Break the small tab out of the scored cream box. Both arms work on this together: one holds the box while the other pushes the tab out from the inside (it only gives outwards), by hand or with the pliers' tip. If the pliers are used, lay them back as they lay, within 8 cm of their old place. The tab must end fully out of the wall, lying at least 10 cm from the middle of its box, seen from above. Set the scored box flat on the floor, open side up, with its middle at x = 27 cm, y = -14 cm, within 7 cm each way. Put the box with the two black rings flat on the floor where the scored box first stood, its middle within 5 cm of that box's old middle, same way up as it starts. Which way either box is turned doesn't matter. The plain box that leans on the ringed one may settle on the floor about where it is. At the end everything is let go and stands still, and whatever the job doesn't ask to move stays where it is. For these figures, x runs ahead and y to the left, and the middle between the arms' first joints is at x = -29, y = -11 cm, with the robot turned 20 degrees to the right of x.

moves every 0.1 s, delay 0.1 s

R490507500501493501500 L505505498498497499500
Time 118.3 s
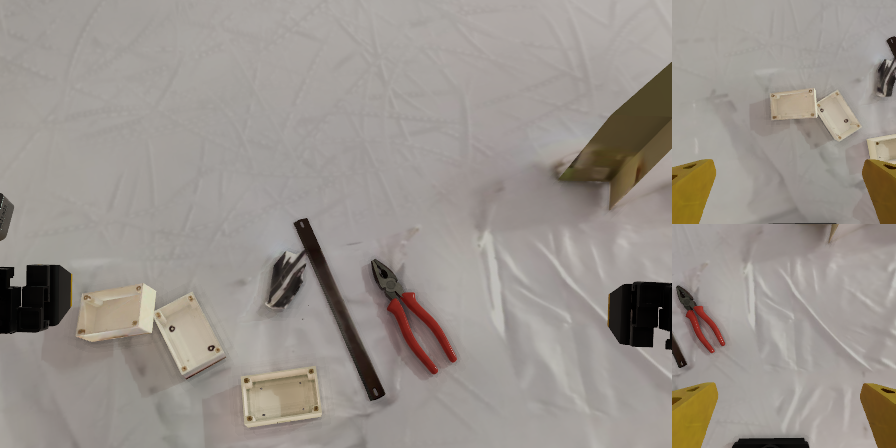C563 R594657304502589545600500496094 L416657309499590543600502497094

R480514500502487502500 L510510496496494499500
R464522500504476504500 L518517493493489498500
R452524499506468505500 L522521490492485498500
R446527498507463506500 L523522489491482498500
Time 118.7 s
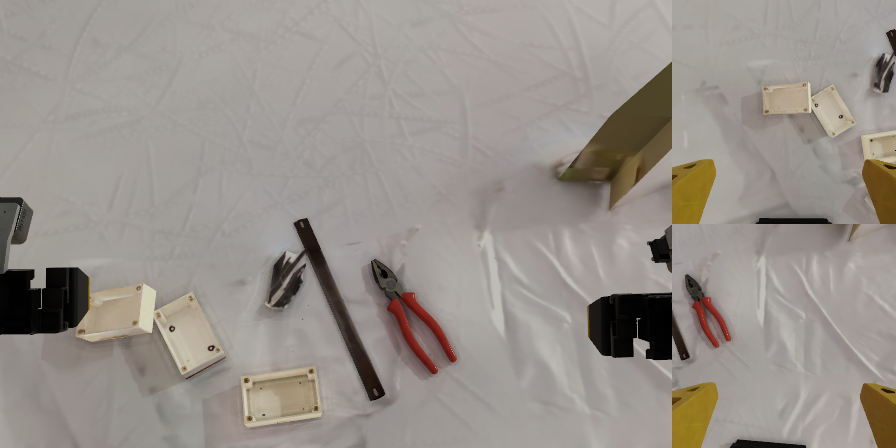C563 R586665304492588546599503512094 L422662307499593536600500502094

R444528498507460507500 L522521488491479498500
R443528498507460507500 L521521488492478498500
R442528498507459507500 L520523488491477498500
R442527497507459507500 L521525489490477498500
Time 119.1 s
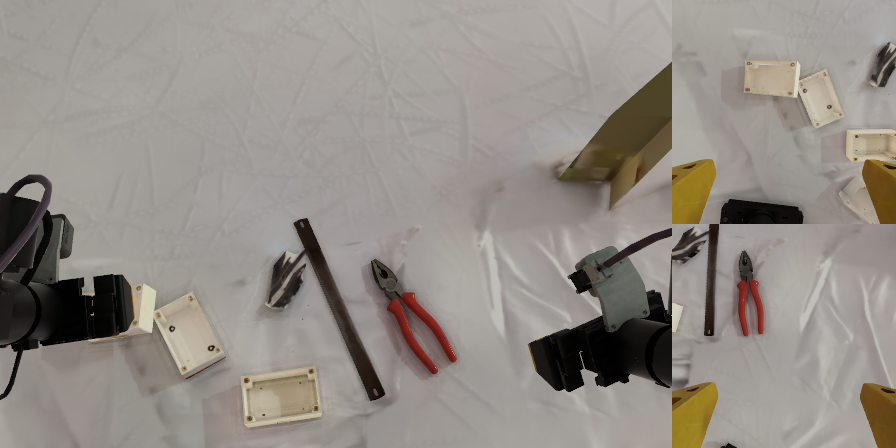C563 R569677303469585543587508548094 L432669304497596526598499517094

R443527496508459507500 L521525490490478498500
R443528495508460508500 L522526490490478498500
R444530494507460508500 L522526489490478498500
R444531494505460508500 L523526489490478498500
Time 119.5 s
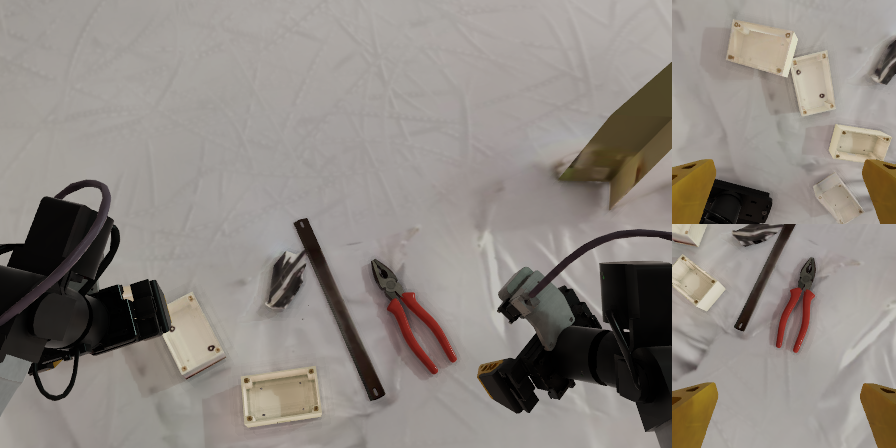C563 R552687302448580532561508579094 L440677300496599515594498535094

R445530494506460508500 L523526489489478498500
R445530493506460508500 L525526489489479498500
R446530492507460509500 L526526488489479498500
R444531492507461509500 L528526487489479497500
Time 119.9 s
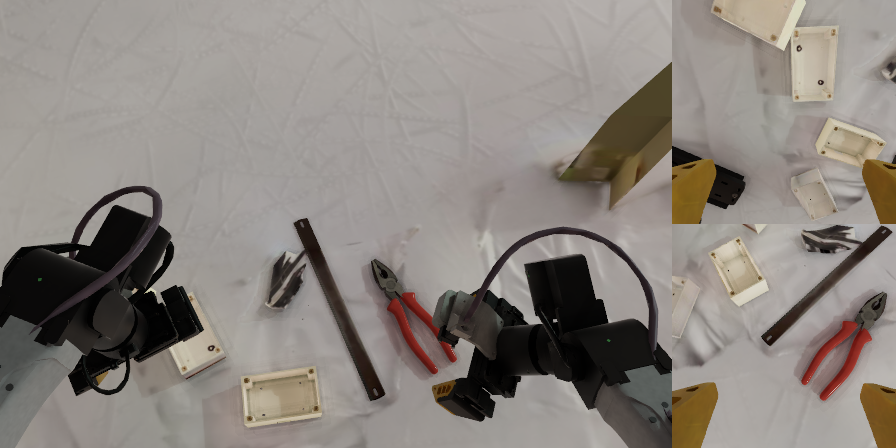C563 R535699301435575511526508596094 L448685297495600503586503551094

R443532491506462509500 L528526488490479496500
R444532491505471508500 L529526489490479496500
R446528495505479507500 L530526488489480496500
R454521496503488506500 L528524489490481496500
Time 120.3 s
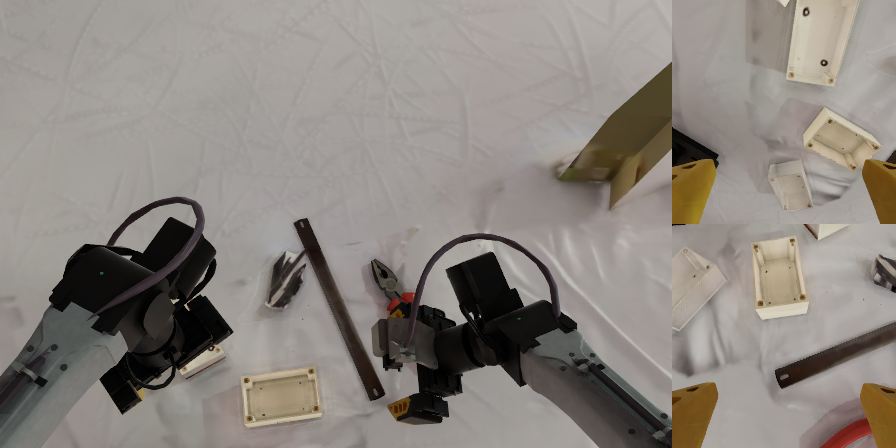C563 R517711299430571494493502600094 L457693294498600492575507566094

R462521494499494503500 L526521489490483497500
R473517494498498502500 L520515491492486497500
R481515494496499501500 L516512493494489498500
R491511495496500500500 L511508495496493498500
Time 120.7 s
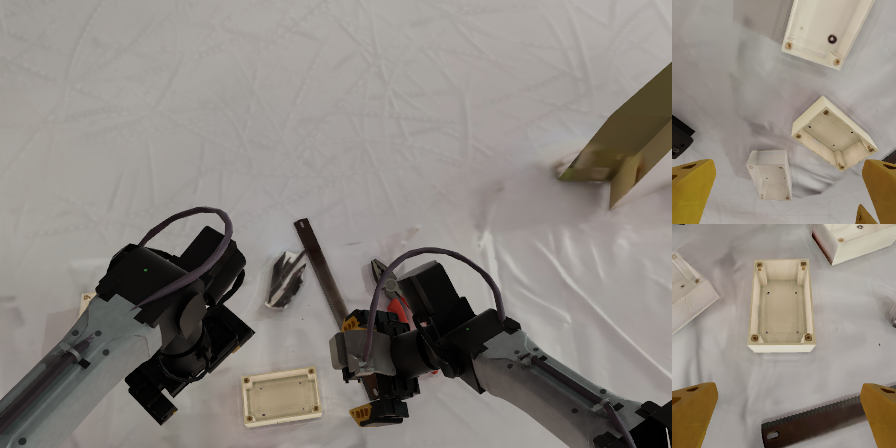C563 R507716297428569491487500599094 L463698292502599484566510575094

R495507497 L507506496497496499500
R497503497 L505504497498498499500
R497503497 L504504497
R497503497 L504504497
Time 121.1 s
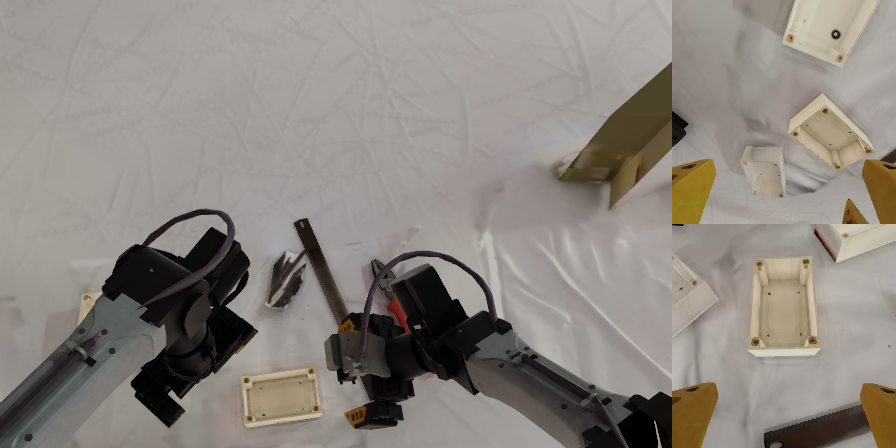C563 R506717297428569490488502599094 L464699292503599483564511576094

R497503497 L504504498
R498503497 L503503498
R499502498 L502502499
hold
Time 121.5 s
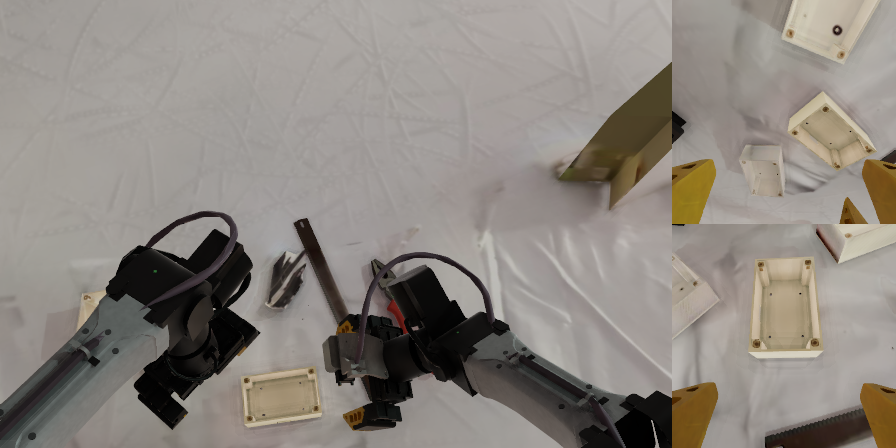C563 R506718297429569489487502599094 L465699291504598482563511577094

hold
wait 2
R493506499
R487511498
R483517495
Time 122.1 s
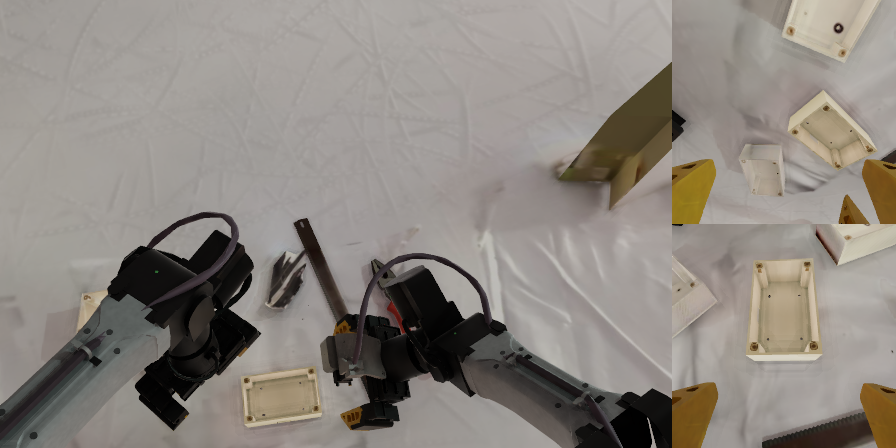C563 R503719297428568490486501599094 L465699291504598482563511577094

R482520495498500498500
R485519497
R488516499
R492510502
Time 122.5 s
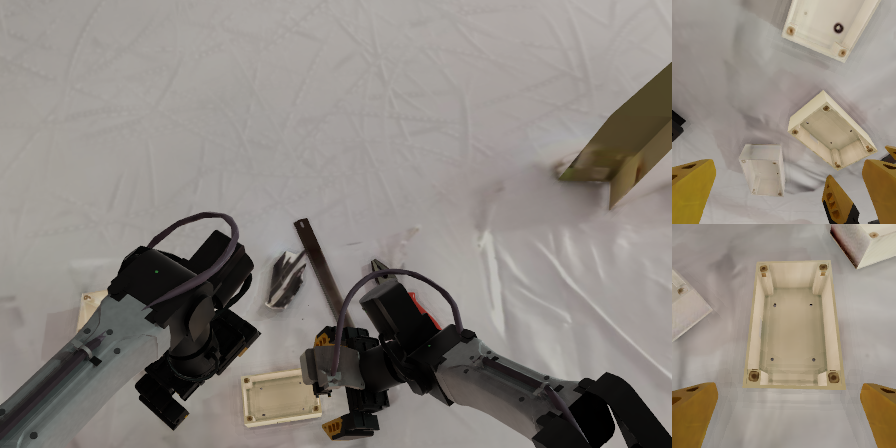C563 R497726294428568487484503599094 L465699291504598482563511577094

R494508502
R497505503
R498504503
R500502504501501499490
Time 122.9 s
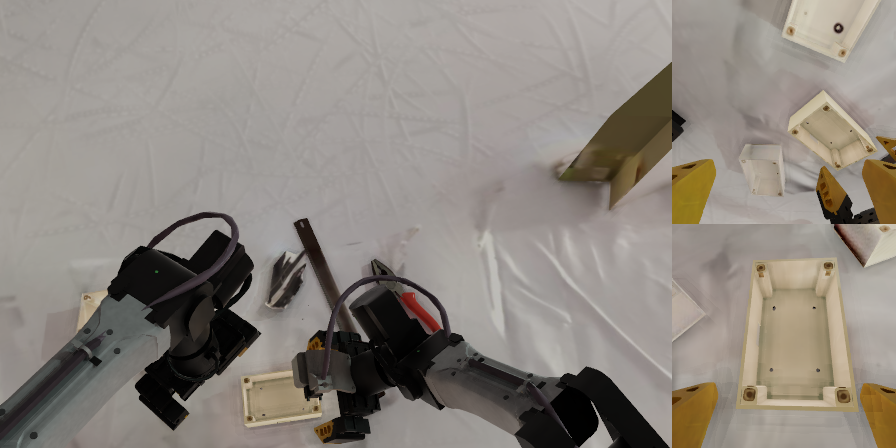C563 R496728294428568487485503599094 L465699291504598482563511577094

R500501504501501499490
R500500504501501499495
R500500504
R500500504
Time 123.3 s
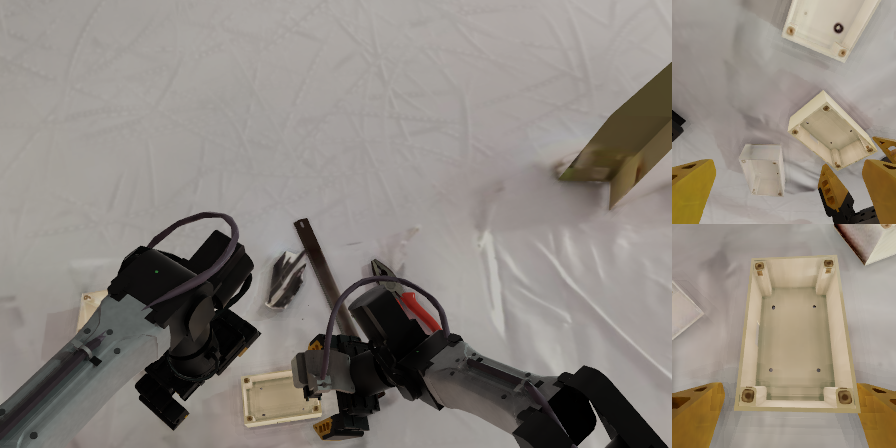C563 R496728294429569487485503599085 L465699291504598482563511577094

R500499503
R499499503501500500472
R499498502501500500472
R499498502501500501487
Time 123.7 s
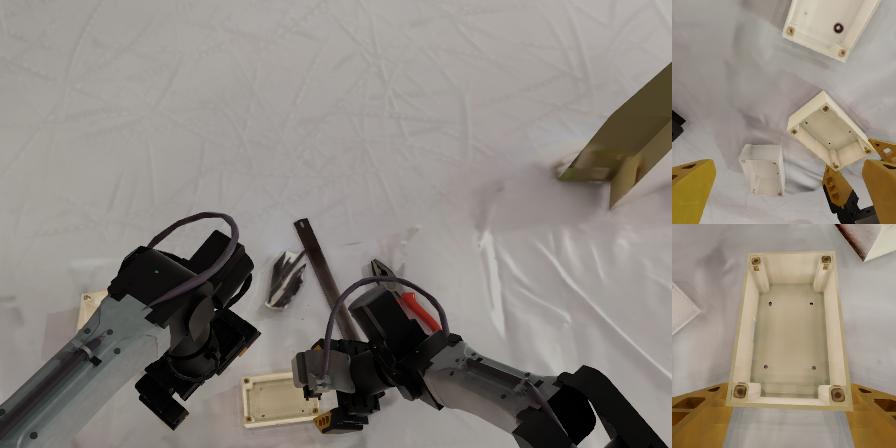C563 R496728294429569488486503599068 L465699291504598482563511577094

R499498502501500501490
R499498502501500500490
R499498502501500500490
R499495501501501501490 L502502499499498500494
R499492500501503500490 L505505497497496500494
R499490496501509500490 L508509495495494501487
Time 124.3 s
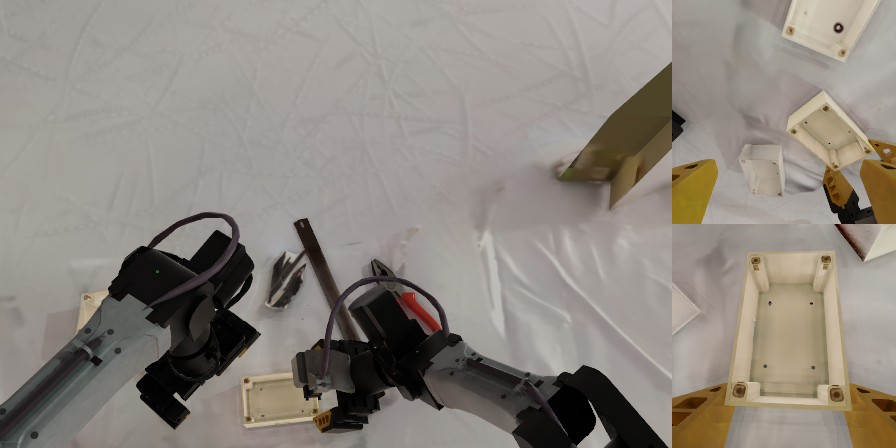C563 R496728294429569488487503599068 L465700291504598482563512577089

R499488492501515500490 L511511494493491501490
R502489486499520500490 L512512493492490501486
R504493485497524500490 L513511493492489500490
R506497486496526499490 L514510493493489500485
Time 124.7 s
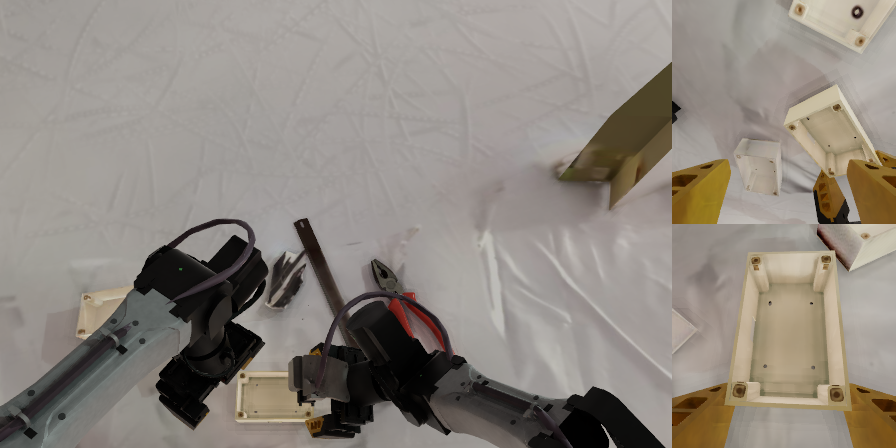C563 R494726292427568502501499600068 L469704289504596474557520580070

R507499487496527498490 L514510493493488500489
R507499489497528499490 L514510493493488500485
R508498491498528500490 L514511493492488500490
R509501496498522499490 L513511492492488501485
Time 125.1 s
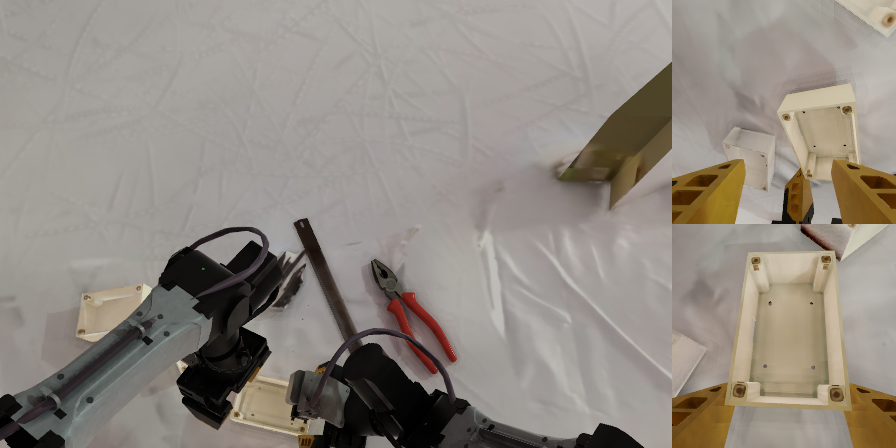C563 R493726287430569517524501597068 L473708287506594468549526584050

R510504501498515499490 L514511492491488501489
R508505504500509500490 L514510492491488501485
R507506501500505500490 L514510493492488500490
R507508498499503499490 L511505496495491499495
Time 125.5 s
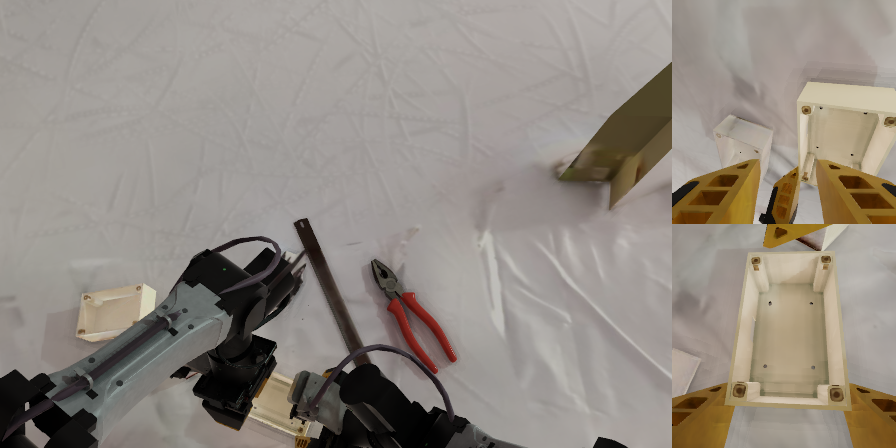C563 R494726288431568525535501594068 L477713285508591460540534585031

R507509496 L509504495496494500500
R507508496 L508505495496496500500
R507507496 L508506495496497501500
R506507496 L507506495496498501500
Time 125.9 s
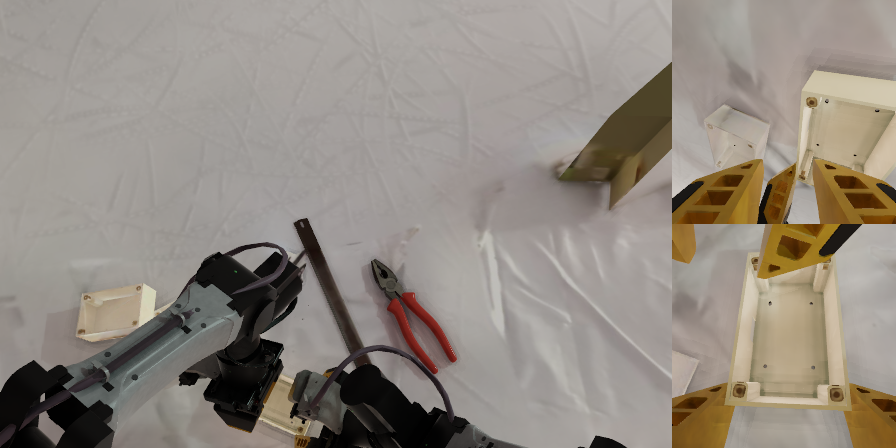C563 R494727288432569525536502593068 L480715284509590457536537585030

R506507496 L506504497497498500500
R505505497 L506504498498498500500
R503503499 L507504498498498500500
L506503497
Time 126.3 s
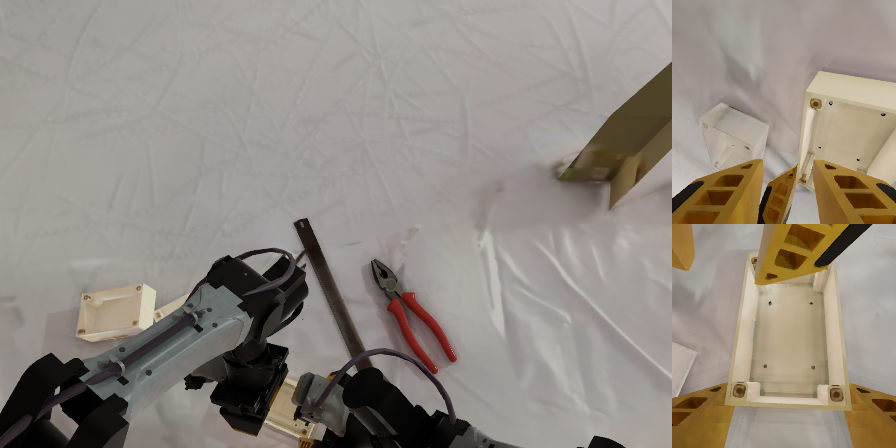C563 R495728287433570525536502593068 L481717283509589455536539585030

L504501498
L503499500
L502499500
L502499501
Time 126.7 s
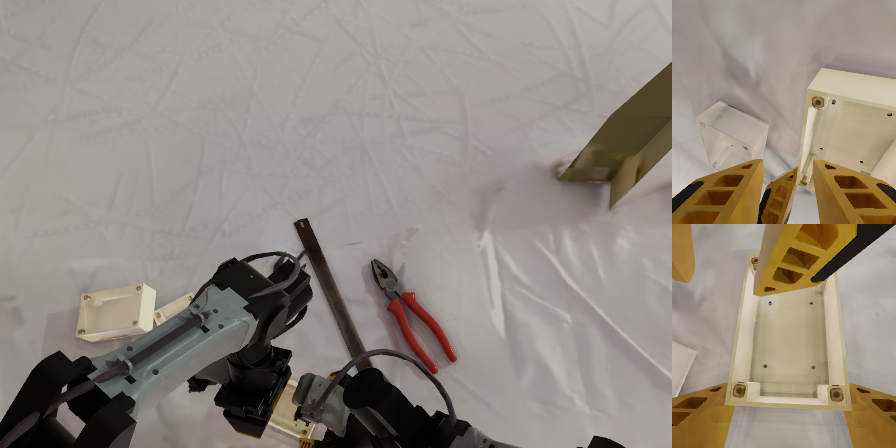C563 R496728287433570525536502593068 L482717283509589455536540585030

L502499500
L502499501
L502499501
hold
L501499501
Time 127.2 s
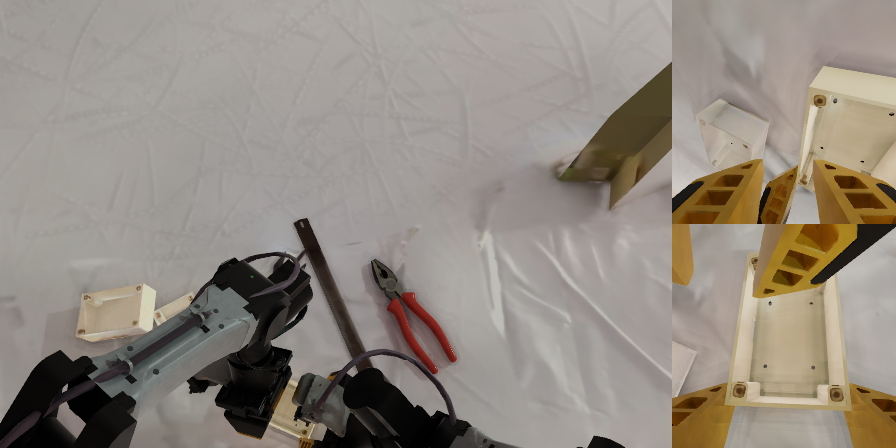C563 R496728287433570525536502593068 L482717282509588454535541585030

L501498502
L501498502
L501499502
hold
hold
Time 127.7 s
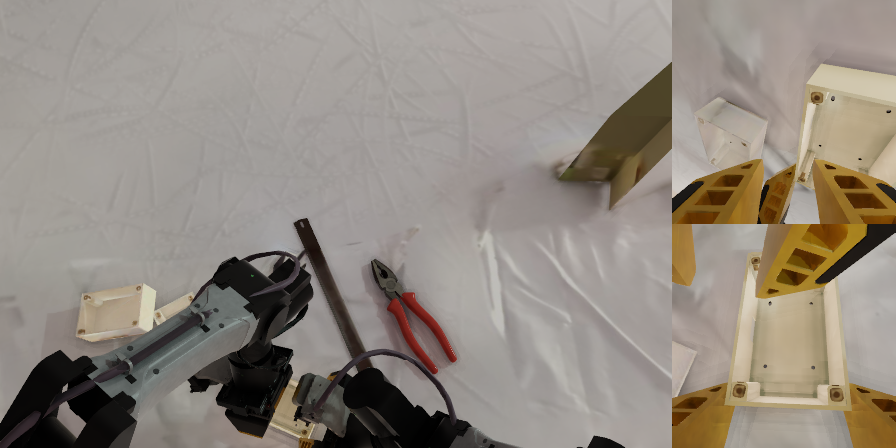C563 R496728287433570525536502593068 L482717283510588454535540585030

hold
L502506497500502500500
L505512493500504500500
L505519491499504500500
L502524488498503501500
L497525488498501502500
L495523489498501502500
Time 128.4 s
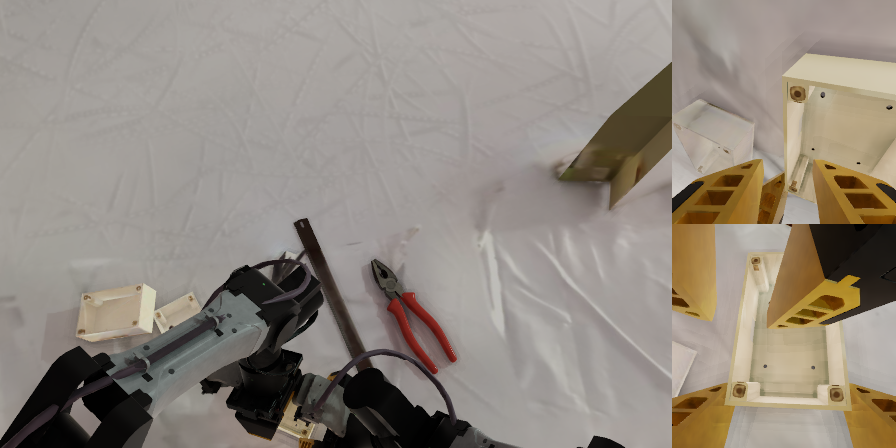C563 R496728287433570525536502593068 L485723282510589456538538584030

L495515491498500502500
L494513492497500502500
L495513493498500502500
L495513493498500502500
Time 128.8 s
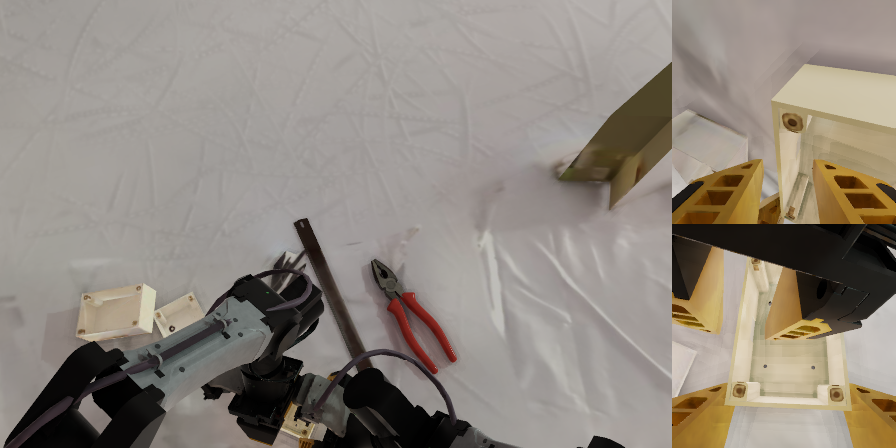C563 R496728287433570525536502593068 L485727282510589455538538584030

L494511493498500502500
L495509493
L495507493
L495506493498500502500
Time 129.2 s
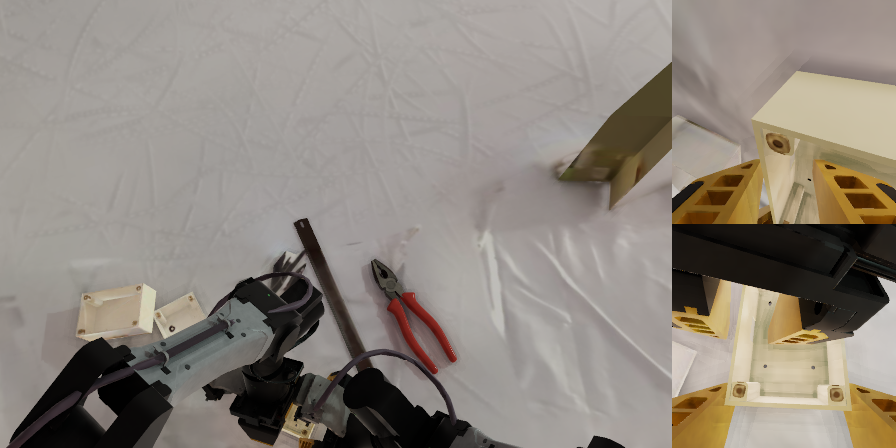C563 R496728287433570525536502593068 L485729282509589455538538584030

L495505493
L495505493
L495505493
L495505493
L495505493
L495504493
L494504494
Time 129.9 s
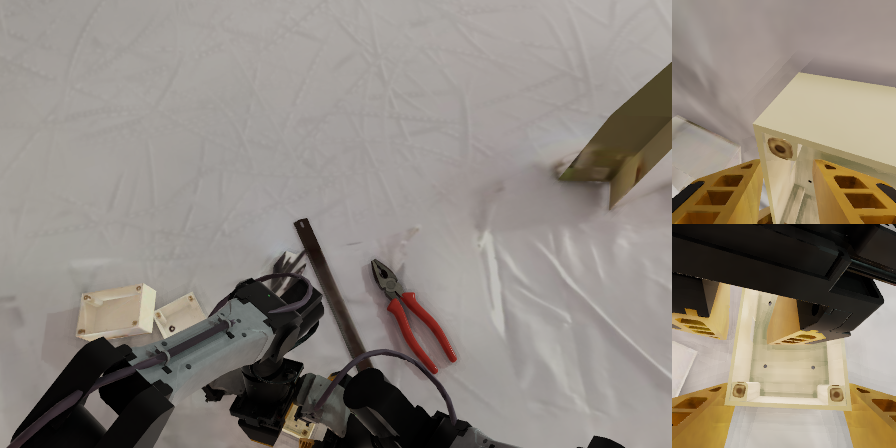C563 R496728287433570525537503593068 L485729281510589455538539584030

L494504494499501502479
L494503494499501502479
R500499500502500499490 L495502494497501503491
R499498500504500498490 L496501496496501503500
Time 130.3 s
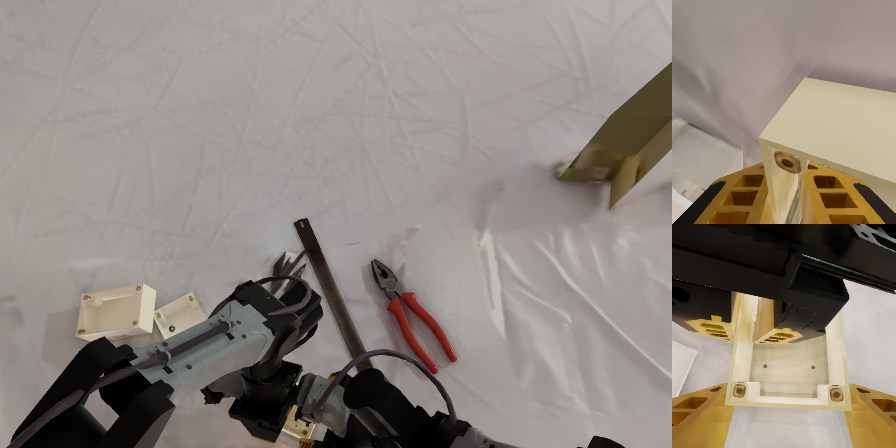C563 R496728287433570525537503593068 L485730281510588454537539584012

R499497500506500498490 L496501495494501504500
R500497500507500497490 L496500494493501505500
R500496500510499496490 L496500494492500505500
R500496500511499495490 L496500494491500505500
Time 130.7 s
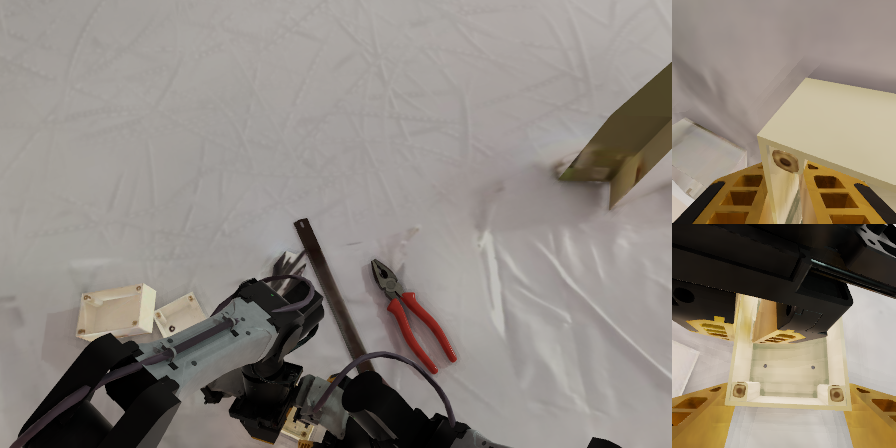C563 R495728286433570525537502593068 L484730280506587451537544582013

R501495501512499494490 L497500494490499504500
R501495502513499494490 L497500494490499504508
R501495503512499495490 L498501494492498503500
R502496503511498495490 L499501495494498502500
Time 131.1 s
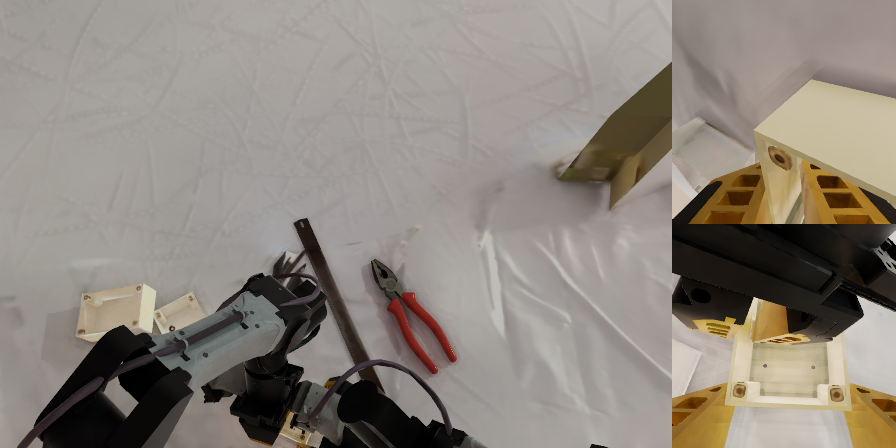C563 R495728286435570529538497592068 L483729279502584446537550579015

R502497503509498496490 L499501495495497501500
R502496504509498496490 L499501496495497501500
R502496504509498496490 L499501496495497501500
R502497504507498497490 L500501496495498500500
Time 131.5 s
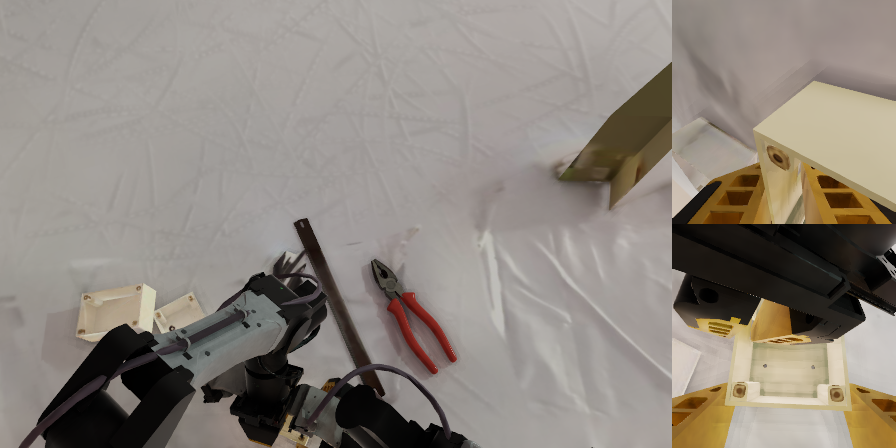C563 R495728285435570531536492593068 L483729278501583444536552577014

R503498505504500498490 L502501498497498499500
R502498504503500499490 L502501498
R502498504503501499490 L501501499
R502499504
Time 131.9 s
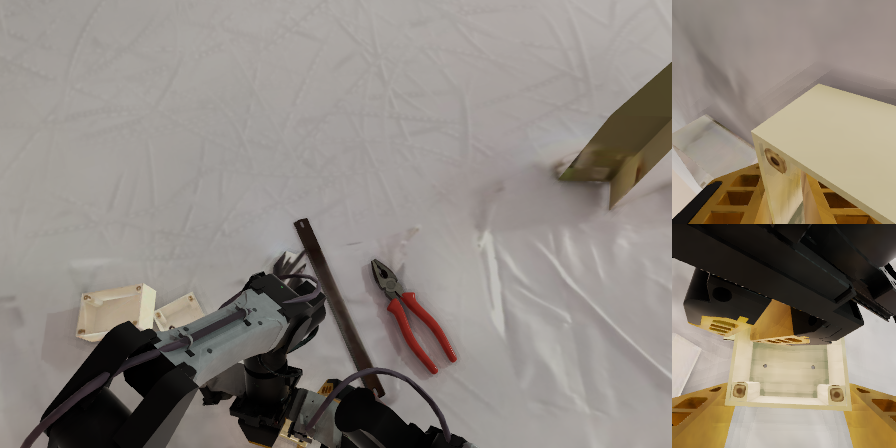C563 R495728285436570531535490593068 L483729278502582443535553577015

R502499504
R501499504
R501499503
R500499502
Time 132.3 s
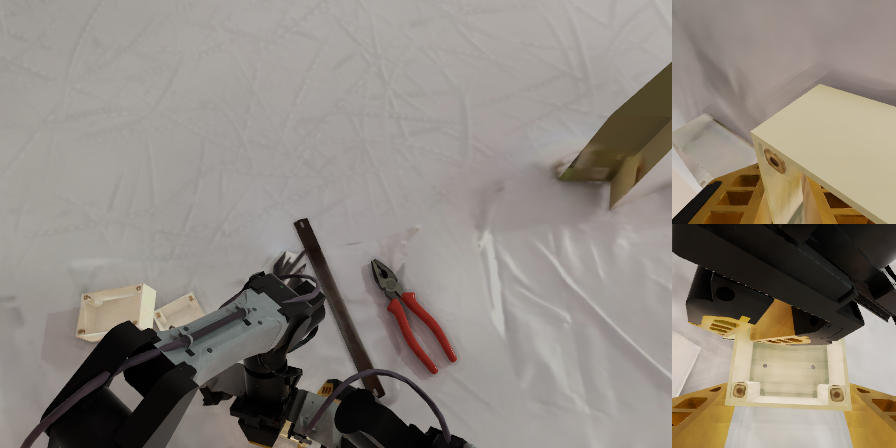C563 R495727285436570532535489593068 L483729278503582442535553577015

R500499502
R500499502
R500499502
R500499502
R500499502
R500499502
R500499502
R500499502
R500499502
R500500502499501501490 L501500500499501500514
R500500502498501501490 L501498500499501500510
R501502502494501503490 L500496505504501498508
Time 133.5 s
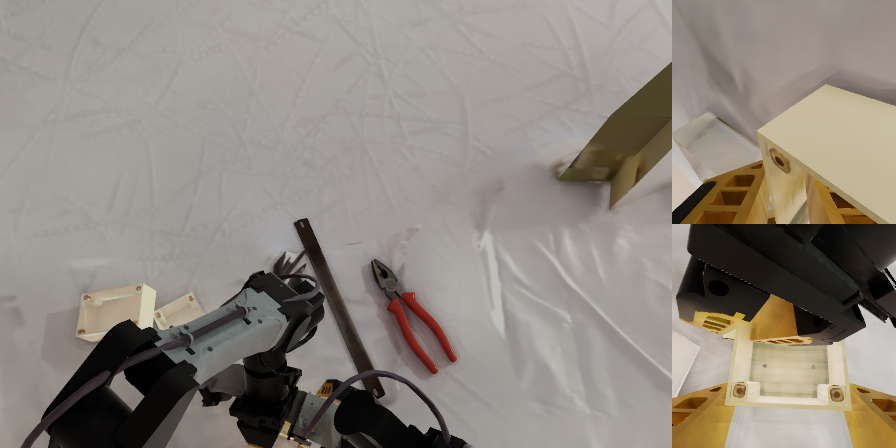C563 R495727285436570533533487593068 L483728277503580440533556576025

R501503503490502505490 L501494510508501496500
R501504503487502506490 L501484513513501494500
R501504503484502507490 L500475515518502492500
R499504500485502507490 L495467516518502493500
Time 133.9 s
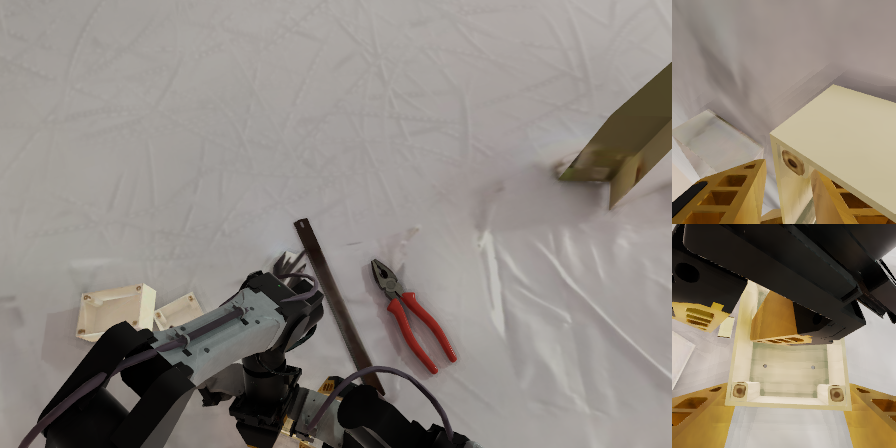C563 R496727288435569532534489593068 L484728279506583445536549579027

R496504496486501506490 L488460513516501495500
R498508493487501504490 L481453518517504494511
R500511492487501503490 L475448522520508495511
R501511491487501502490 L470457530525516498519
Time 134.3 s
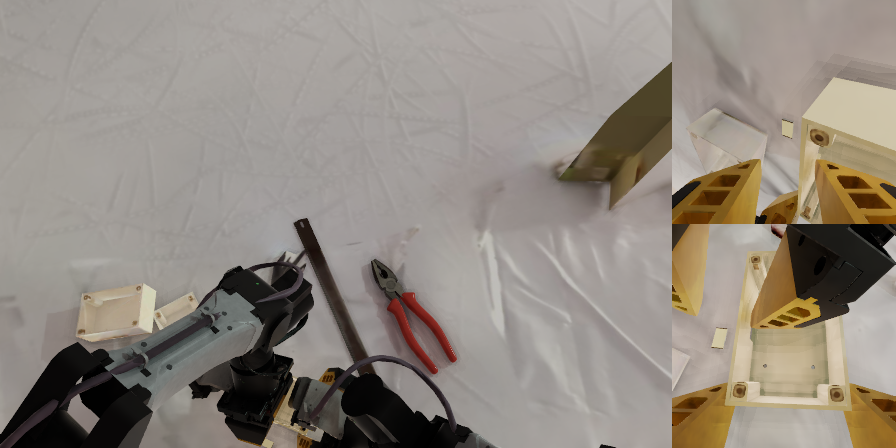C563 R496726290434568533536490593068 L480718281510588454538540584038

R497509488487499504490 L468470537528522502514
R492503485488497506490 L467480541530526506520
R491503485489496505490 L466482543531528508514
R491502485491495505490 L466481544532529508520
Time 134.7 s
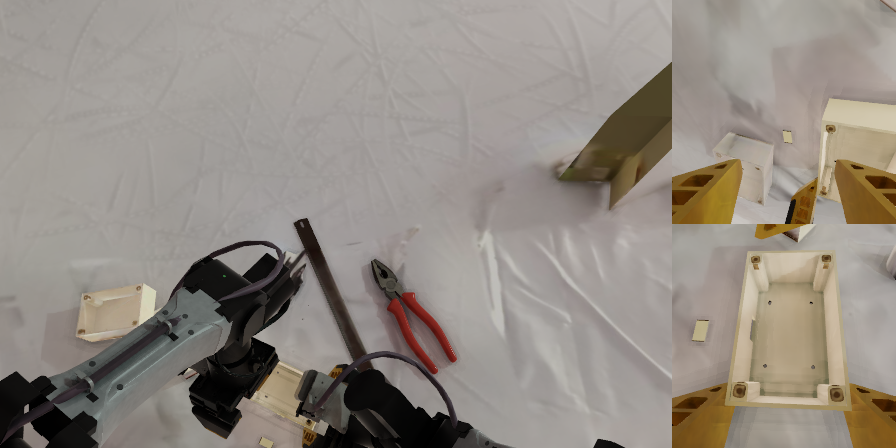C563 R497728291436570533541494591068 L472714288499596470554525581065

R491501486493494504490 L465481544532529509514
R492489487495494505490 L464481544531529510519
R494476490498495506490 L463481544531529511513
R501459502501497507490 L466487540529526511508
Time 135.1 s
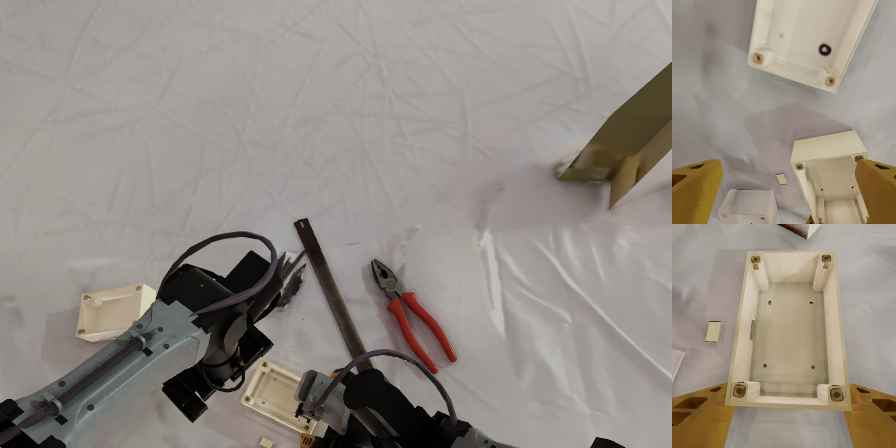C563 R497728287435571527539501592068 L464714298490599496572510568091

R507444515504498509490 L468492534526523511500
R515445539505501508490 L473493527520518511500
R520452554506501506490 L477490522517514510500
R520465564506501503490 L484484520515509507500
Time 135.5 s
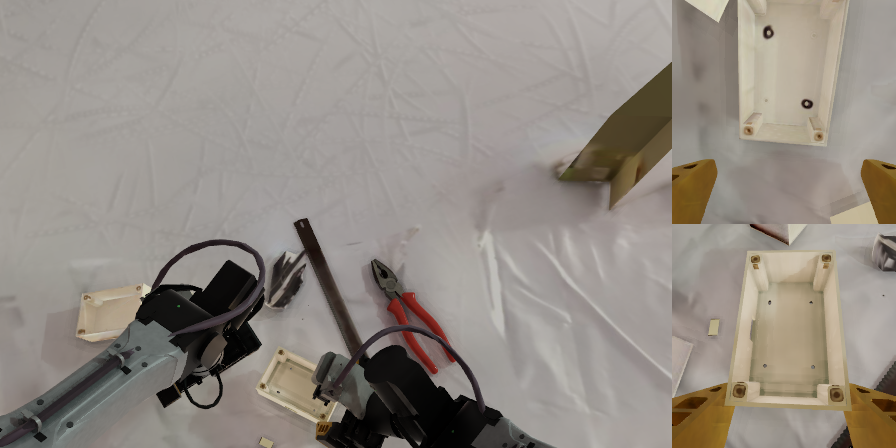C563 R505719297436572527545506589067 L457719304485598512584506554092

R517473567506500502490 L488480517513506505500
R505479572506500502490 L490478516512503503500
R497483574506501502490 L491479515512502502500
R491483576507503503490 L492479515512501502500
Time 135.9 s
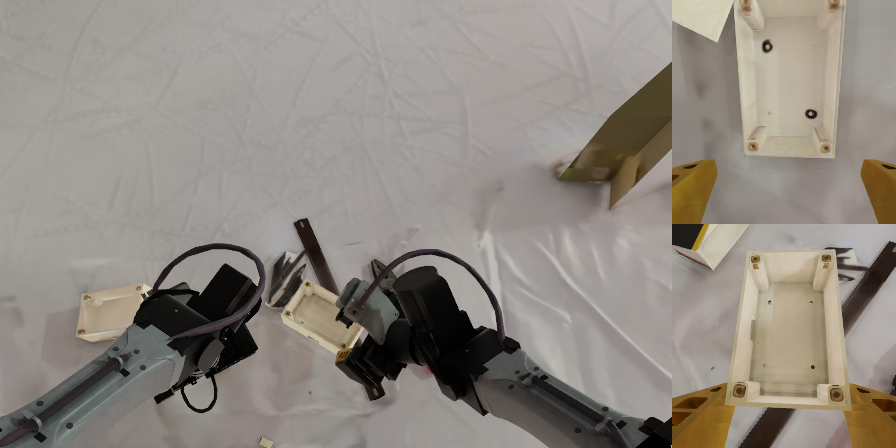C563 R510716320440573532551505586067 L456719304483598514586508551092

R491484578506504503490 L492479515512501502500
R484486574506505502490 L493482513510500502500
R477488570506505502490 L494488509506500502500
R463491556505505502490 L497495505503500502500
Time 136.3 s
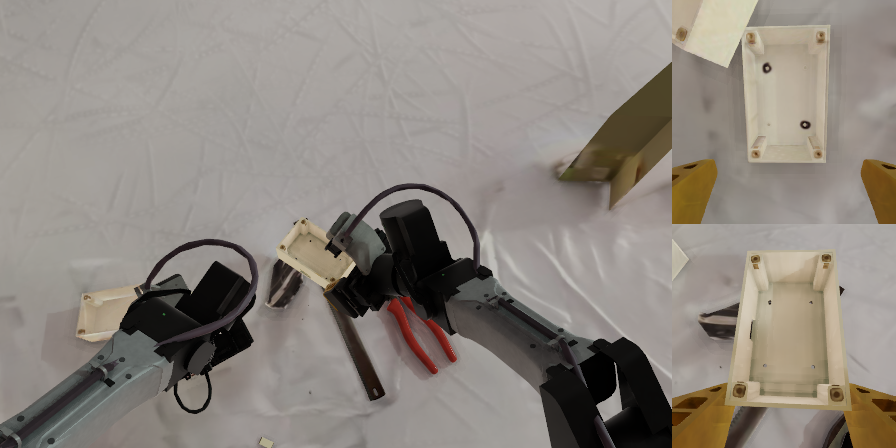C563 R504717345441572537556504582067 L454715307482596522586504551092

R455493545505506502490 L499497503
R447495534504506501490 L501498502
R440496525504505501490 L502498501
R445495521504505501490 L502498501
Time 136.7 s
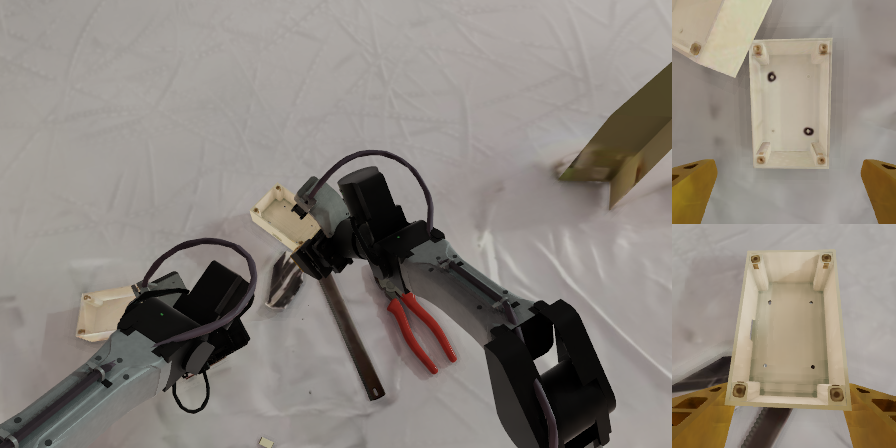C563 R489720357444572540561504579067 L453715308481595523586505550092

R453494521504505501490 L502498501
R467491519504505501490 L502498501
R475488516505504502490 L502498501
R484486510505503502490 L502499501
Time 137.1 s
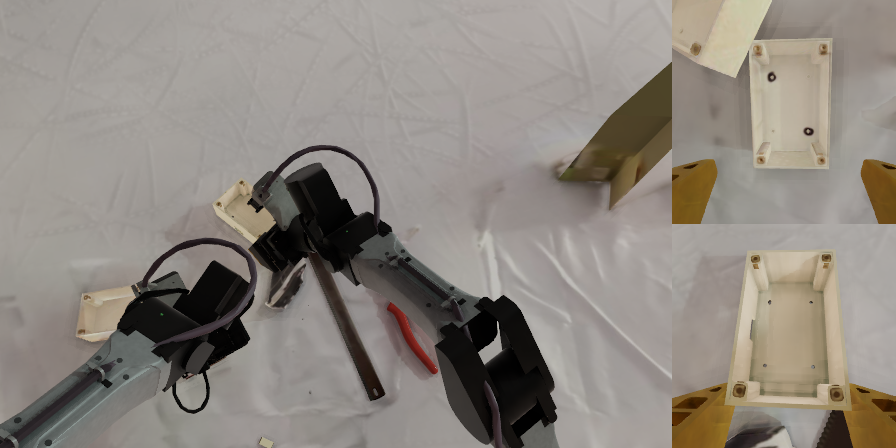C563 R477724361445573541563504577067 L453715308481595523586505550092

R488484507505502502490 L502499501
R490485504505501501490 L502499501
R491485503505500501490 L502499501
R491486503504499501490 L502499501
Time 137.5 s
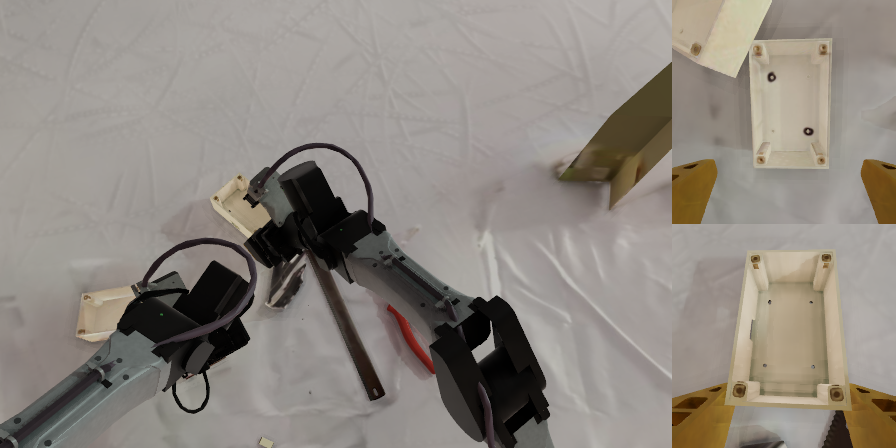C563 R477723362446572543565504576067 L453715308481595523586505550092

R490486502504499501490
R492488502504499501490
R495493500
R498495501
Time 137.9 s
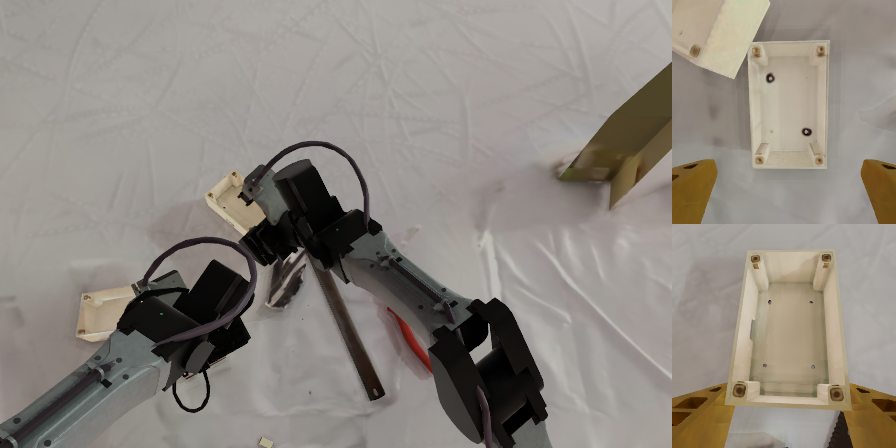C563 R474721362445571544565503576067 L454714308481595524586505551092

R500495502
R500495502
R500496502
R500496501
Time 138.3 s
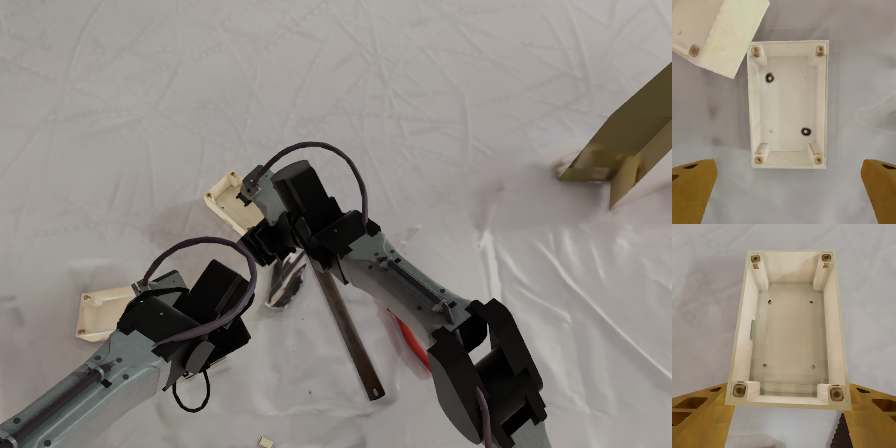C563 R474721362445571545565502576067 L454714308481595524586505550092

R500497501
R500497501
R501497501
R501497501
R500497501
R500497501
R500497501
R500497501
R500498500
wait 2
R501504500 L498508502
R501510500 L497516505
R501517499 L493526504
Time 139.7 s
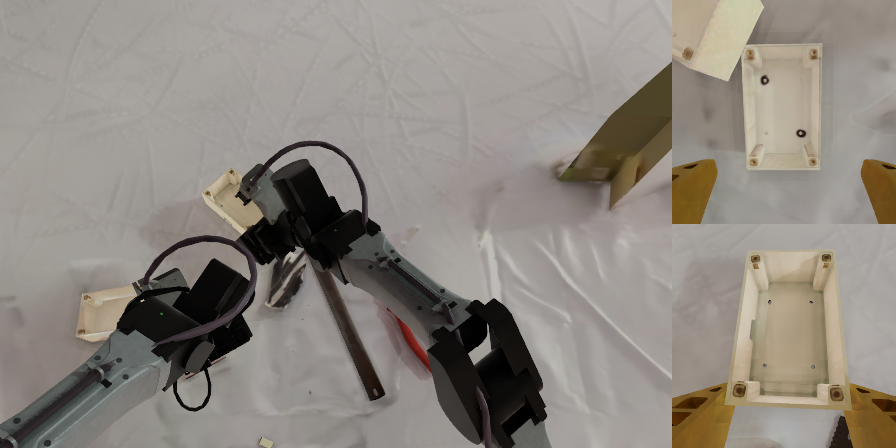C563 R474719363444569546564501576067 L456714311484595528586500551092

R503527497 L487537500495499503500
R505534494496500498490 L485541496493500505496
R506540492494500496490 L485537494493500505500
R506541491494500496490 L487530493493500504500
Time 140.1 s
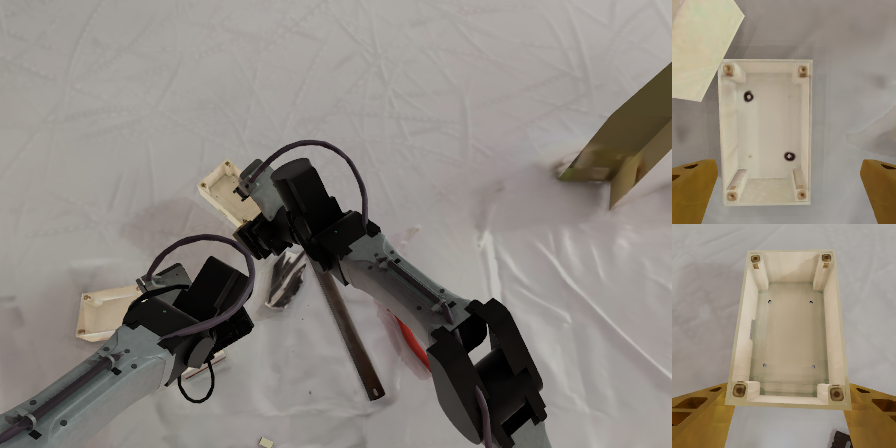C563 R473719364442566548564500576067 L454721314484594529586499551090

R506540492494500496490 L488526492494500504500
R507539491494500496490 L489522491494501504500
R507538491493500496490 L489520489494501504500
R507537491493500496490 L489520489494500504494
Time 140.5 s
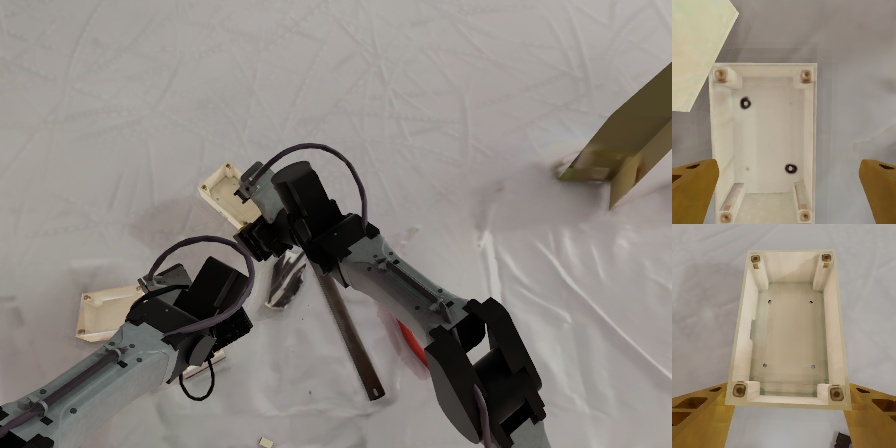C563 R472720364442566549564500576067 L454723315484594529586499551090

R506535491494500496490 L489520488493500504494
R506534491494500496490 L490520488493500503500
R506534492494500496490 L490520488493500503500
R506530493495500496490 L491519488493499503500
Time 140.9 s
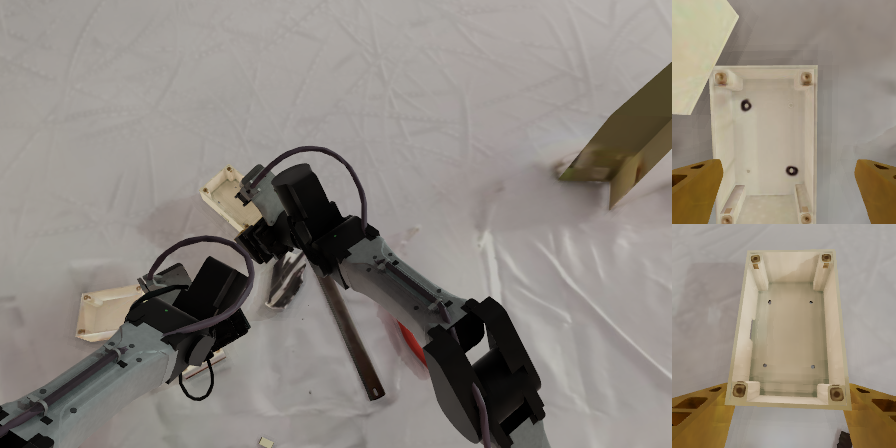C563 R473724363443567547564501576067 L454723316484594529586499551084

R504519495496500497490 L491519488493499503500
R502506498499500499528 L490519488493499503472
R501503498499500499528 L491519488493499503472
R501503498499500499516 L492516489494500502487
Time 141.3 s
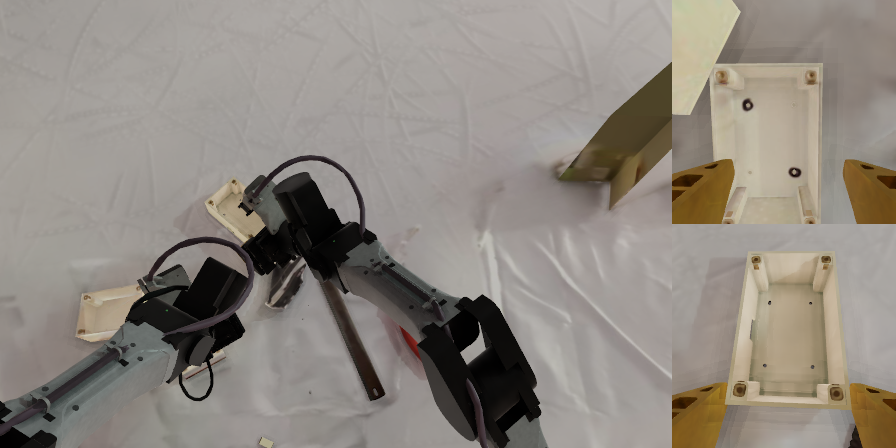C563 R474728362444570545564502576093 L452726314482595526586502551057

L495508494497500501500
L498502498
hold
R505495496 L503499499
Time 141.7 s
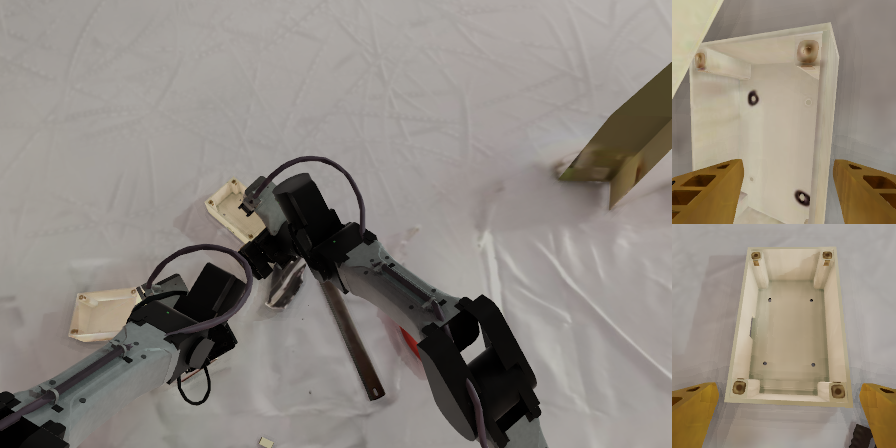C563 R474729362445570545564502576093 L451728312482596523586504551057

R509489492 L507498498
R517476487 L513497496
R521458485502501502500 L516496495
R517458491503502503500 L516495496
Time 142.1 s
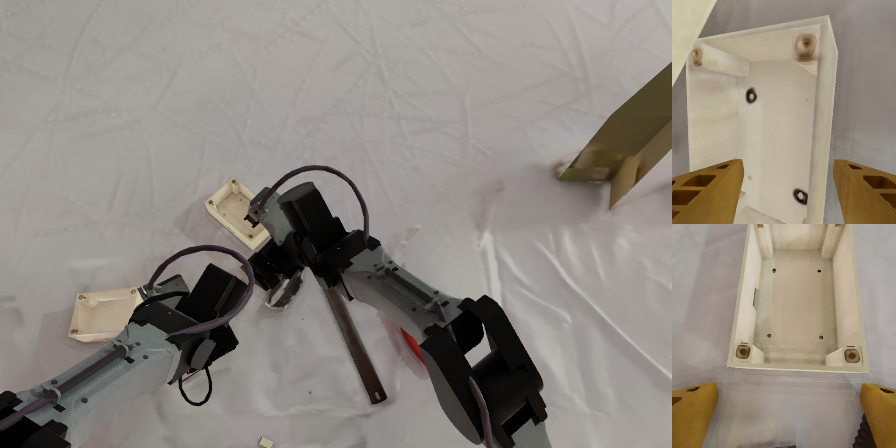C563 R479731356448574541564502577093 L453728311481596522586505550057

R522453499505504505500 L517492499503498499500
R530451502506506505500 L518489501504498499500
R536450502505507505500 L520487502504499498500
R538448504506508505500 L519481504506499497500
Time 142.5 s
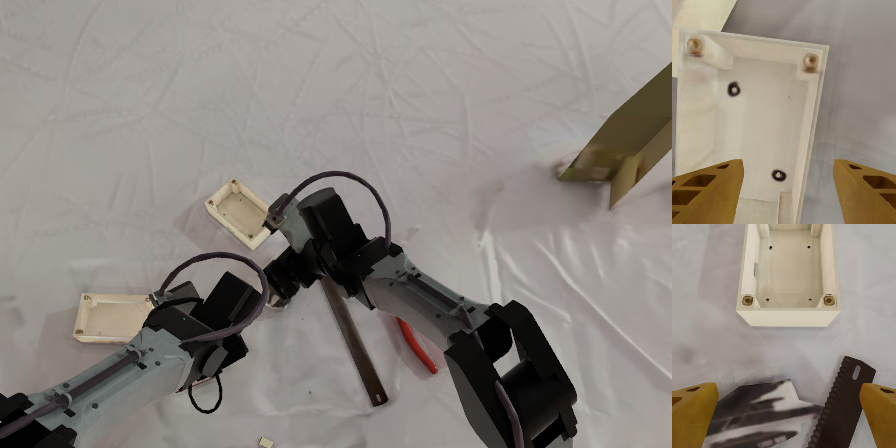C563 R488726353450575543567502575093 L457728309482596522586505550057

R539449505506509505500 L519476506508498495500
R539452503506509504500 L519470508510498494500
R527460504505507504500 L516471509510498495500
R528461504505507504500 L517466510511499494500
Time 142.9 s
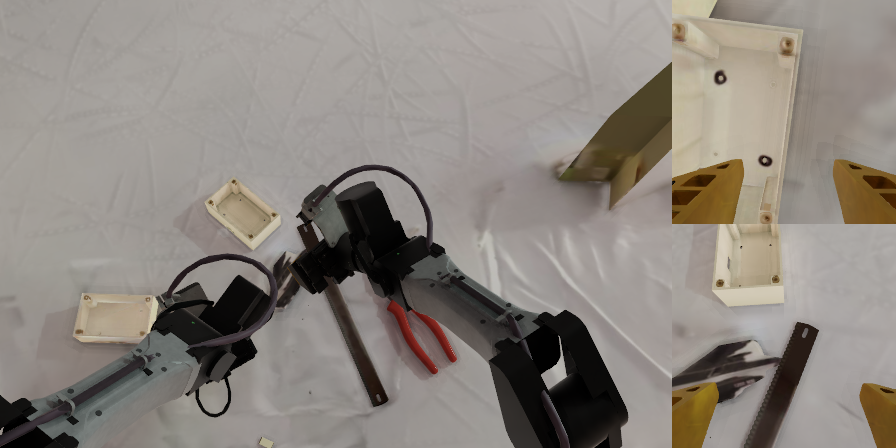C563 R500718353452574547571502570093 L460726309484596524586501551057

R532462501505507504500 L517464510512499493500
R540460500505509504500 L518461510513499492500
R530461503506507504500 L515466510511499494500
R529460503506507504500 L512473509509499495500
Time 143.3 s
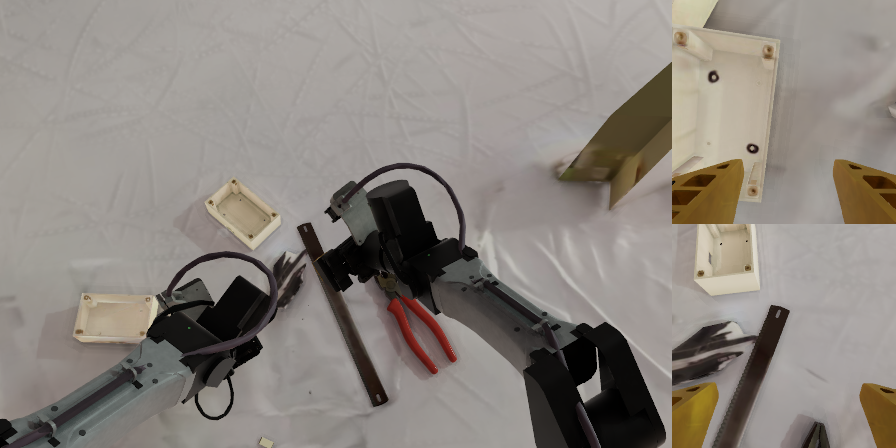C563 R511714352455574551576502565093 L463720310489595530586494551057

R532462500505507503500 L509479507507499497500
R537463499504508503500 L508480506507499498500
R530465501504507503500 L508480506507499498500
R525467500505506503500 L507480507507499498500
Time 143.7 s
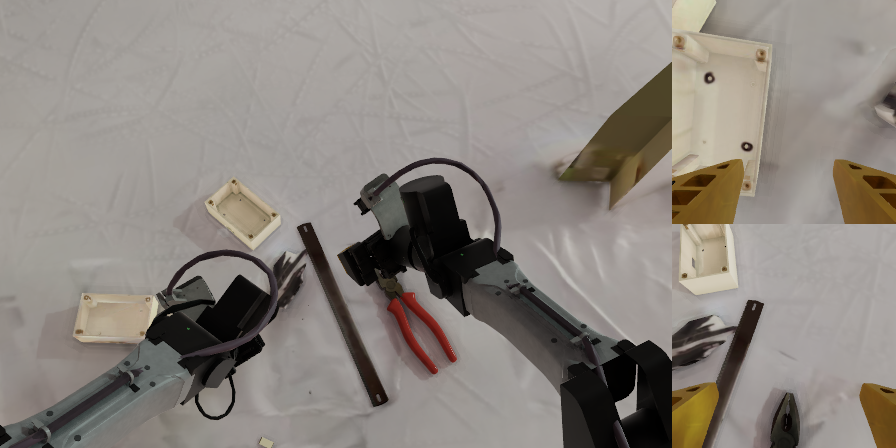C563 R521708352458573554580502560093 L464719310489594532586493551057

R522471498504505503500 L505483506505499498500
R522473498503505503500 L503490504503499499500
R520472500504505503500 L501496501
R516473500504504503500
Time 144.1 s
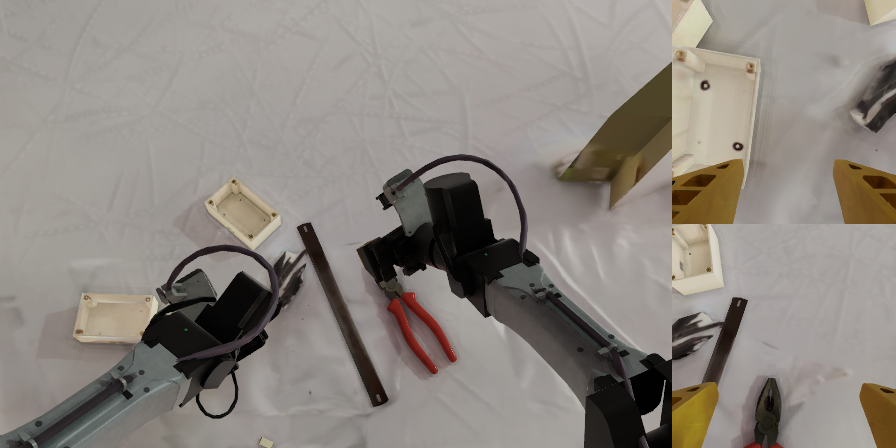C563 R527706352460573556583502556093 L465715312490593536585489551057

R513475499504503502500
R512476499504503502500
R512477499504503502500
R512477500504503502500
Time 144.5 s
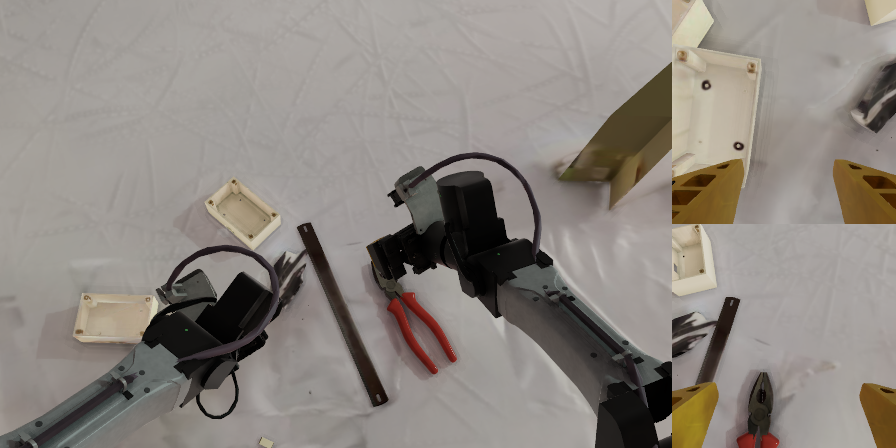C563 R530704352462573557584502555093 L465715312490593536585489551057

R512476500504503502500
R510477500504502502500
R507478500505501503500
R505480500505501503500
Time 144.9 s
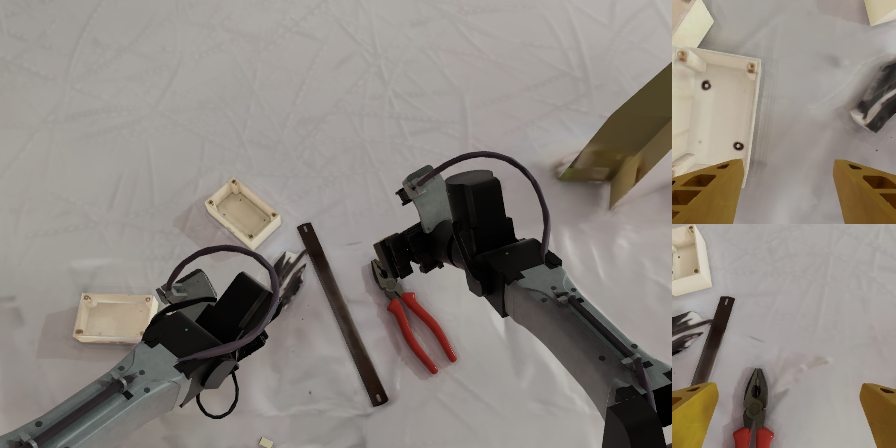C563 R532703352463573557585502553093 L465715312490593536585489551057

R503480500504501502500
R502478502505500503500
R502477502505501503500
R501480502505500502500
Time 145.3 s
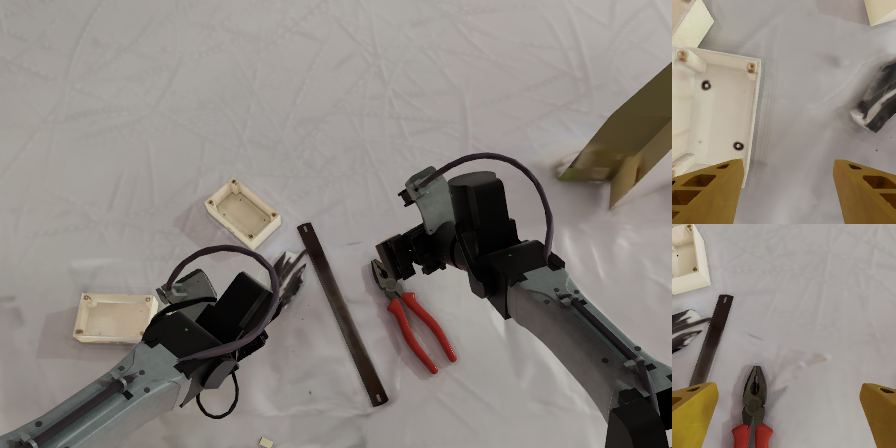C563 R533702352463572558585501553093 L465715312490593536585489551057

R500487501503500502500
R499495501
hold
hold
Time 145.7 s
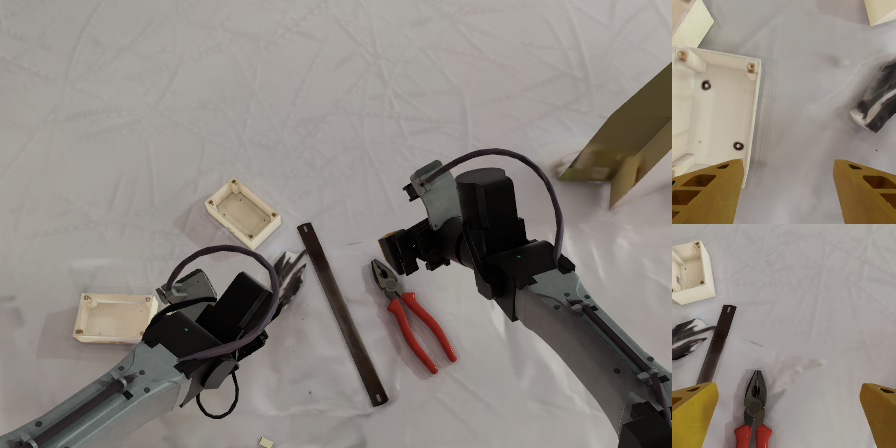C563 R533698352462570560585501553093 L465715312490593536585489551057

hold
L494501496498502501519
L487501491497504503519
L480502486495506504528
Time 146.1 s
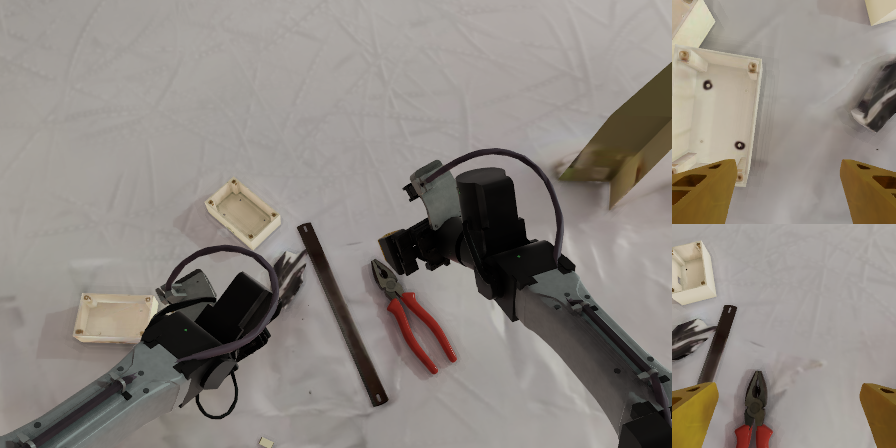C563 R533698352461570560585501553093 L464714311490593536586490550074

L476505483493507506519
L474510482492507507509
L480512486493506506500
L482512487493505505500
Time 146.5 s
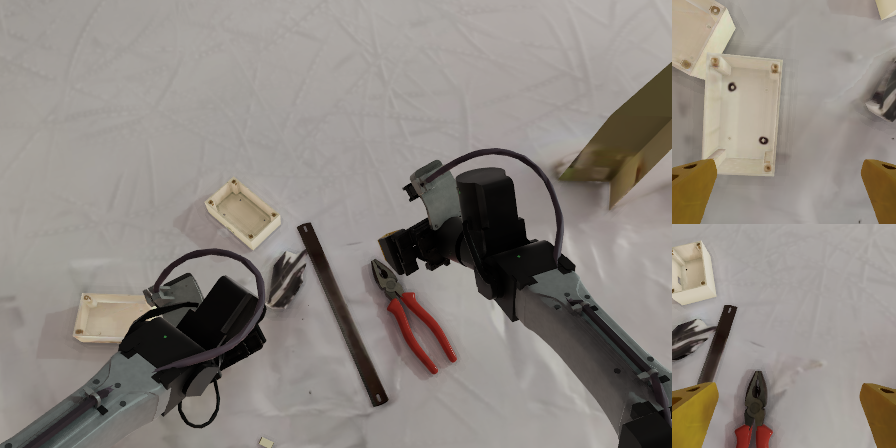C563 R533698352461570560585501553093 L459712308488594533589495545093

L483512488493504504500
L483511488494503504500
L484511488494503504500
L485511488494503504500
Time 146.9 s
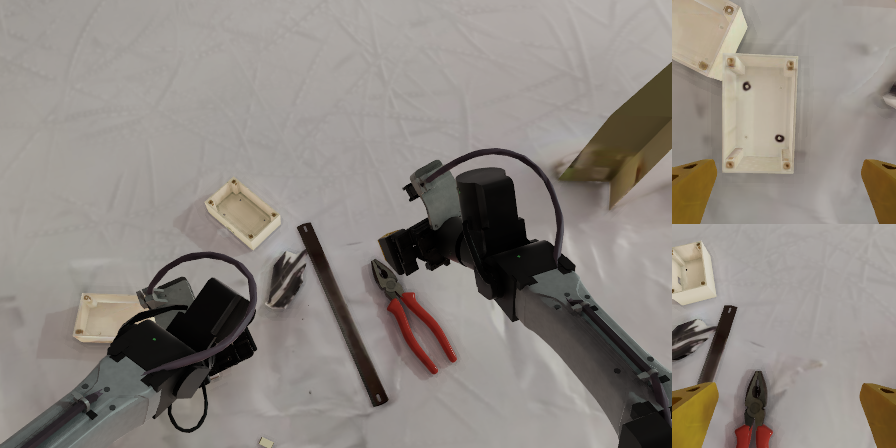C563 R533698352461570560585502553093 L456712306487594531591499542093

L487511490495502503500
L488511490495502503500
L487511489494502503500
L488511490495501503500
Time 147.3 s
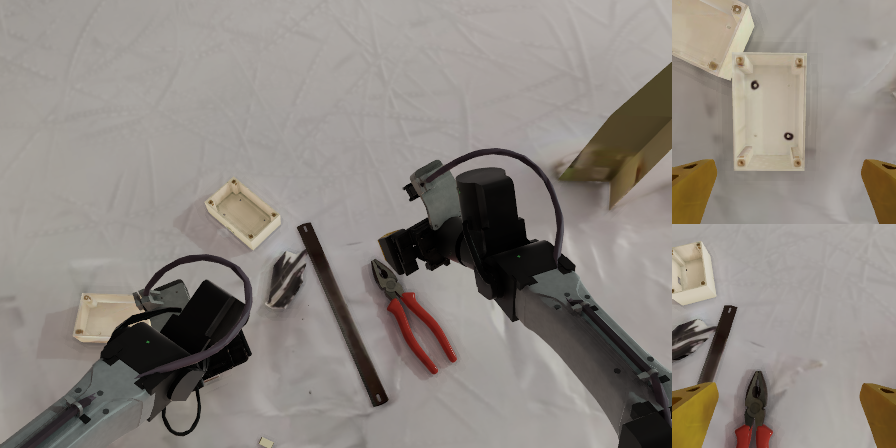C563 R533698352461570560585502553093 L454712304486594530592501540093

L490511492495501502500
L491511492496500502500
L492511493496500502500
L492511492496500502500
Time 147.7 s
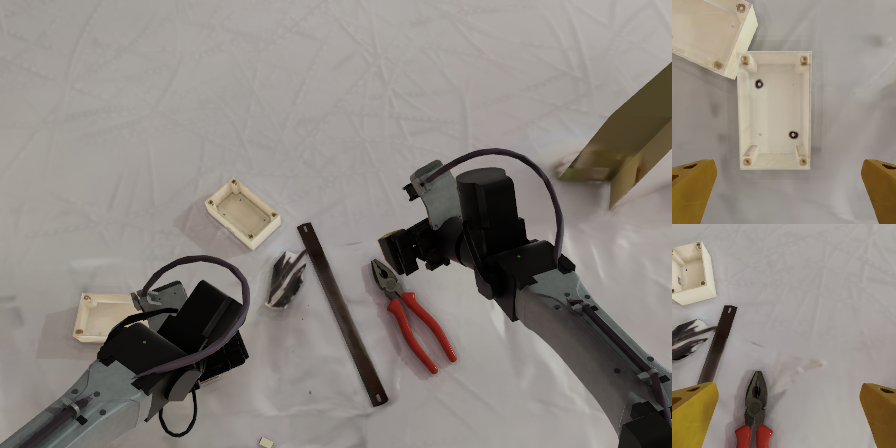C563 R533698352461570560585502553093 L454712304486595529592501539093

L492511493496500502500
L494509495497500501500
L497505497
L499503498
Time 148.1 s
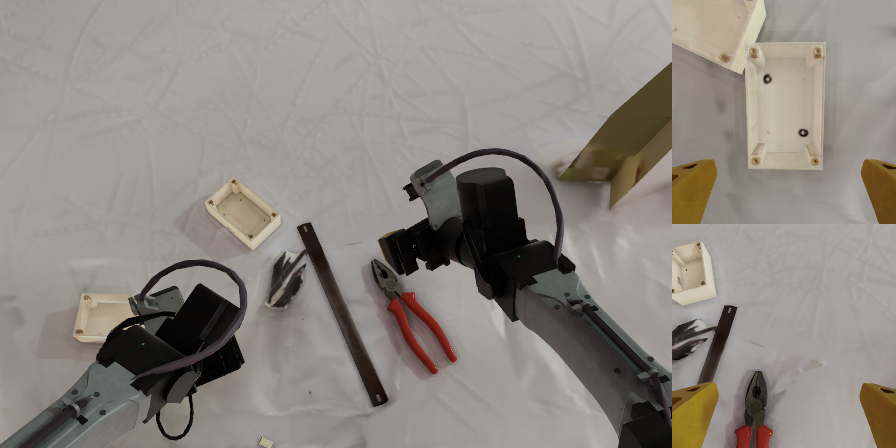C563 R533698352461570560585502553093 L452715302485595526592504539093

hold
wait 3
L499508504
L498515507
L496523507
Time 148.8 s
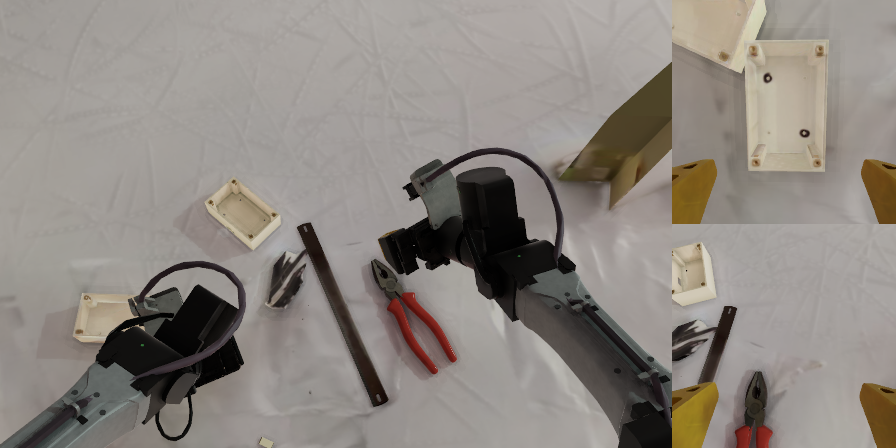C563 R533698352461570560585502553093 L452716304486595528592502540093

L495529506497500502500
L495527505497501502500
L496523504497501502500
L497518503
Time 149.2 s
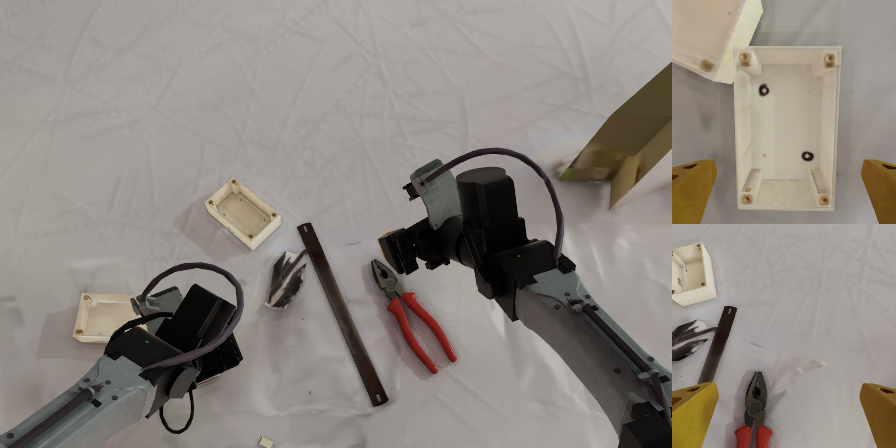C563 R533698352461570560585502553093 L450724306485595527592503540093

L498515502
L499511501
L499508500
L500507500499500500493
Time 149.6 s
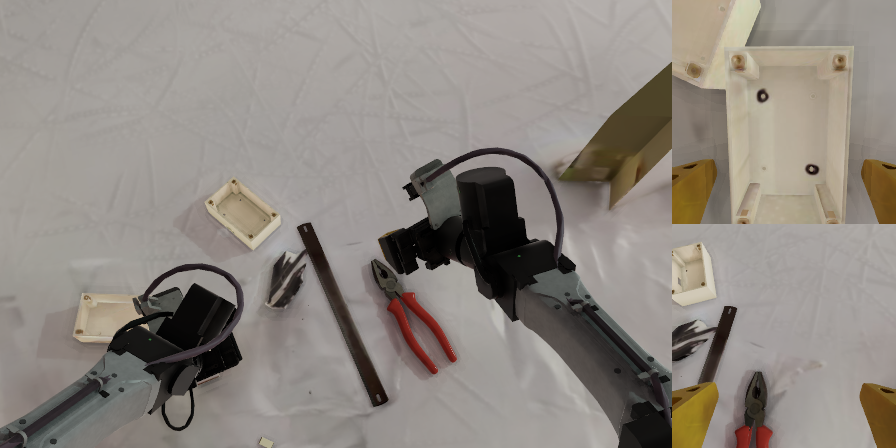C563 R533698352461570560585502553093 L450726307485595527592503539093

L500506500499500500493
L500506499
L500505499
L500505499
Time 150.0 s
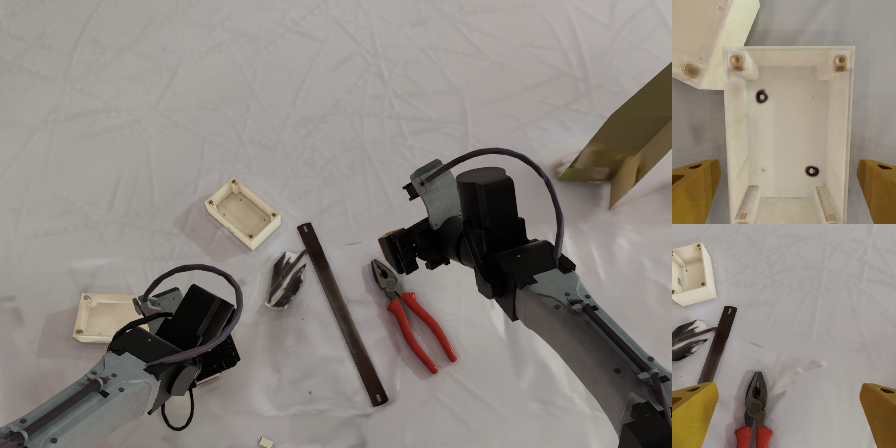C563 R533698352461570560585502553093 L450727307485595527592503540087

L500504500
L500502500499500501469
L500501500500500501469
L500500501500500500486
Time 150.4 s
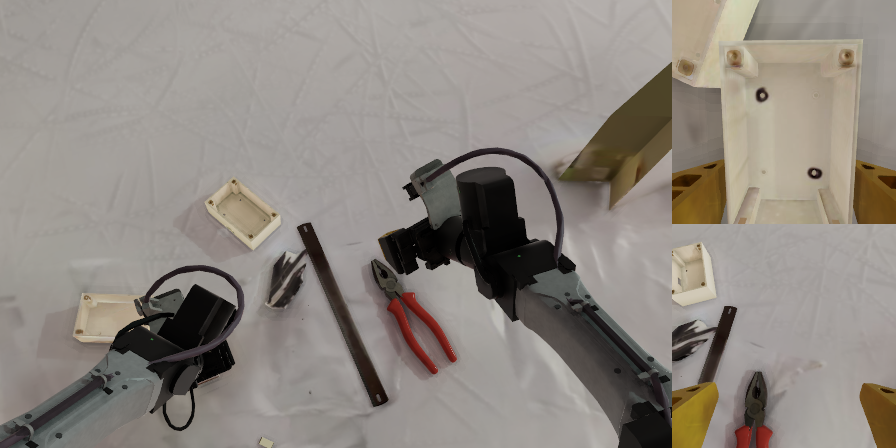C563 R533698352461570560585502553093 L450728306485595526592504539067

L500500501500500500490
L500500501500500500490
L500500500500500500490
L503498500
L506496499
L512491498501500499490
L516486498502499499490
L523477501507499495490
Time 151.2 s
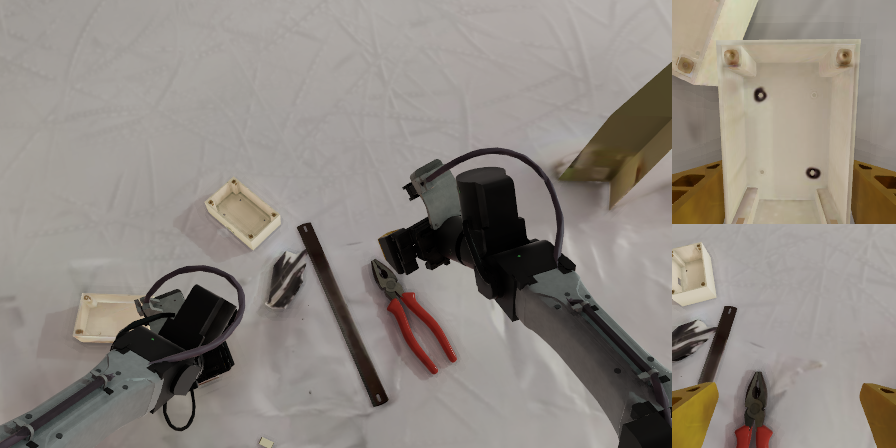C563 R533698352461570560585502553093 L451727305484596524592505539067

L527468505511499492490
L528460509514498490490
L530455511516498489490
L521464509513498491490
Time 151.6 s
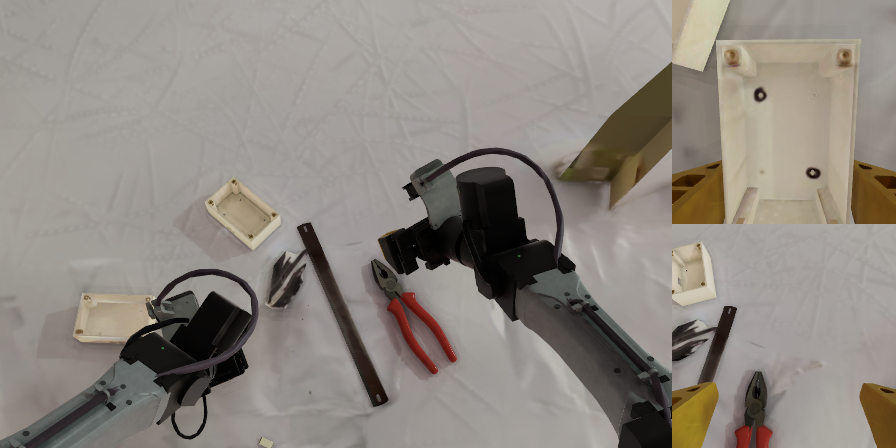C563 R533698352461570560585502553093 L458721306491594532592496538067

L512475506509497495490
L506482506506497497490
L506484506506498497490
L506484506505499497490
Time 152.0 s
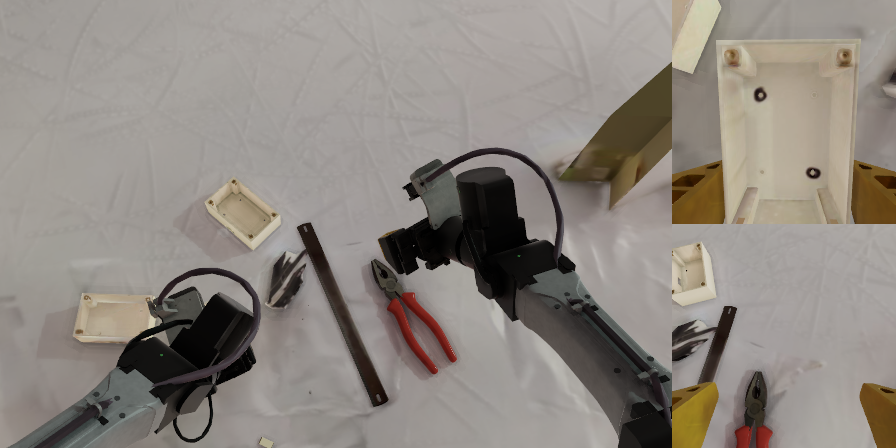C563 R533698352461570560585502553093 L460719306493593535592492539067

L506484505505499498490
L506485505505499498490
L504489503504499499490
L500496501
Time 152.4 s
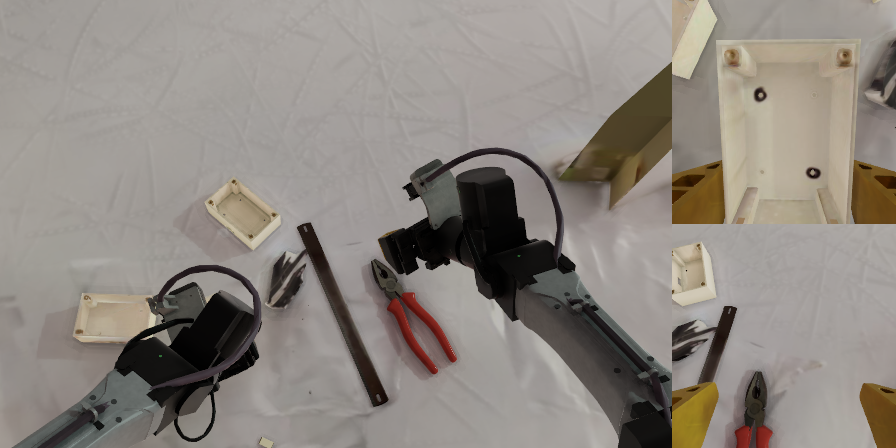C563 R533698352461570560585502553093 L461715308494592539591489539067

hold
hold
hold
hold
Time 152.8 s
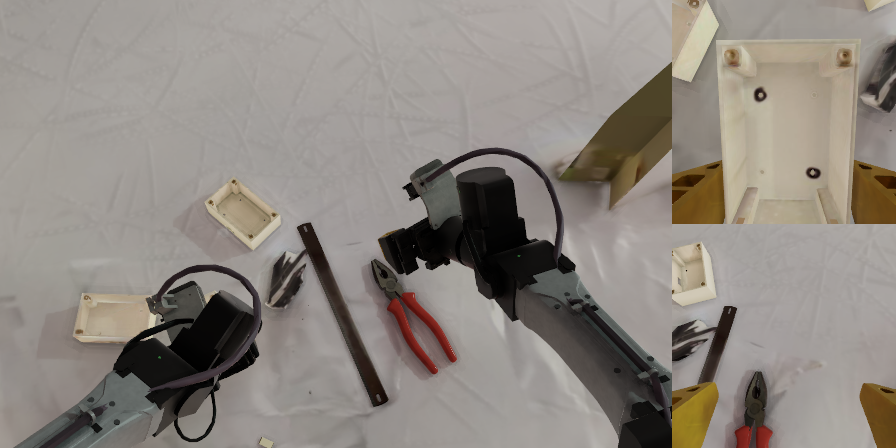C563 R533698352461570560585502553093 L461715308494592540591489540067

L508500496498497499490
L516500492497492498490
L529501488496486497490
L535505486495480497490
L537508484494476496490
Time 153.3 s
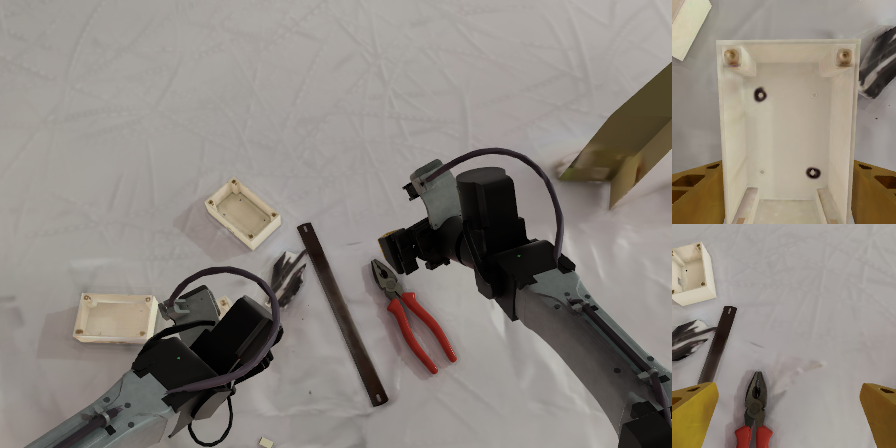C563 R533698352461570560585502553093 L470713303492593535588490547067

L537508485495473495490
L537509484495473496490
L537512483495474497490
L525513489497480498490
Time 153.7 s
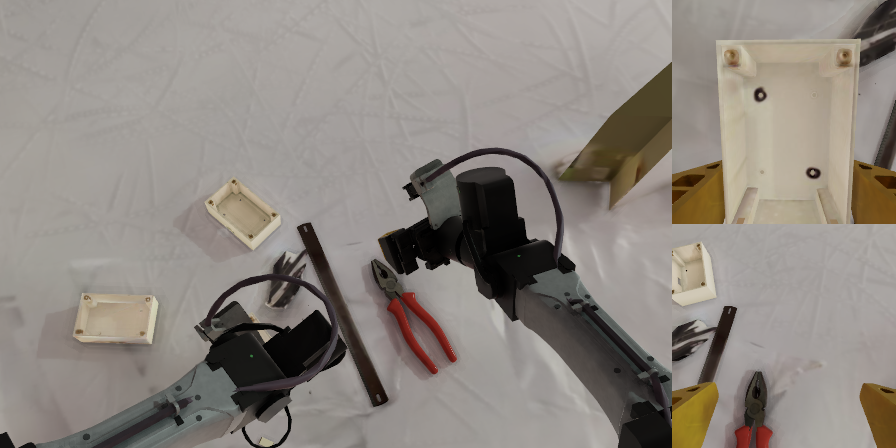C563 R533698352461570560585502553093 L484713298488595528575490565067

L519517490497485500490
L516520489496490503490
L518524488495494505490
L516526487495496506490
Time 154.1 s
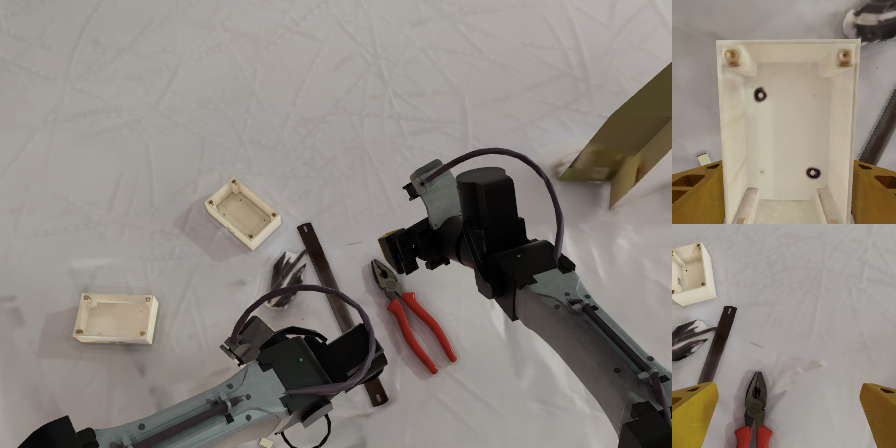C563 R533698352461570560585502553093 L491716295485596525568491573067

L507526490495497506490
L500527493495497506490
L495525495495498506490
L495524496495499506490
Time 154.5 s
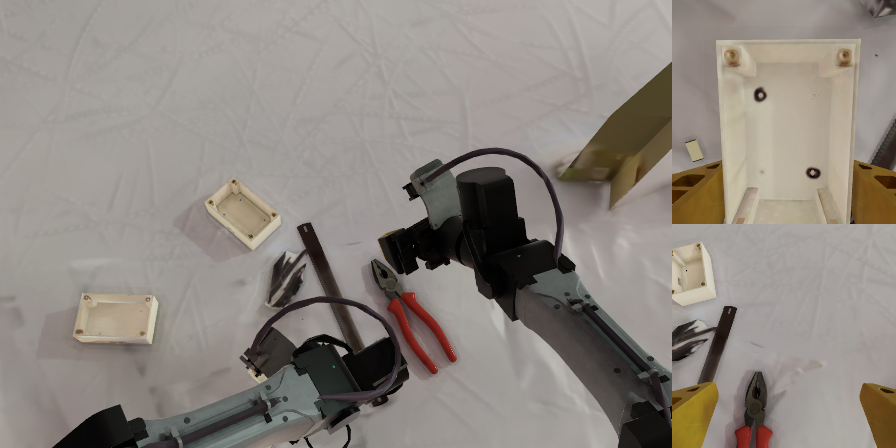C563 R533698352461570560585502553093 L493721293480596522566496575067

L495522496496499506490
L495521496496499506490
L496518496496499505490
L497515497497500504490
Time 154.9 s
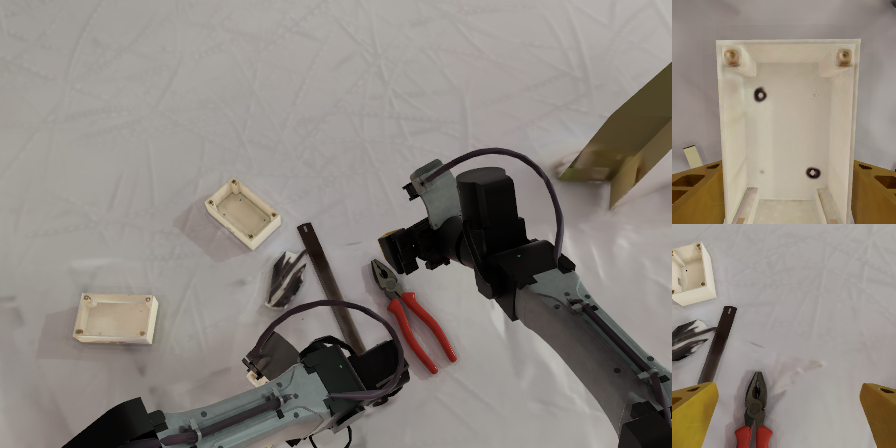C563 R533698352461570560585502553093 L492725293477595520566500575067

L497513497497500503528
L497512497497500503528
L497512497497500503516
L497512497497500503500
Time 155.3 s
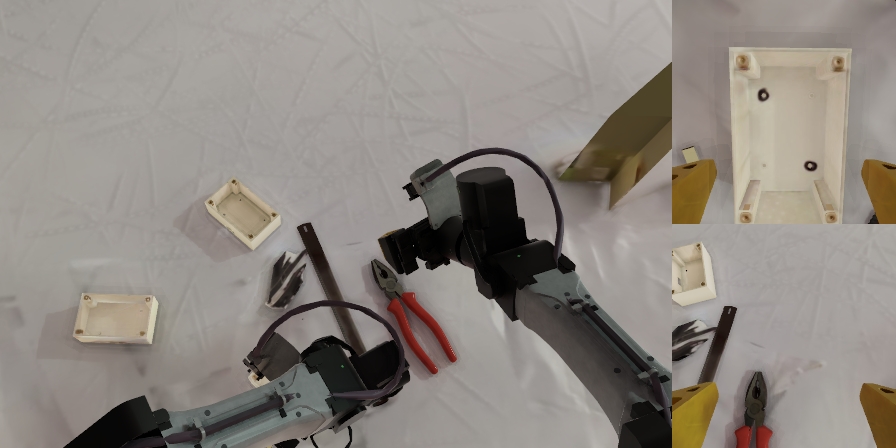C563 R533698352461570560585502553093 L492725293477595520566500575093

L497512497497500503500
L497511497497500503500
L500500498499500499500
L502490499501500496500
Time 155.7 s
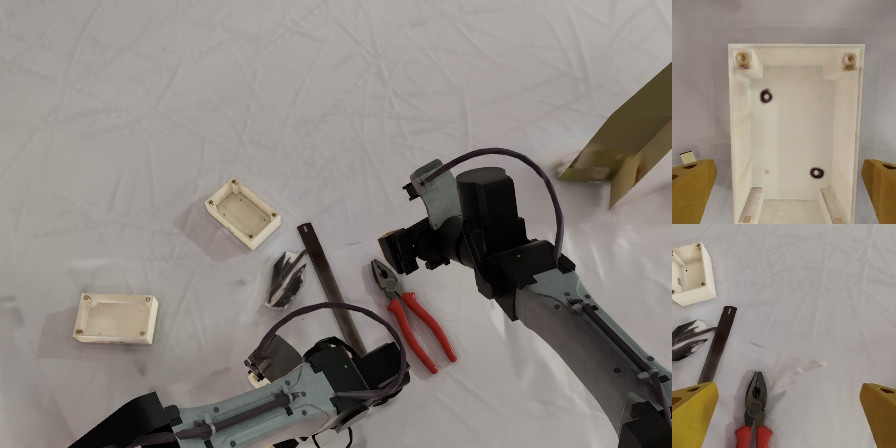C563 R533698352461570560585502553093 L492727292474595518566503575093

L505478501503500492500
L508466502505500489500
L502456498505500488500
L495452493505500488500
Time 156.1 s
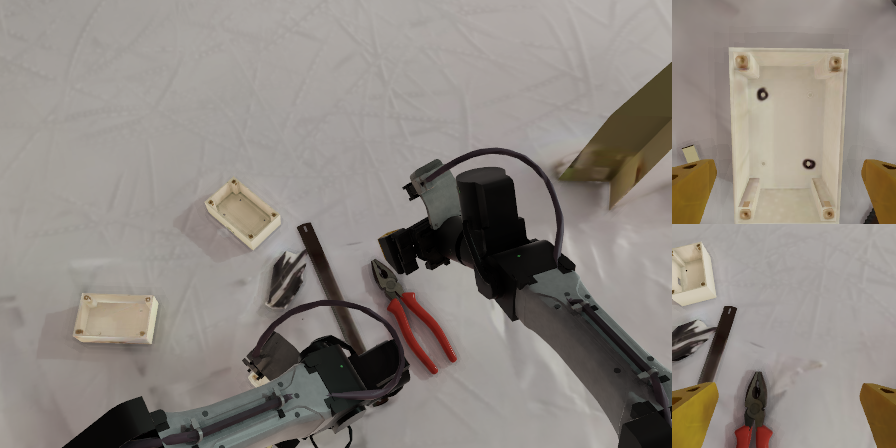C563 R533698352461570560585502553093 L493721293481596522566496575093

L481455483503500492500
L469460474501500496500
L476476479
L488488489
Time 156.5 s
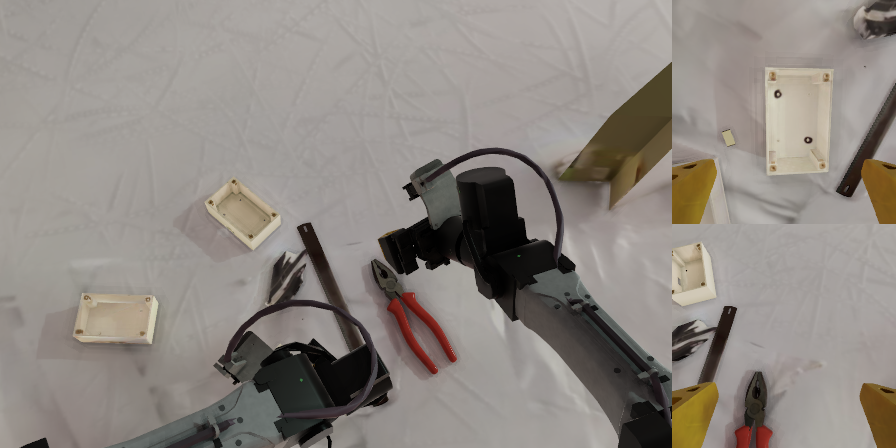C563 R533698352461570560585502553093 L488707288487596526566489575093

L494499494
L493501495
L493501495
L494501495
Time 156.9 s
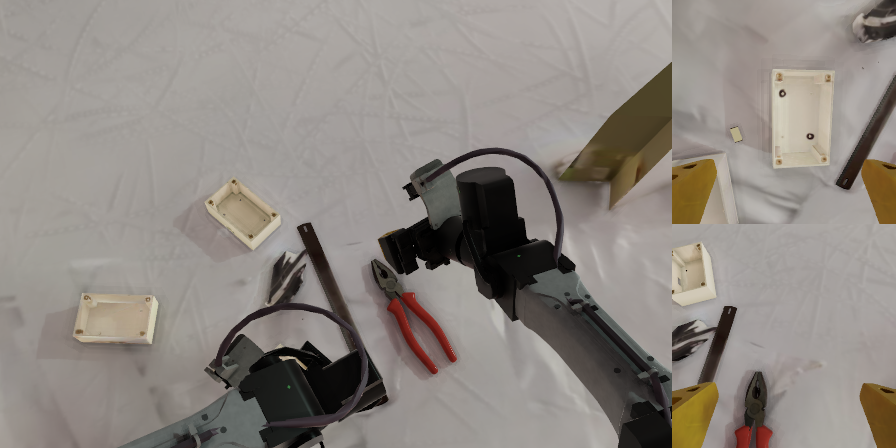C563 R533698352461570560585502553093 L487707288487596526565489575093

L496499496
L498497497
L499497498
hold
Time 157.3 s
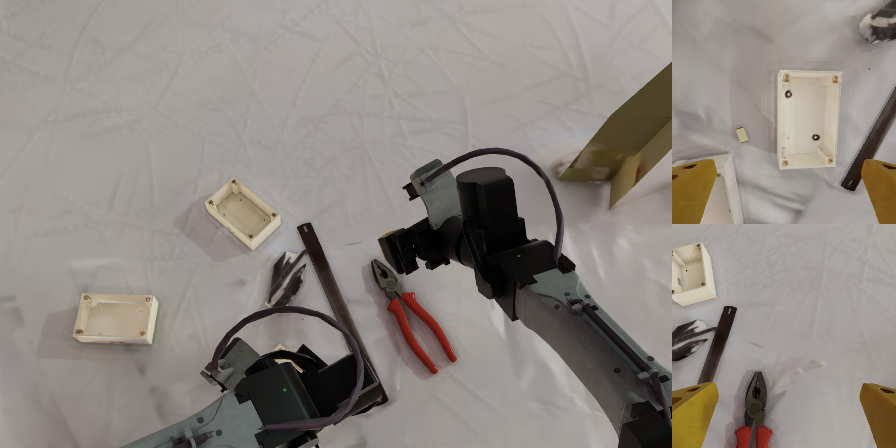C563 R533698352461570560585502553093 L486706287488596525565489575093

hold
hold
hold
hold
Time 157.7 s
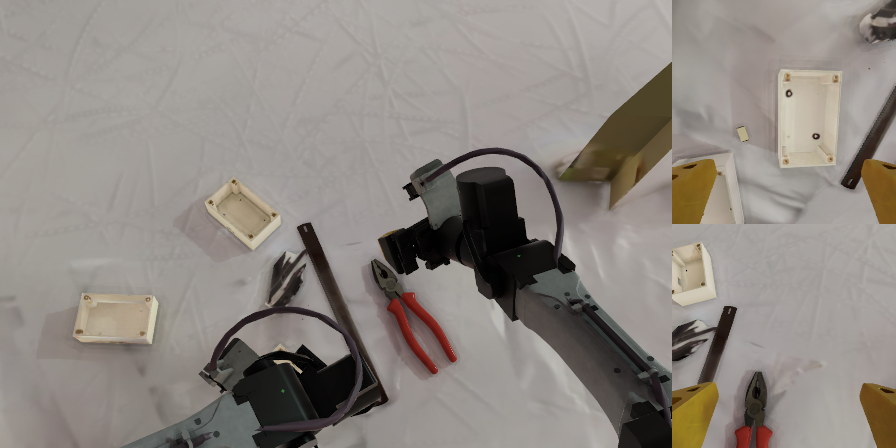C563 R533698352461570560585502553093 L486706287488596525565489575093

hold
hold
hold
hold
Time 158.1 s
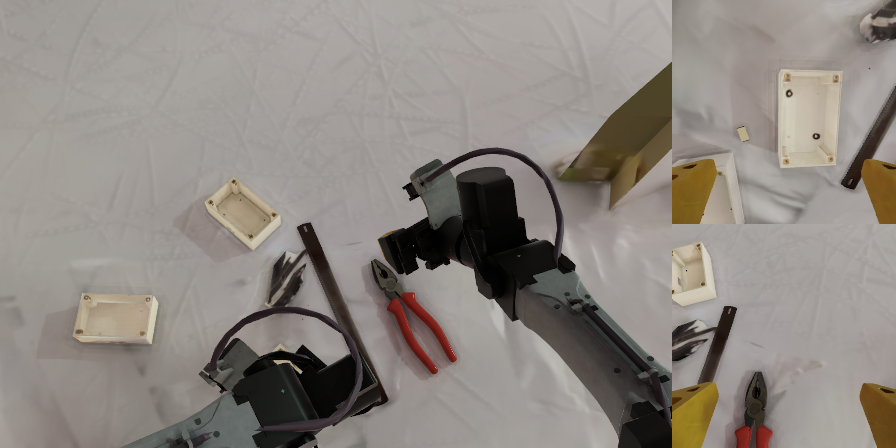C563 R533698352461570560585502553093 L486706287488596525565489575093

hold
hold
hold
hold
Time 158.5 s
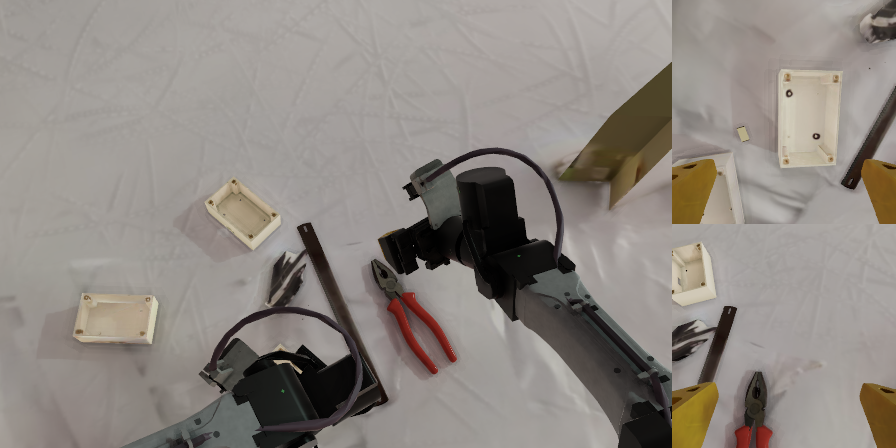C563 R533698352461570560585502553093 L486706287487596525565489575093

done
